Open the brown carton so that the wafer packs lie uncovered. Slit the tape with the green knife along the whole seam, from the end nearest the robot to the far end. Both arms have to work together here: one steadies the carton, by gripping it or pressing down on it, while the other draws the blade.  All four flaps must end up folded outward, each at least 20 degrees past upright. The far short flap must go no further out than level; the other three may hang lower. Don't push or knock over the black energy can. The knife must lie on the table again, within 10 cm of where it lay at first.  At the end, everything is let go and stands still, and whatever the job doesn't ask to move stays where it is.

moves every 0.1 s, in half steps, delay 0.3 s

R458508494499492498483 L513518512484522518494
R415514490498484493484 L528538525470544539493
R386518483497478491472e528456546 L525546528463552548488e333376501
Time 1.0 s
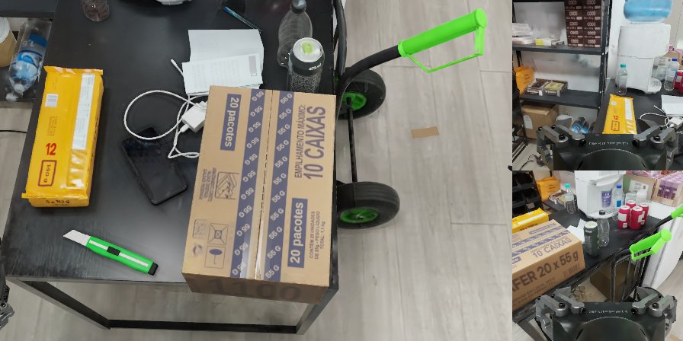C566 R599678340444561555572503570102e651639210 L403677294485530594599500516102e449681146

R387518481497478491481e532444555 L526550526464552546491e337366523
R390522478495478490472 L526550526464554546487
R389518480496478493481 L526550524462552545491
R387518479496478493472e527470593 L524546526464552546487
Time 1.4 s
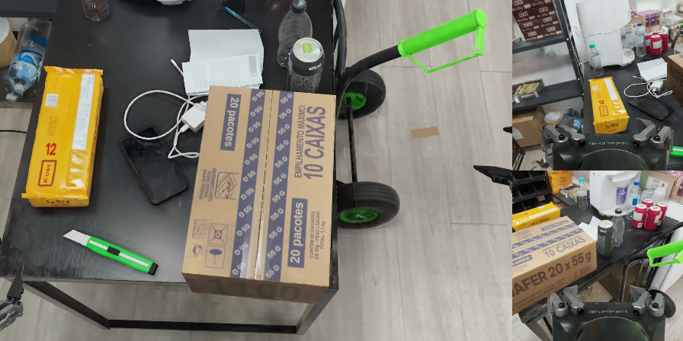C566 R584681339442565549565500576077e655636216 L409683299503547588595526483092e427665148

R387518479496478493481e525466607 L528548525464552546491
R390522478495478490473 L524548524464550544488
R391520480497478491481 L524546524467548540492
R397520480496478493476 L519544520470544537490
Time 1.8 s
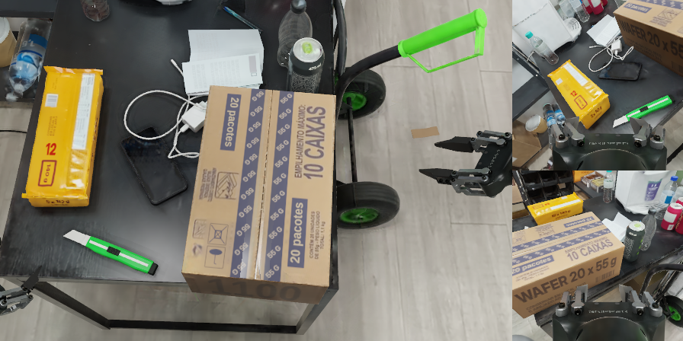C566 R563684337440569540554499584046e660630233 L415693305514571569568544441078e400640164

R406522481496480493485 L520544518470540537493
R410534486496480493486 L523552521467544540489
R410546486496480493493 L525560522464550544492
R421556491496482493491 L527576521464552546490
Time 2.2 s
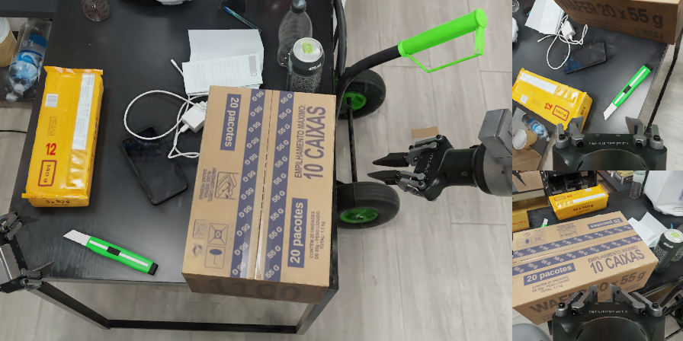C566 R542688334440574529542498591016e661627258 L421702310510588546530542414066e388617192

R429562492496482493500 L530590519464552546493
R461540497497490495500 L530594513467546540492
R488516497 L524590511473540536495
L511554505484520520500
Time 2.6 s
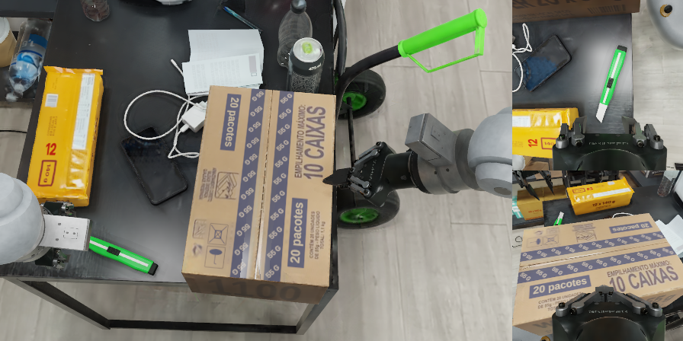C566 R525697332440577520529498596000e656625282 L427715314493597522485521403055e392600229

L502518501494504505500
L493500502
hold
hold
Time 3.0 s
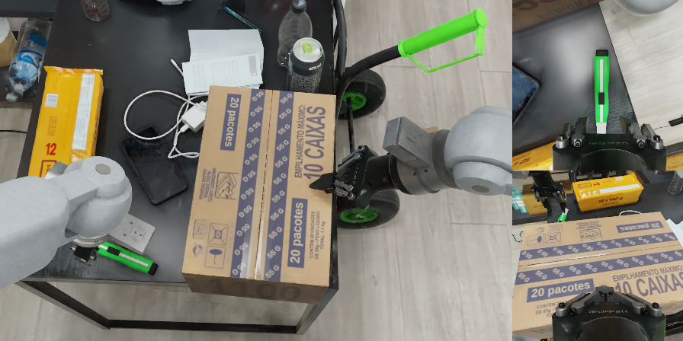C566 R522700331441578518527498596000e652625289 L432729315477597510462501408049e405599257

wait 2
R499516504 L494524505500500500495
R498530508 L491548508500502500495
R501528504 L492550506499502502495
R502518501 L494540505
R500512500 L496528505
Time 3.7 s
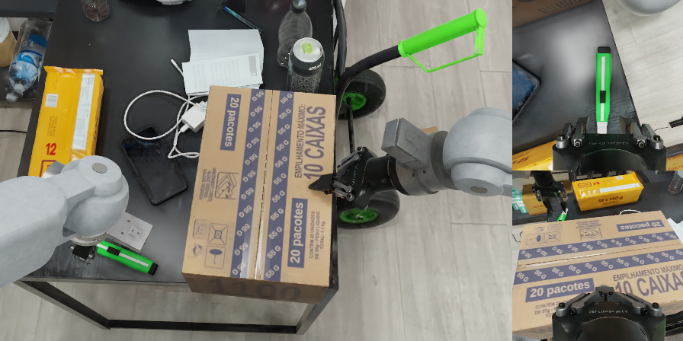C566 R521702332440578518527498596000e652625290 L431732316478597510462501407047e404600257

R500514500e495486509 L497520503
R502512499e495486509 L499510504500500500460
R507512498 L499502502500500500460
R509512498 L501500502502502501468
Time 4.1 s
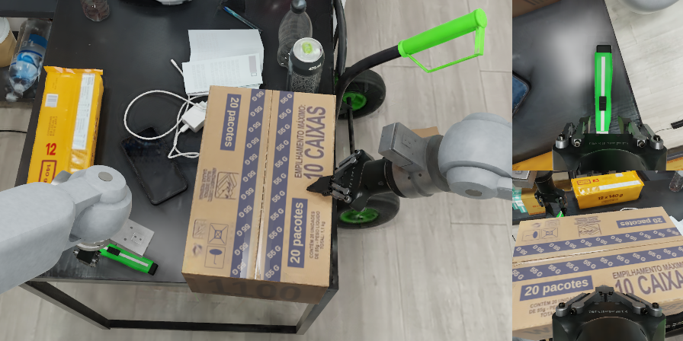C566 R521705332440578518527498596000e651625291 L430740316477597510462500408044e405605260

R509512498 L501500502502502501477
R509512498 L500500500500500500477
R507512498 L501500498500500500477
R507512498
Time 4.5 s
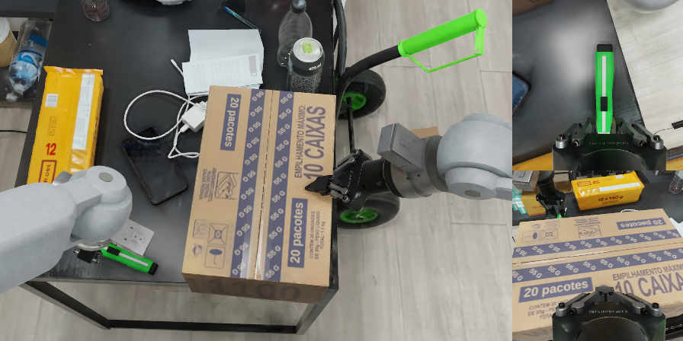C566 R520705332439577518526498596000e651624292 L430741317477597510462501408025e405605260

R509512498
R509512498
R509512498
R509512498
R509512498
R509512498
R509512498
R509512498
R509512498
R509512498
R509512498
R509512498
R509512498 L496464501
R509512498 L491428502
R509512498 L494396507
R509512498 L499388502
R509512498 L501384504
R509512498 L501384502
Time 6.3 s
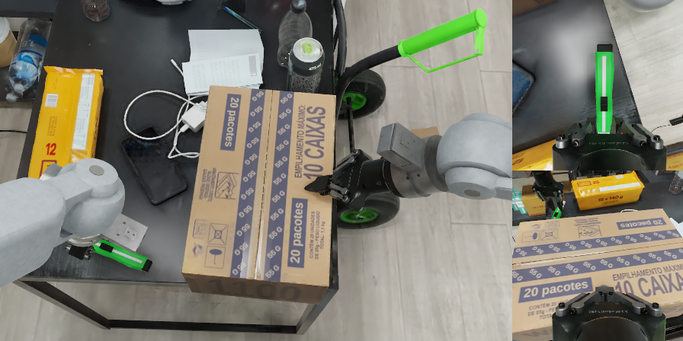C566 R520705332439577518526498596000e651624292 L428731317477597510462500408025e404600256

R509512498 L505386504501500498490
R509512498 L508390502499500496490
R509512498 L528412498498498485490
R509512498 L545428495497496476490
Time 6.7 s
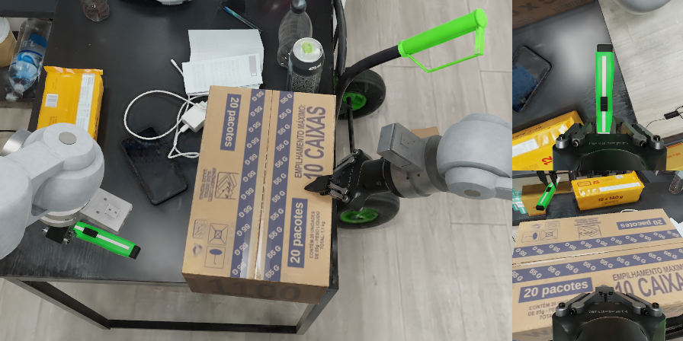C566 R520705332439577518526498596000e651624292 L428708317477597510462500408025e403589247

R509512498 L564450488494496465490
R509512498 L581464486492494456490
R509512498 L591478481489492451490e485516481
R509512498 L597484481491492447490e484520485
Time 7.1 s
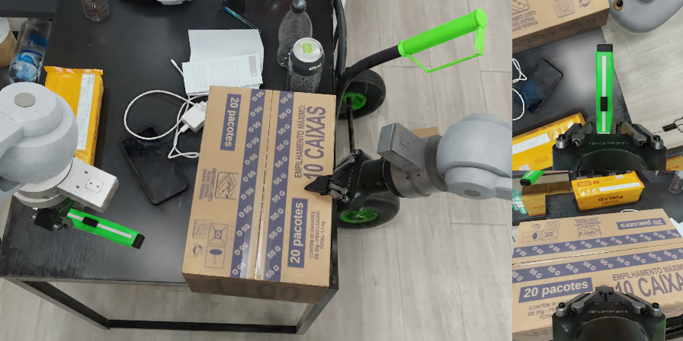C566 R520705332439577518526498596000e651624292 L433693315487599507463501407025e402584240

R509512498 L595486480491492447490
R509512498 L596488478489492447490
R509512498 L600486479489492447490
R509512498 L600486479489492447490
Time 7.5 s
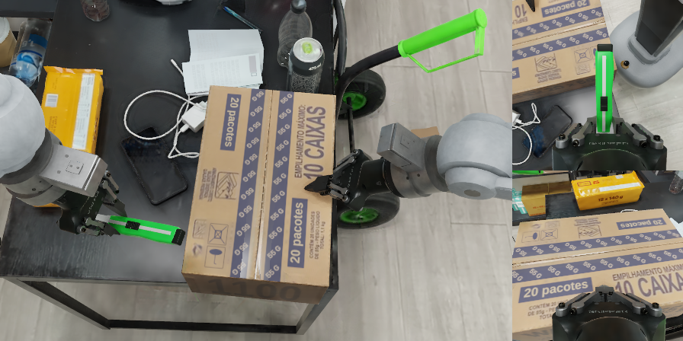C566 R520705332439577518526498596000e651624292 L455687310526596499470507405025e398588235

R509512498 L600486479491492447490
R509512498 L600486477491492447490
R509512498 L602486474489492447490
R509512498 L602486472487494446490
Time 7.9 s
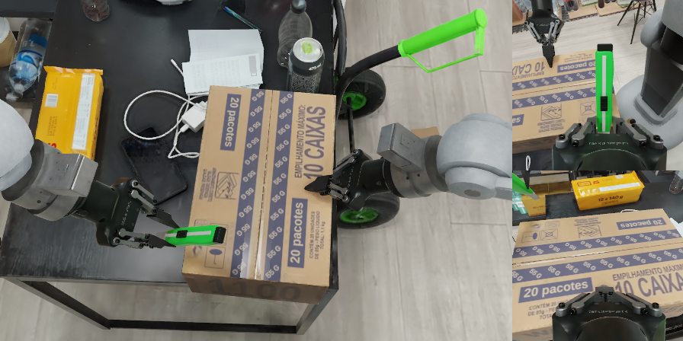C566 R520705332439577518526498596000e651624292 L475684305561579494479509403025e393598233

R509512498 L602486472487494446490
R509512498 L602486474489494447490
R509512498 L561492483493496469490
R509512498 L521498492497500491490
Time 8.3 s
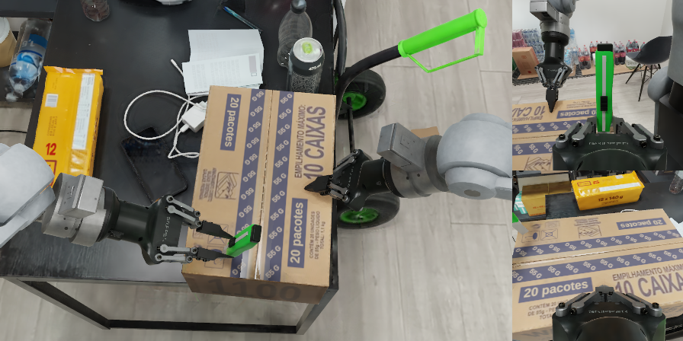C566 R520705332439577518526498596000e651624292 L495681300587549494489507401025e391609234

R509512498 L503494503
R509512498 L501494502
R509512498 L501496502
R509512498 L501496502
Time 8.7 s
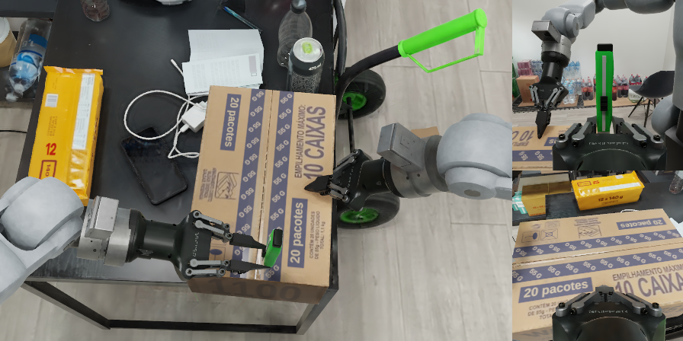C566 R520705332439577518526498596000e651624292 L505680297595532494492504400025e390616236

R509512498
R509512498
R509512498
R509512498
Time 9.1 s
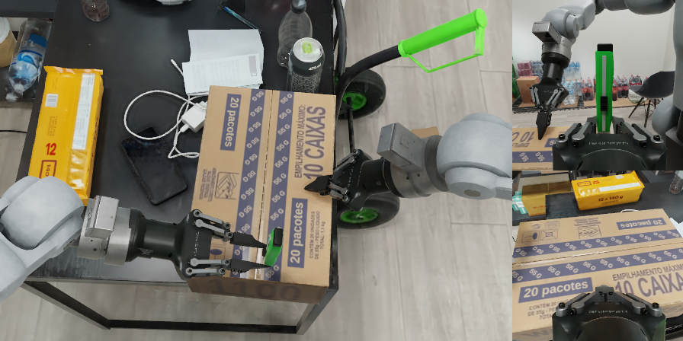C566 R520705332439577518526498596000e651624292 L505680297595532494492505400025e390616236

R509512498
R509512498
R509512498
R509512498 L494508498502500501490
R509512498 L488516499503500503490
R509512498 L484524497
R509512498 L482524499501498502490
R509512498 L486520498
R509512498 L490512497
R509512498 L493510496
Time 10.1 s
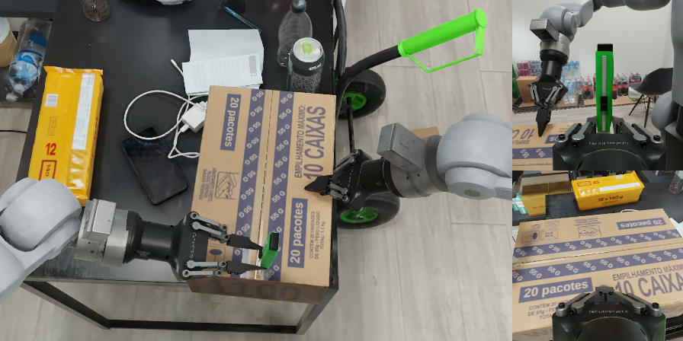C566 R520705332439577518526498596000e651624292 L504682297594533494491506401025e390616236

R509512498 L493510496
R509512498 L494512498
R509512498 L496512501
R509512498 L496512501
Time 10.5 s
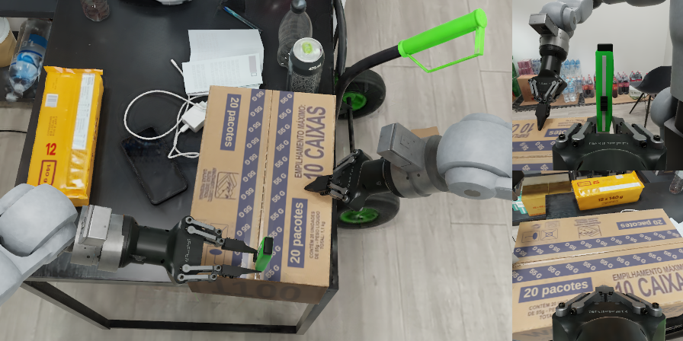C566 R520705332439577518526498596000e651624292 L502684296594533494492507401025e390617235

R509512498 L496510501
R509512498 L496510501
R509512498 L496510501
R509512498 L496510499
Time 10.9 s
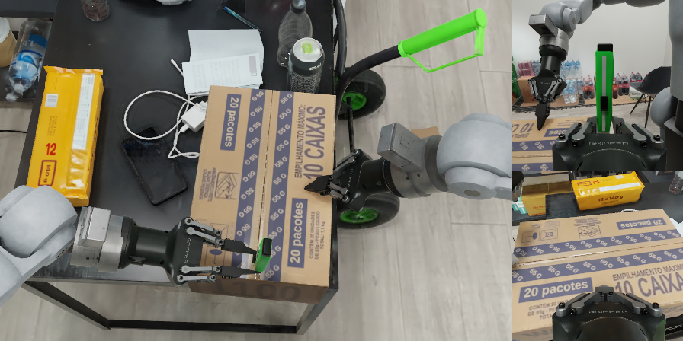C566 R520705332439577518526498596000e651624292 L502685296595532494492507401025e390617235

R509512498 L496508499
R509512498 L498504499
R509512498 L498504499
R509512498
R509512498
R509512498
R509512498
R509512498
R509512498 L502500507
R509512498 L506496516
R509512498 L507496540
R509512498 L506496556504498501490
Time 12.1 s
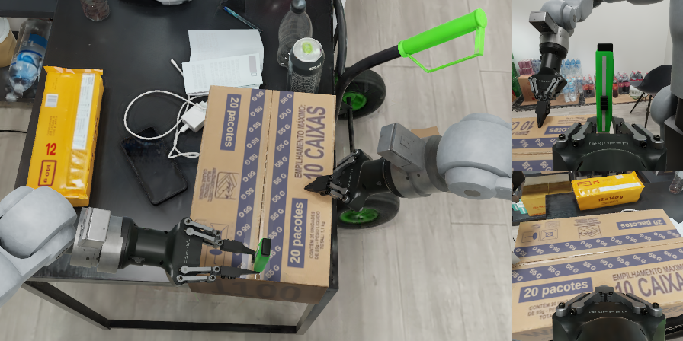C566 R520705332439577518526498596000e651624292 L502686297594533495492507401025e390618236

R509512498 L504494564
R509512498 L504492566
R509512498 L505492568502498499490
R509512498 L505492568505496497490
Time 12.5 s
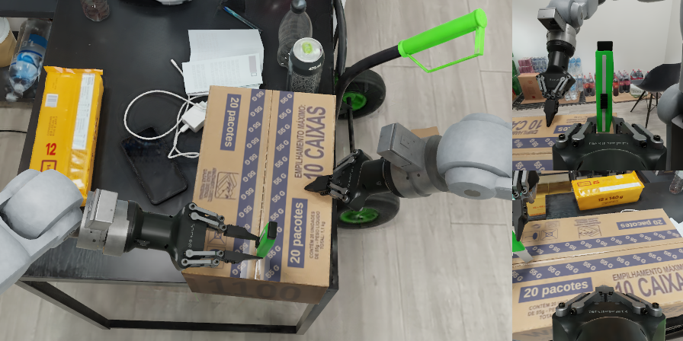C566 R520705332439577518526498596000e651624292 L503686303594534494492507401025e392618241

R509512498 L506490566505496497490
R509512498 L506490564e525492543
R509512498 L506490564504496499490e527490543
R509512498 L506490564504496499490
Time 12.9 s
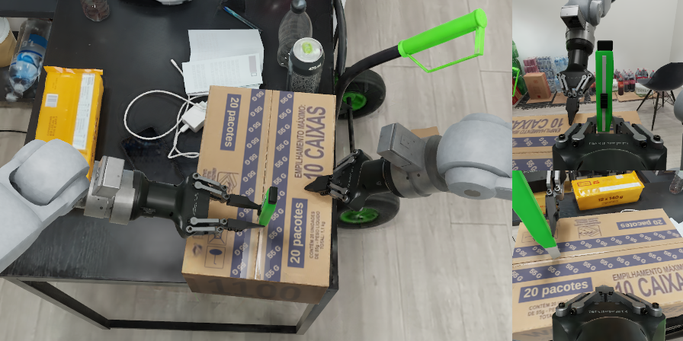C566 R520705332439577518526498596000e651624292 L503686314594534496493508401025e396618249

R509512498 L506490566505496497490
R509512498 L506490566505494497490
R509512498 L506490566505494497490
R509512498 L508488565502494499490
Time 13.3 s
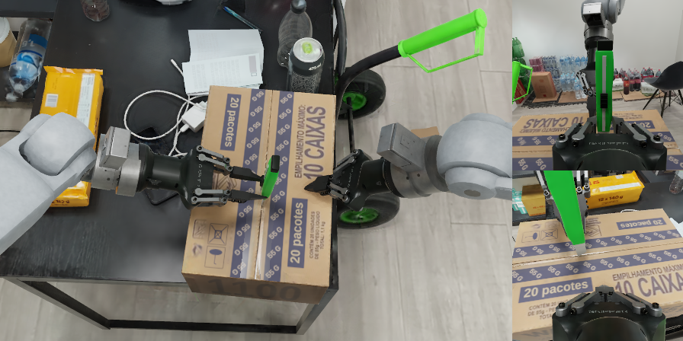C566 R520705332439577518526498596000e651624292 L504687327594534498495509401025e401618258

R509512498 L508488565502494499490e529498536
R509512498 L508488565505494497490
R509512498 L506490564505494497490
R509512498 L506488564505494497490
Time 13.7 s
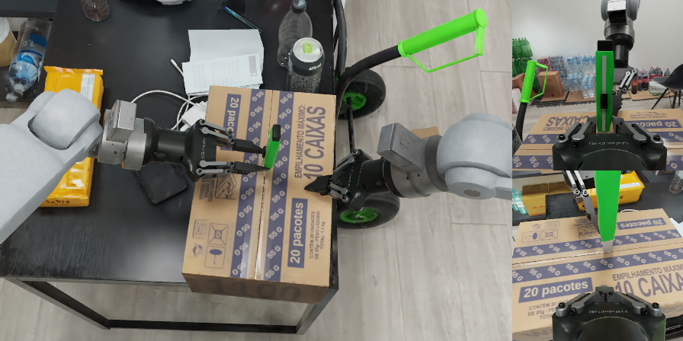C566 R520705332439577518526498596000e651624292 L505687339594534502499510400025e406620264

R509512498 L508488565504494499490
R509512498 L507488567502492499490
R509512498 L506488573503490497490
R509512498 L500488579507486498490e535500529
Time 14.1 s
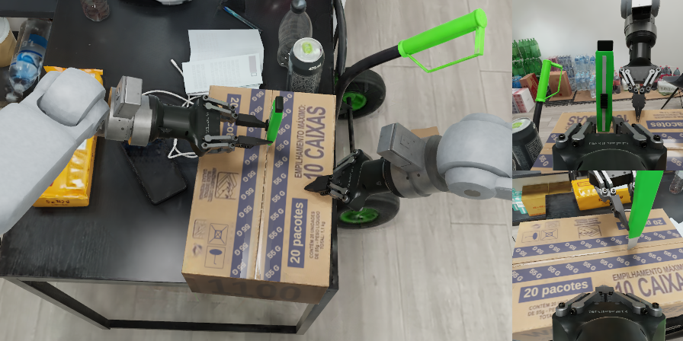C566 R520705332439577518526498596000e651624292 L507687350594534505501512401025e412621271

R509512498 L499490573504488499490e535498529
R509512498 L504492564504492499490
R509512498 L504492564504492499490
R509512498 L502492563504490499490
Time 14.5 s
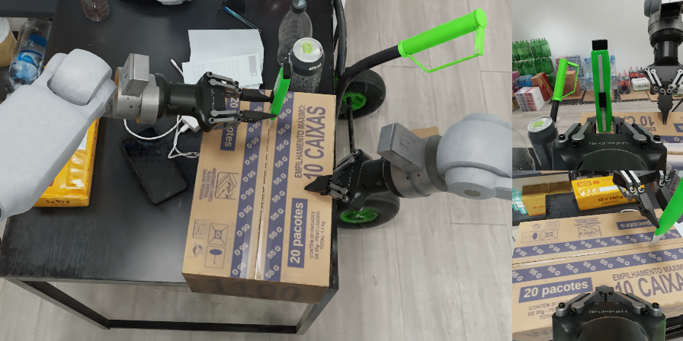C566 R520705332439577518526498596000e651624292 L508687362593534511507513401025e418623277

R509512498 L499492560504488499490
R509512498 L494492557503488497490
R509512498 L494492534502494499490
R509512498 L495494517
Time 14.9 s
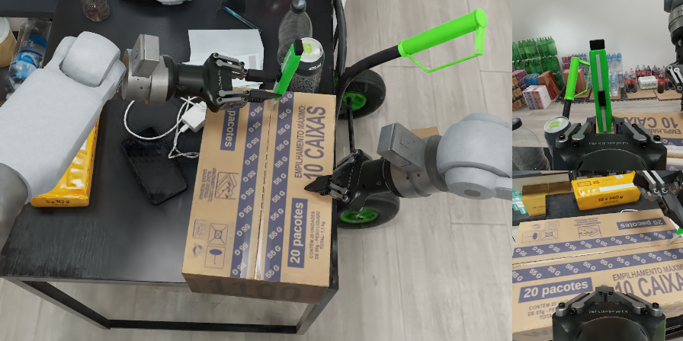C566 R520705332439577518526498596000e651624292 L510687372593534515511514402025e425625281

R509512498 L495494511
R509512498 L496494507
R509512498 L496492505
R509512498 L498492506
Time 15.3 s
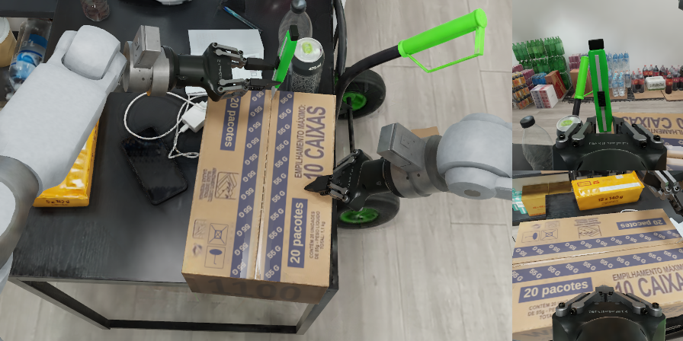C566 R520705332439577518526498596000e651624292 L510687377592534518514514402025e427627283

R509512498 L499494504
R509512498 L499494504
R509512498 L499494502
R509512498 L499496502
R509512498
R509512498
R509512498
R509512498 L501498504
R509512498 L502500509
R509512498 L503502511
R509512498 L508504509
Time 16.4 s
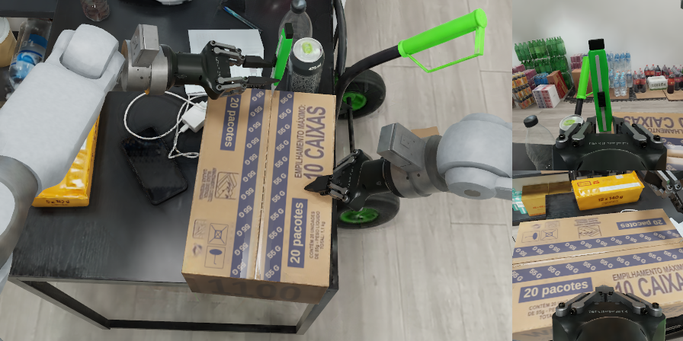C566 R520705332439577518526498596000e651624292 L509686378592534519515515402025e428627283

R509512498 L510502501
R509512498 L507502496
R509512497 L508502494
R509512498 L508502494
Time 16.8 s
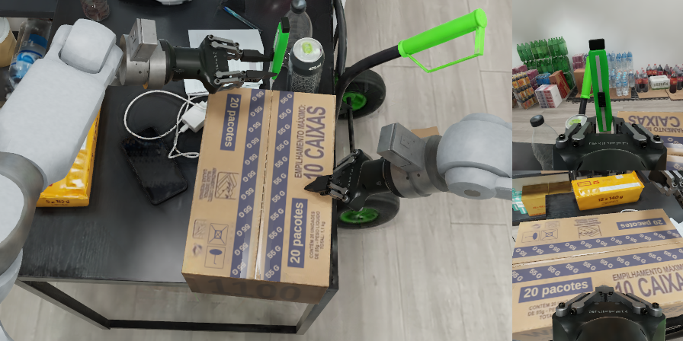C566 R520705332439577518526498596000e651624292 L508686381592534520515516402025e429628284

R509512498 L508502494
R509512498 L507502496
R509512498 L506502495
R509512498 L505502497
R509512498
R509512498
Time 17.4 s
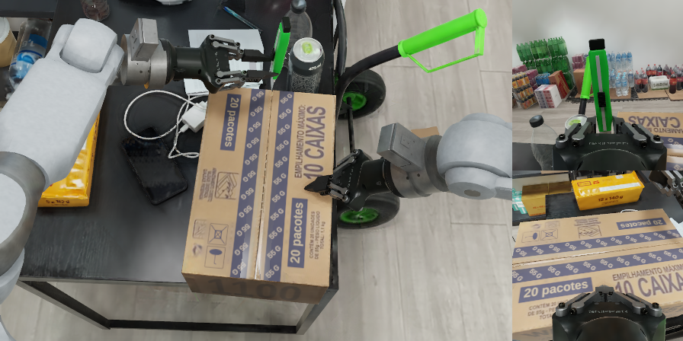C566 R520705332439577518526498596000e651624292 L509686380592534519515515402025e430628284

R509512498
R509512498
R509512498
R509512498 L499494498
R509512498 L499486496
R509512498 L504486480508502502490
R509512498 L502488471518502503490
R509512498 L507494454522506504490
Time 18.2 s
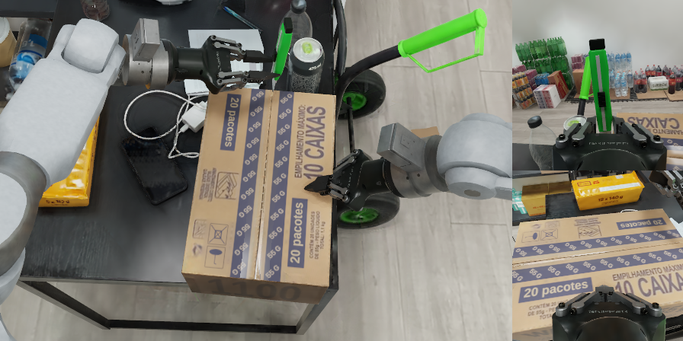C566 R520705332439577518526498596000e651624292 L510686380592534519514515402025e429628284

R509512498 L513498448523508507490
R509512498 L512494466513504504490
R509512498 L506494485
R509512498 L498496499
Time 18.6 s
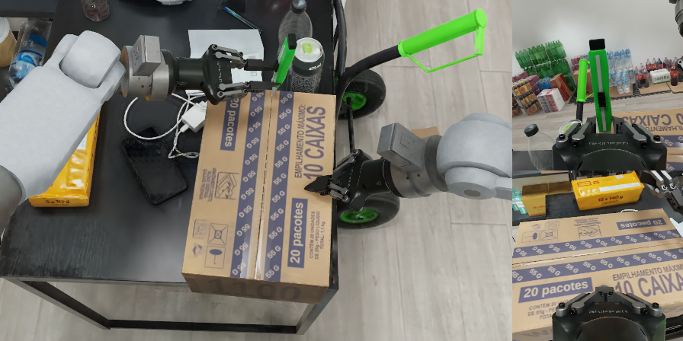C566 R520705332439577518526498596000e651624292 L510685375592534521513525404025e423623280

R509512498 L494496505
R509512498 L494496505
R509512498 L494496505
R509512498 L495496503
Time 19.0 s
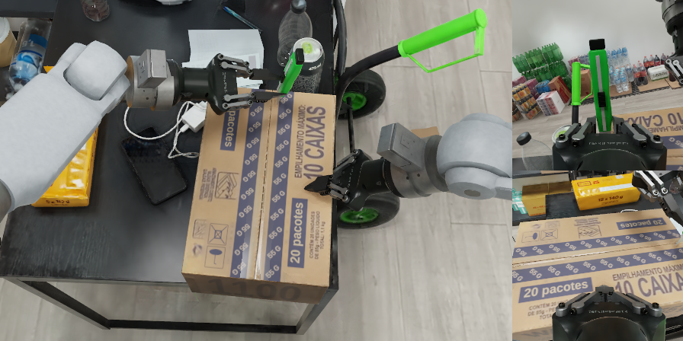C566 R520705332439577518526498596000e651624292 L512685370592535521510530405025e420620278

R509512498 L498496501
R509512498
R509512498
R509512498
R509512498
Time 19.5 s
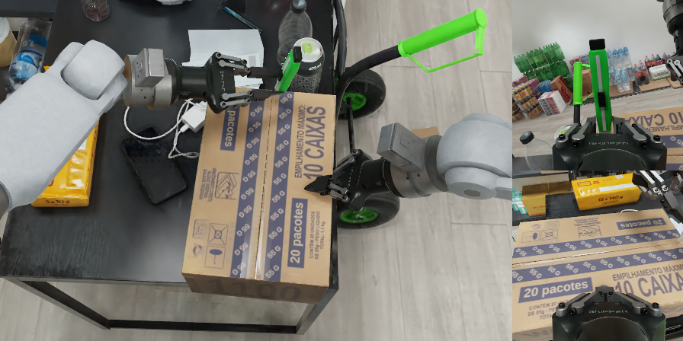C566 R520705332439577518526498596000e651624292 L511685371591535521511531405025e420620278

R509512498
R509512498 L496506507
R509512498 L490512512
R509512498 L492512512
R509512498 L497504510
R509512498 L500502508
R509512498 L498504508
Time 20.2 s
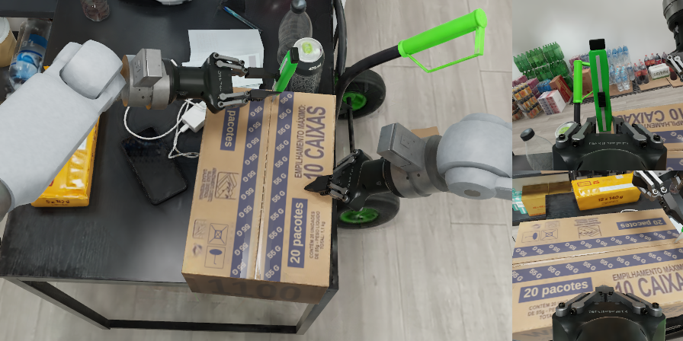C566 R520705332439577518526498596000e651624292 L510686371591535521510531405025e421621279

R509512498 L498506508
R509512498 L496506505
R509512498 L497504503
R509512498 L498504501
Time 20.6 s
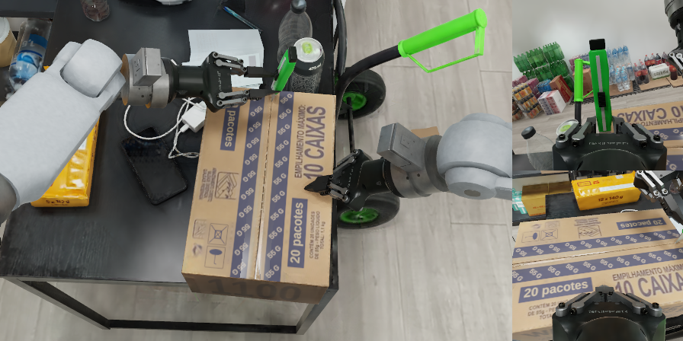C566 R520705332439577518526498596000e651624292 L510687373591535521510531405025e422622279

R509512498
R509512498
R509512498
R509512498
R509512498
R509512498
R509512498
R509512498
R509512498
R509512498
R509512498
R509512497 L502500507
R509512498 L502500513
R509512498 L503502518
R509512498 L503502520498500499490
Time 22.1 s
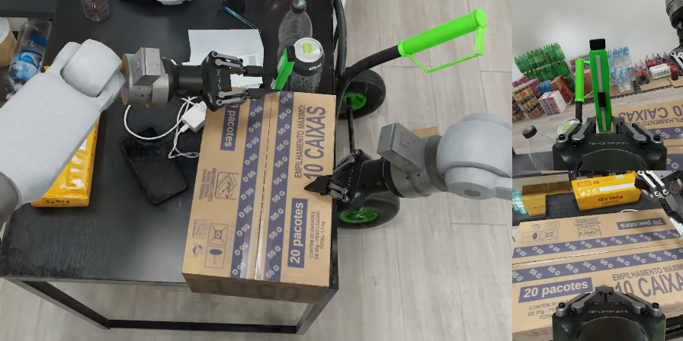C566 R520705332439577518526498596000e651624292 L510687373592534521510531405025e422623280

R509512498 L503502511
R509512497 L500502506
R509512498 L499500504
R509512498 L499500504
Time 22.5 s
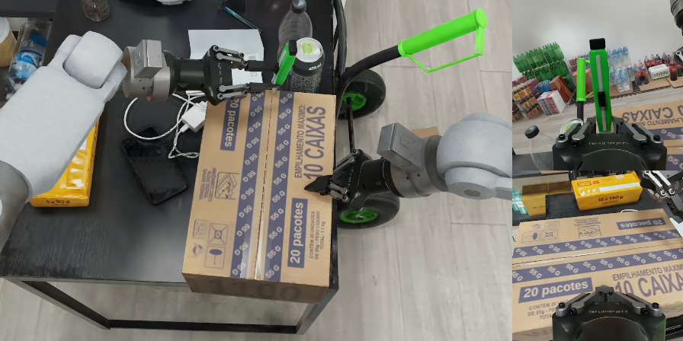C566 R520705332439577518526498596000e651624292 L510687376592534520510530405025e425624282

R509512498 L499500504
R509512498 L499500504
R509512498 L499500504
R509512497 L499500504
R509512497 L499500504
R509512498 L499500504
R509512498 L499500504
R509512498
R509512497
R509512497 L499464504
R509512498 L499428504
R509512498 L477424485503502511490
R509512498 L463444464504506522490
R509512497 L435482439501508538490
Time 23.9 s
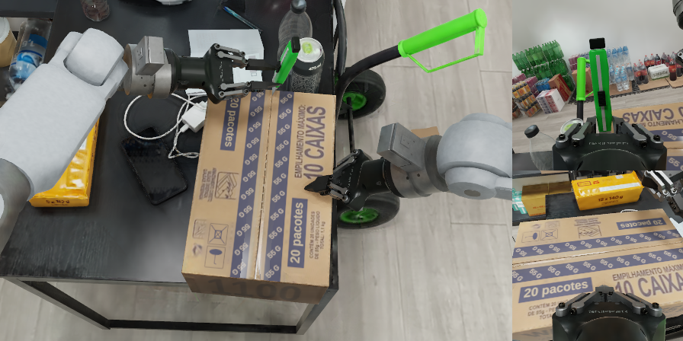C566 R520705332439577518526498596000e651624292 L510685376591536521510529405025e425622281

R509512497 L416504423500510548490
R509488511 L410510415502512551490e466410440
R510464524499498498500 L413510414502512551490e472418440
R495460551501490498500 L415510414500512550490
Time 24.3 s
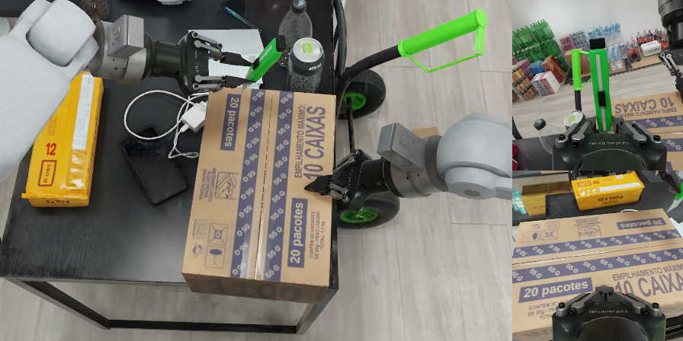C566 R520705332439577518526498596000e651624292 L497678369582555519501531405025e419606274

R483470572502482499500e469468549 L415510414500512550490
R478490589502474499500e448458572 L411514413500512550490
R478502596503470497500 L411516413502512551490
R476508601504470495500 L413514414502512551490
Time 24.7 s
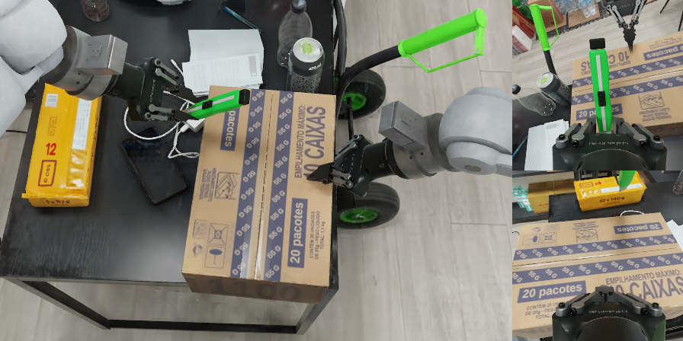C566 R520700337440579513521500598000e649622295 L476682354556582515483529406025e414589262

R473506598503470497500 L413514412500512550490
R475508599501470496500 L411516411497512551490
R477510600501470496500 L411518411497512551490
R474510601503470497500 L423528421499512546490e510470472
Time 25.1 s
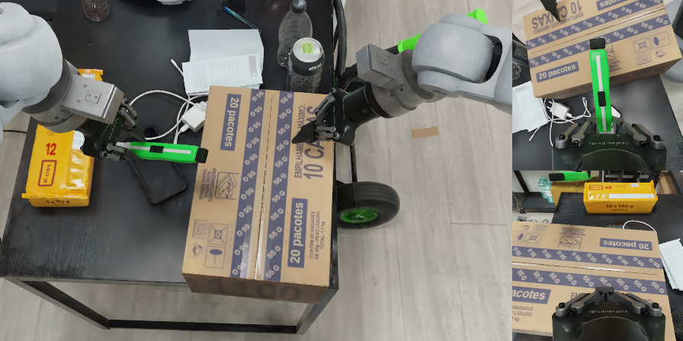C566 R515700351439579501500499600000e638615309 L457685340526596514469522407025e415576253

R474510601501472496500 L432540426498510541490e508484486
R473508600501472496500 L458560444498508527490
R470506602503470497500 L478572460497506518490
R482504568503484497500 L493590475498504508490
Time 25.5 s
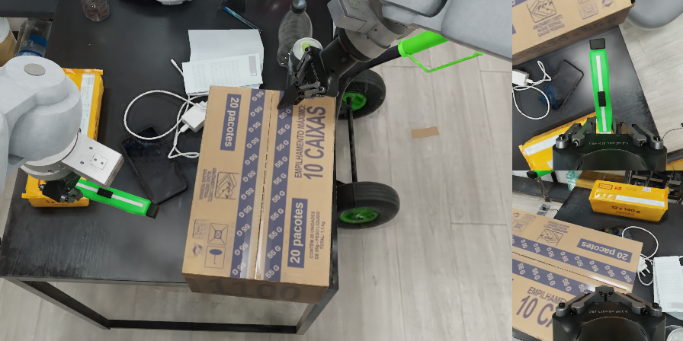C566 R509702370443580485473499596000e615613325 L435690324486598514457507410025e418567246

R494502534 L505600485
R504498507 L505606489
L506606493
L505604497
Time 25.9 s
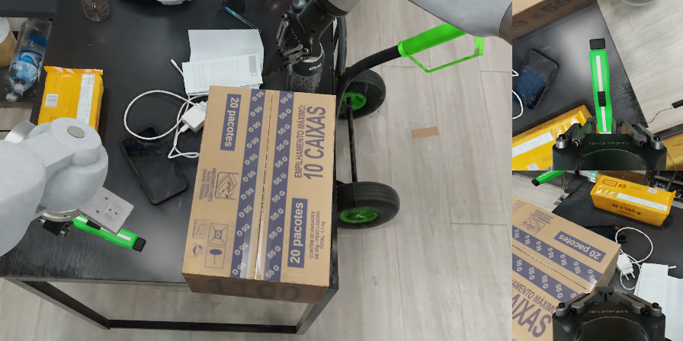C566 R504703384447582476458499591000e594617334 L429706318475596515454502411025e419571251

L505604497
L505582497
L505562497e494552527
Re496488499 L506538502e495536515
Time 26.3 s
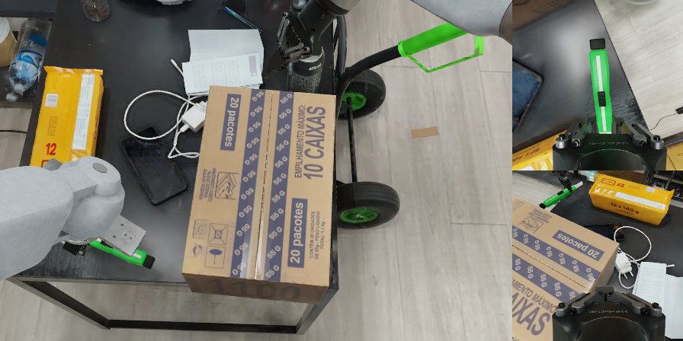C566 R504703385448582477458499591000e594617334 L429726317475596515454502411025e418582261

Re496486499 L508524502
L507508504500500500522
L508502502500500500522
L511500499499502498519
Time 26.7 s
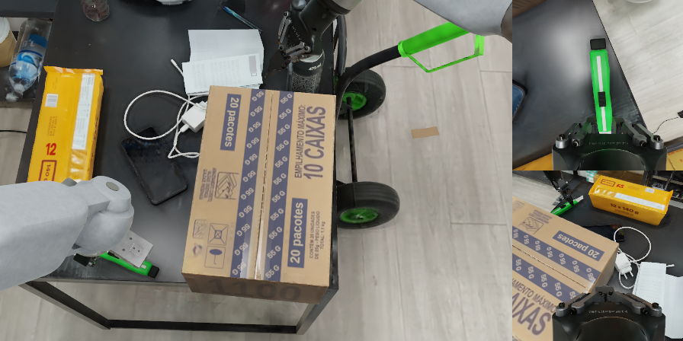C566 R504703385447582477458499591000e594616334 L429740316475596514454501411025e417593268

L508498500499500498506
L508498500
L508498500
L507498498
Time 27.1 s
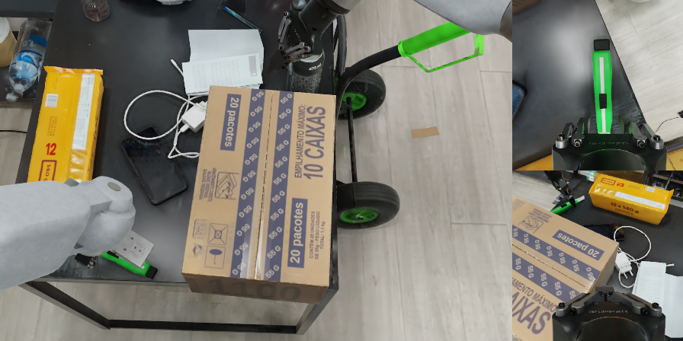C566 R504703385448582477458499591000e594615334 L429741317475596514454501411045e417594268

L505500497
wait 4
R498520491 L498464501
R495542482 L494428500
R500536473 L488408505
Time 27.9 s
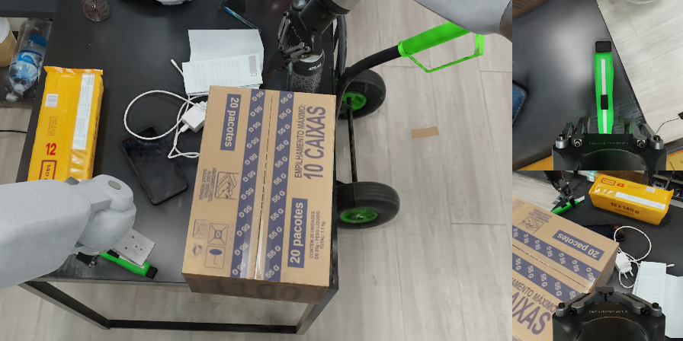C566 R504703385448582477458499591000e593615334 L429741317475596514454501411045e417593268

R503518470 L492412500
R503496484 L495414503502504499500
R503490490 L496414505505508497500
R501482490 L500416506506512495500
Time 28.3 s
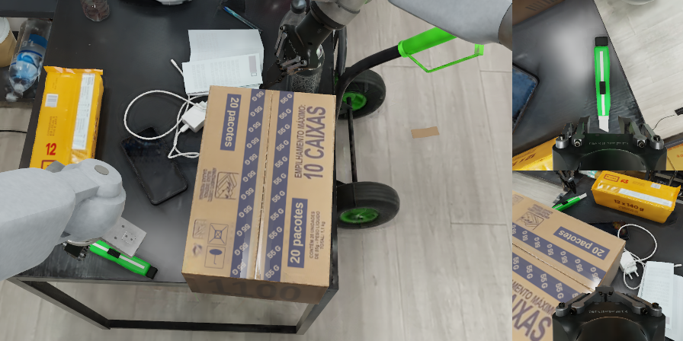C566 R503708381447582477458499591000e594616334 L428727317475596513454500411045e417584261

R499474489 L502420507507516496500
R497464491 L506428508510520495500e474474426
R496458493 L510434507511522491500e468484424
R510470507497506503500 L516434509512526489500
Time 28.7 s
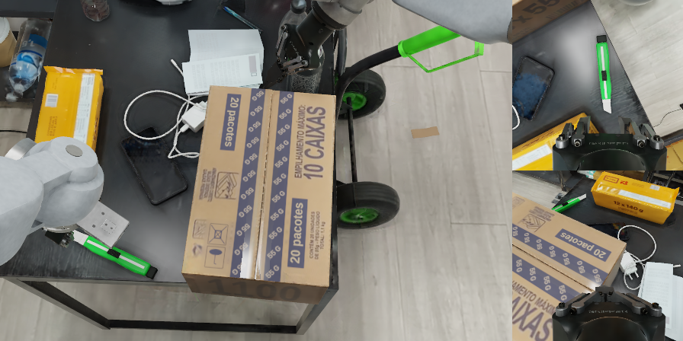C566 R503706381447582478459498591000e596615333 L428711318478596517449504414045e416574251

R528488525496514505500 L517432513514528489500
R553514505496528507500 L515434513514530487500
R561526478497538512500 L517434513514530487500
R516526446494538513500 L517434513514530487500
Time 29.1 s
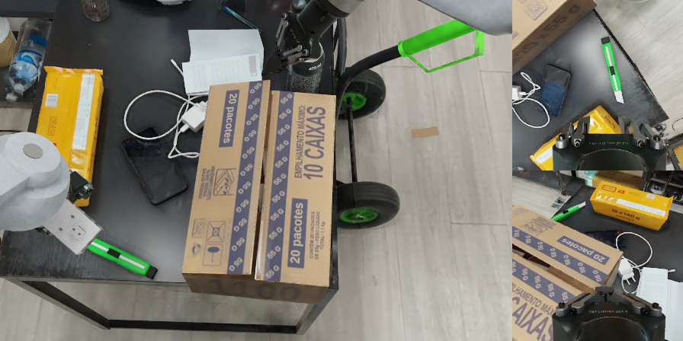C566 R503699381446581478460498592000e597612333 L431697320488596527436513424045e411569236

R459518440495536511500 L519434514514532487500
R437492438497532512500 L514434515516530488500
R447476447499534512500 L513430519516528488500e468536445
R457452469500534513500 L507456512510516493500e480526469
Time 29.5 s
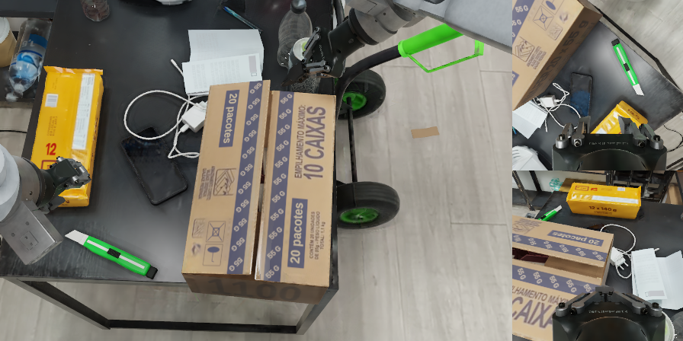C566 R509703380436577494488498599000e617614325 L435682322506592538421527446045e405571220

R456432481500532513500 L497482510505504497500
R443424496502518509500
R432430497 L495500503
R419444505 L495500503
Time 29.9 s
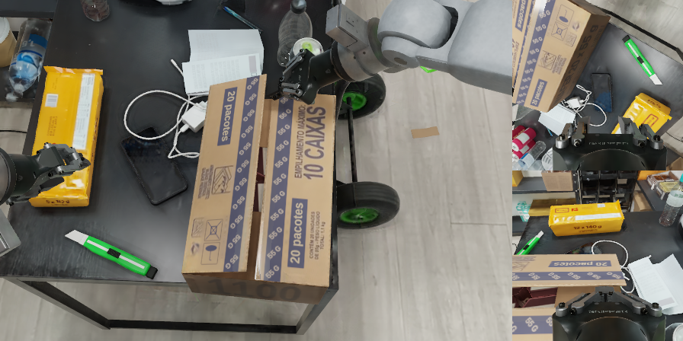C566 R499698373431571511515499599000e624615321 L437672324518588543415536462045e400575211

R415456513 L495500503
R415478513
R415492513e421478533
R426512512e427482529 L544502505506510495500
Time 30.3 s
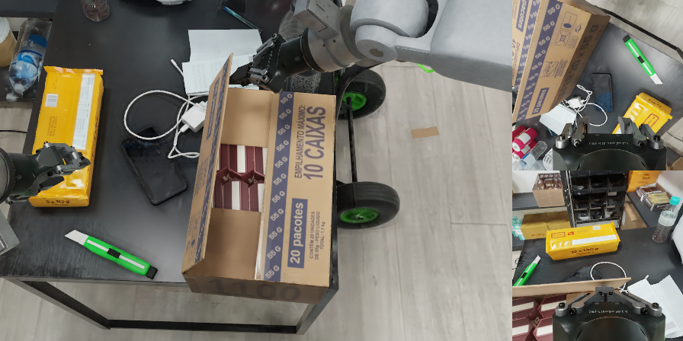C566 R485686373430569515520499598000e618612324 L437672325518588543415536462045e400575211

R438522513 L589500509509522490500
R459522511 L613500506512528489500
R473520507 L611500506511528491500
R520480504 L613502504511528491500
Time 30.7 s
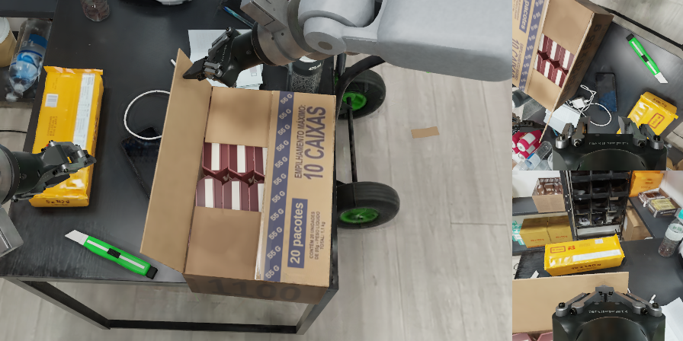C566 R470684374429569515519499598000e605609330 L439672326520587544415538464045e400576212

R561444499e556460473 L612500508511528491500
R589432501500510500500e581452457 L609506505509526490500
R595446497501516498500 L607510506509524492500
R601464490499520496500 L595524503508520494500
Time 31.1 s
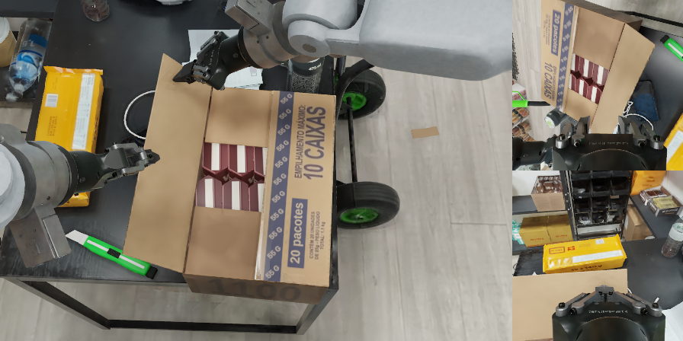C566 R466687374430570514519499598000e601610331 L461672328536581546413547485045e399577217

R601470490497524495500 L585534502506514495500
R601472490497528497500e578480440 L574550497503508497500
R603472491499530498500e576478435 L568558497502506499500
R607474492500528494500 L560568493
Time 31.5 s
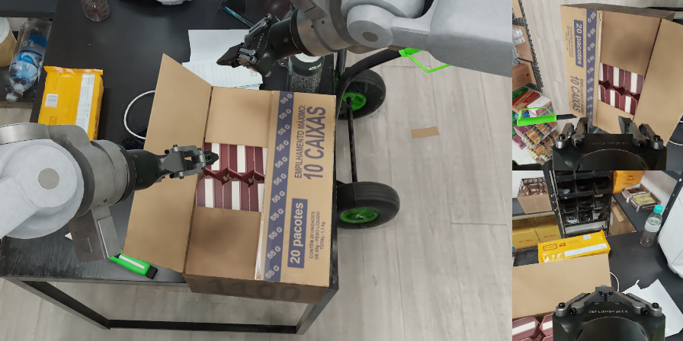C566 R487675374433571523532499595000e619603321 L483675330548575545415553503045e402578230

R605476489497528495500 L559570492
R559482492499516498500 L559572492
R516494494e508476481 L559572492
Re493470494 L535542496
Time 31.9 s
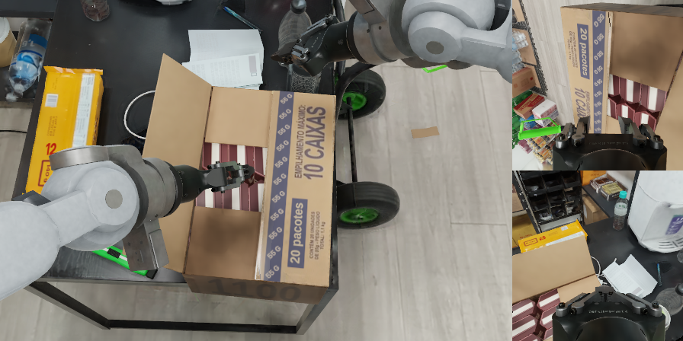C566 R509670373442574535551499586000e634600309 L495687330550574545416553507045e405581243

L513512498e500514513
L501496504e494508498
hold
hold
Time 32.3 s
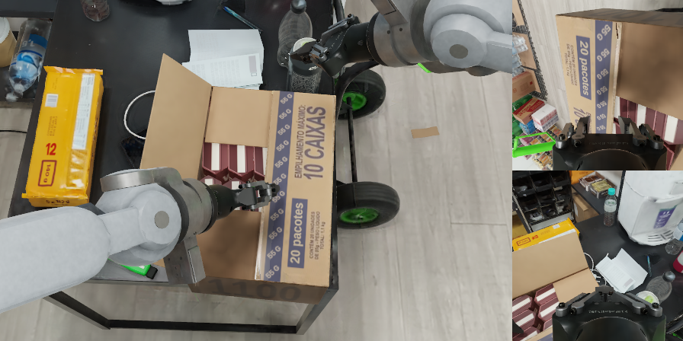C566 R513669373445574538555498584000e637599304 L504699329551574543416553507045e409586254

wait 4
L508518500
L517534499
L515530498
Re490466493 L508516500
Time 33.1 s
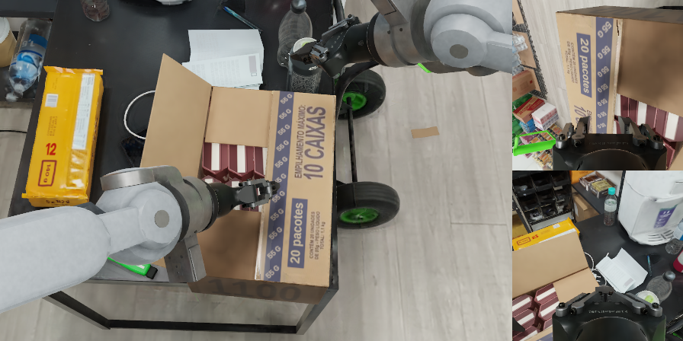C566 R514669373445574538555499584000e637598304 L504699329551574544416553507045e409587255

Re488456492 L510506503
R504500501 L515504498
L511492497
Re488464492 L507480496
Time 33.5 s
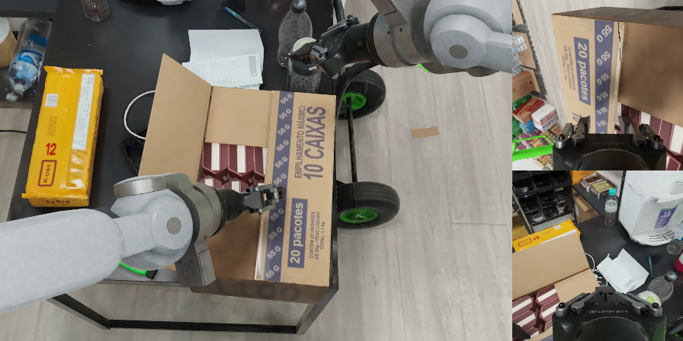C566 R513669372444574537555499584000e637596304 L507703329551574544416553507045e410589258

Re484454491 L509470497
L511466497
L518458495
L524452495
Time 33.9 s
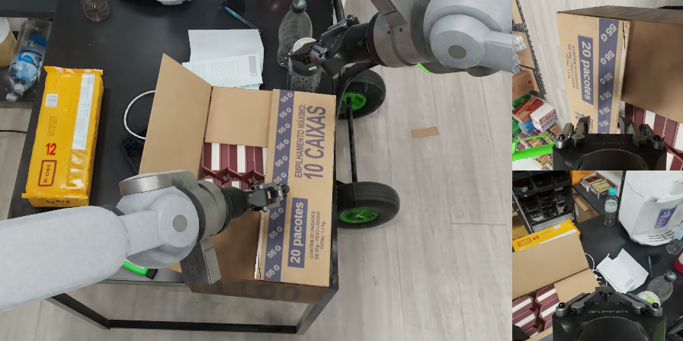C566 R513669372444574538555499584000e635592303 L508701329550575544415553507046e411588258

Re482458491 L537446494
Re478452489 L546444493
R503500503 L561444491
L567448491
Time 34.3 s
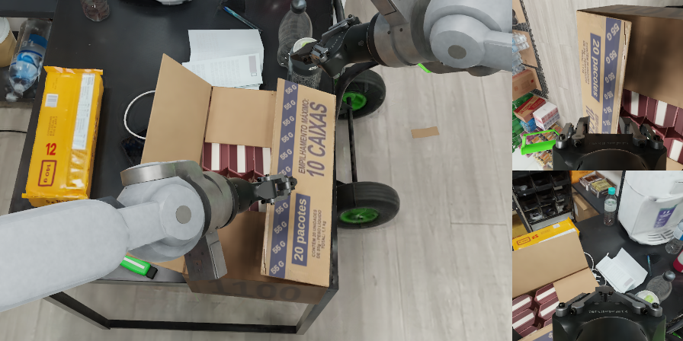C566 R514669372445574538555498584000e634590303 L510694329550574544416553506046e411585256

L579458492
Re482466491 L586466492
Re480462490 L588482492
R505500504 L585492496
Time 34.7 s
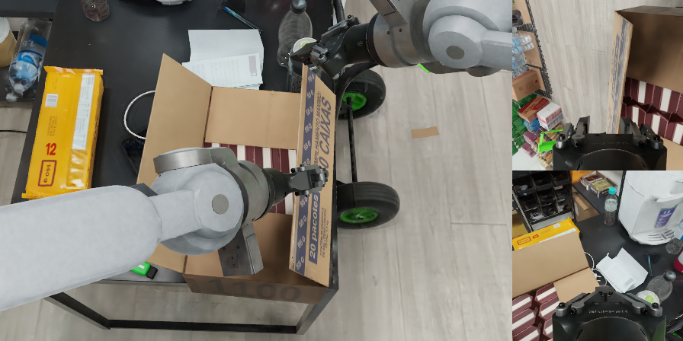C566 R513669372445574537555498584000e632585302 L523682327550574544416553506046e418578259

L576510495e547522553
L570520496e541536554
Re485474494 L549522496
Re483472493 L534516499
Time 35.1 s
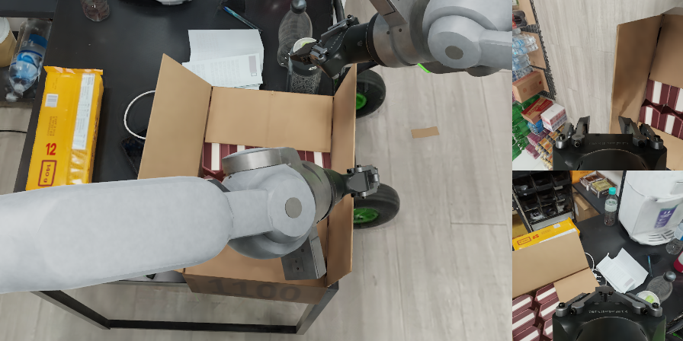C566 R513669372445574537555498584000e630581301 L540679326550574544416553507046e429577267

L479484506482486499500
L438456507463470498500e444508469
L416450517456458495500e437512465
L417476505447454495500
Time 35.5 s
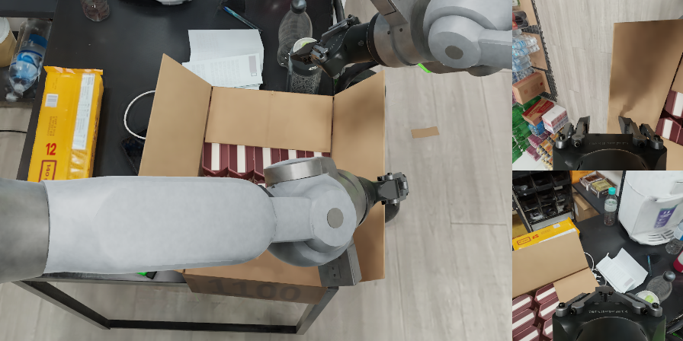C566 R514669372445574538555498584000e628578301 L549683325551574544416553507046e435581275

R505520483511488491514e485478494 L410502501442450498500
R512540466523476480514e483474493 L408514502440446497500
R517558449523472471526 L404524501438444497500
R515558448523472471518 L399528502437444496500
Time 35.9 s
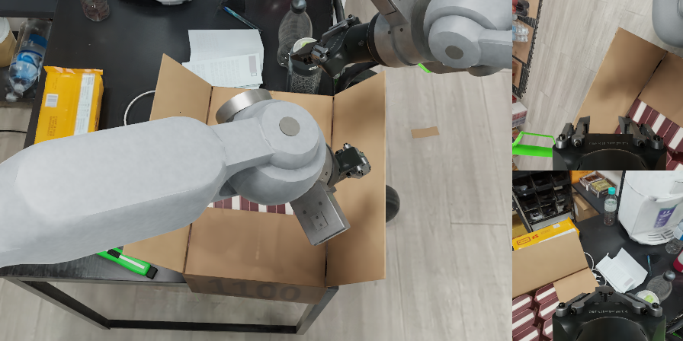C566 R514669373445574538554496584001e627577300 L532677323541588525421548461046e425583269

R510554451522474475521 L401528502438444497500
R507554454519476478513 L403528505438446497500
R503566453519476478514e476502524 L413536504440448497500
R500576450517476478509e466510536 L419548507444448500500
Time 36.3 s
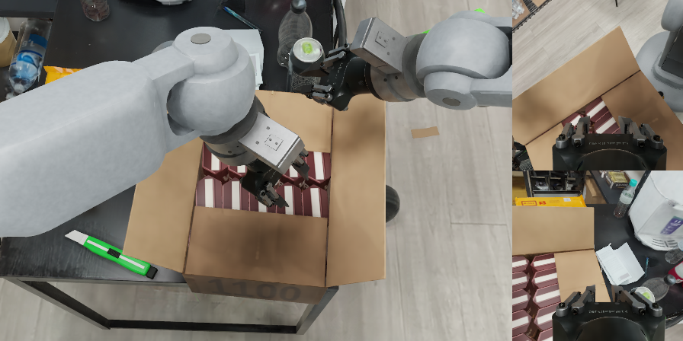C566 R517679366451576543534472590028e624573300 L514681321538592498446520418046e419589268

R491582445511482483505 L436568506448454499500
R483578453510486486500 L449582510452458499500
R487550465504490493500 L472554509473476500500e512532522
R494520479 L489518509494492500500e510500509
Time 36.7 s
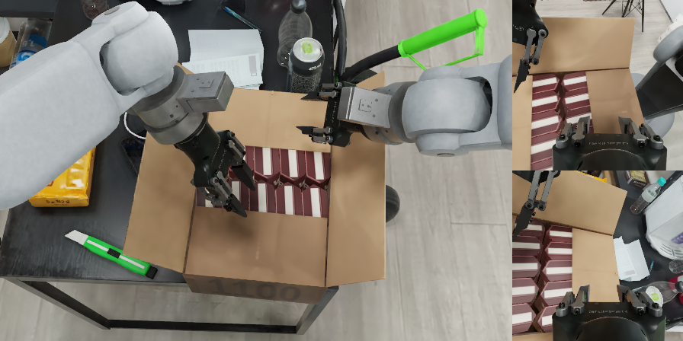C566 R518689359455577546516456588043e619573304 L499687320544587476475486404046e417597270

R497502495 L500496506
R499502496
R499500496
hold
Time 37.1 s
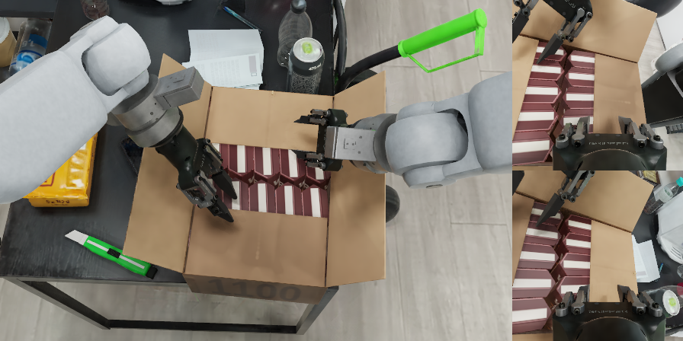C566 R516699354457577547508451587044e612575311 L493697322550580467492466406046e418605273

hold
hold
hold
hold
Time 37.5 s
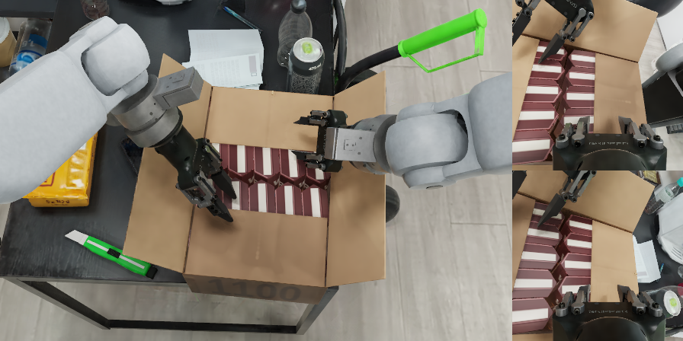C566 R516699353457577547508451587044e612575311 L493697322550580467492466406046e418605273

R500520506 L500520494
R500540515 L500540485
R504538514 L499536483
R503522509 L499520489
R505512510 L499508489e502488499
R508512515 L497508480e501482496
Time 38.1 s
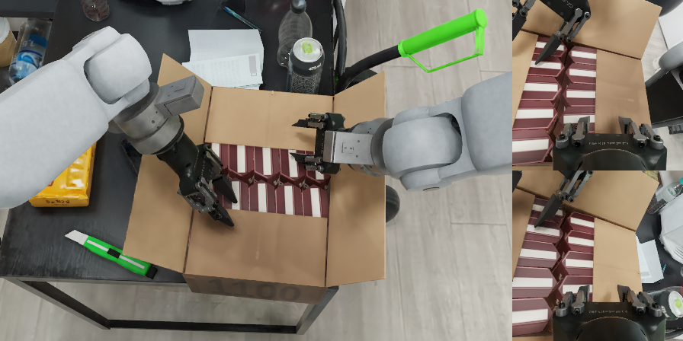C566 R515703354456576547508451587044e610577313 L493701321550580467492467406046e417606273

R511502512 L495498482
R514494510 L496490486
R513482512 L495480488
R506472514 L496472486
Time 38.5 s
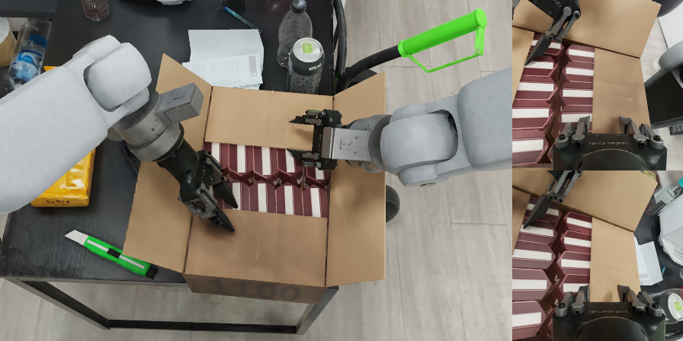C566 R514703356455576547508451587044e610578315 L493702319550580468492467406046e417604273

R505460520e525492478 L497464480
R505454526e528492475 L497458474e499462483
R502444542 L498452458e493452473
R503438555 L495450446
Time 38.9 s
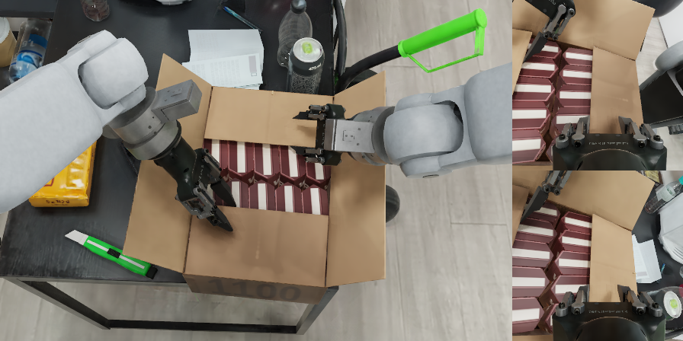C566 R515701357456577546507452588045e611576312 L492698318550581468492468406046e416602271

R506438571 L494452434
R507442575 L494452427
R508452588 L495462419
R508460592e500508506 L494470413
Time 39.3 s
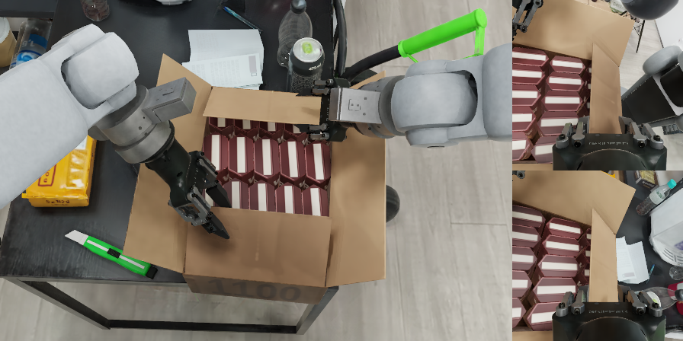C566 R517691363456578546507452588045e615573307 L492687311550581468492467406046e414593264

R508478594e496518520 L495486409e472474438
R510492595 L495498409e476478441
R508508586 L496514415
R508518578 L495524424
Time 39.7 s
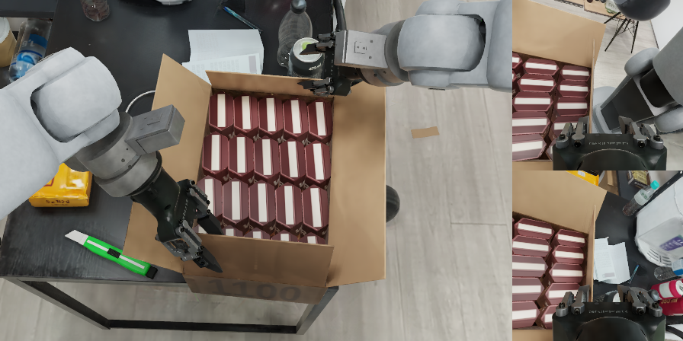C566 R518683379457577546507452587045e615572306 L490680296550581468493467406046e407587252

R505520554 L495524444
R504516535 L498518464
R511478491 L489480509
R521442458 L477446543
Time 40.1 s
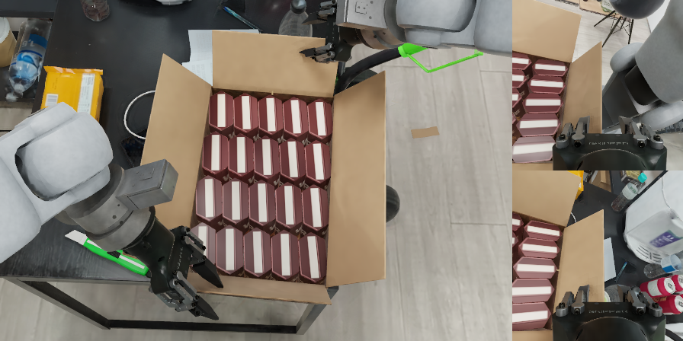C566 R519684392456577547508452587045e612576311 L489682283550580468492467406046e403585243

R526420447499502502511e569482437 L469424564502498501510
R530420448499502502511e569490435 L466420559502498501510e523462499
R530416455499500502522 L464418552502498501522e524458497
R533414460500498500516 L459420548501498502517
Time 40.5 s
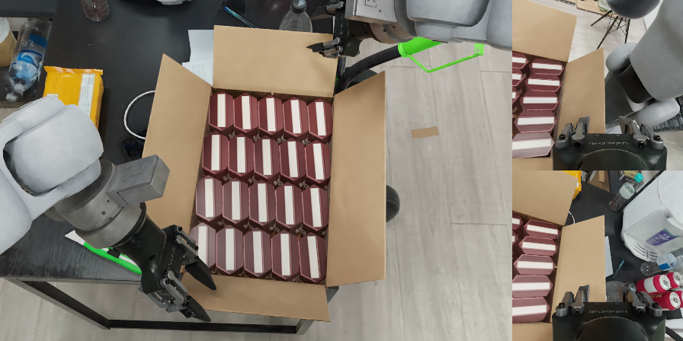C566 R523679391457577547508452587046e616574307 L486677283549580466491465407047e403583241

R523448480502500501511 L474452532502498501511
R508480494 L491484516
R503504497
hold
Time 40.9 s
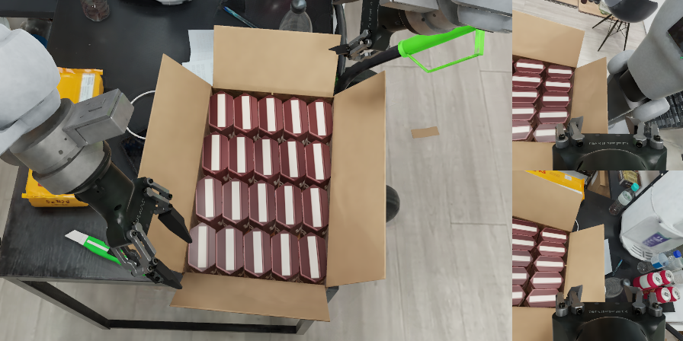C566 R529663383457577547508452587068e627571295 L479662292549580466492466406069e406577240

hold
hold
hold
hold
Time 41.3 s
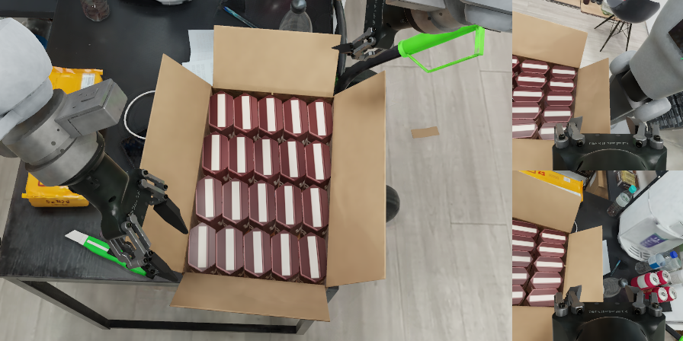C566 R529662382457577547508451587070e628571293 L479661293549580467492466406070e407577240

hold
hold
hold
hold
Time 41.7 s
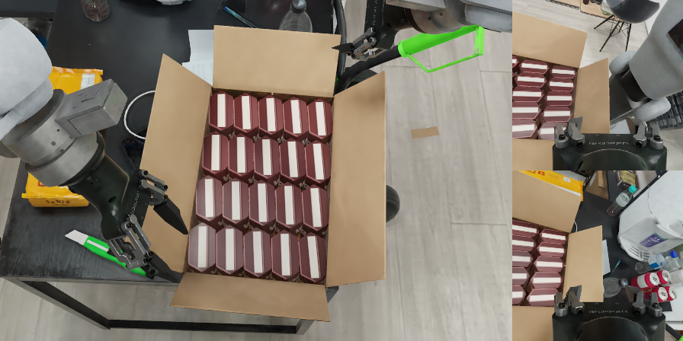C566 R530662382457577547509451587070e628571293 L479661293550580467492466406070e407577240

hold
hold
hold
hold
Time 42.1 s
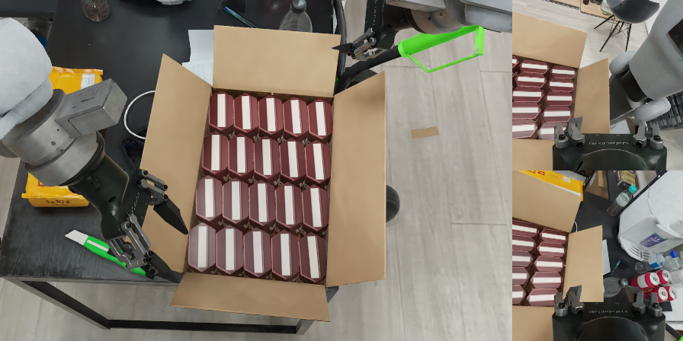C566 R530662382457577547509451587070e628571293 L479661293550580467492466406070e407577240

done
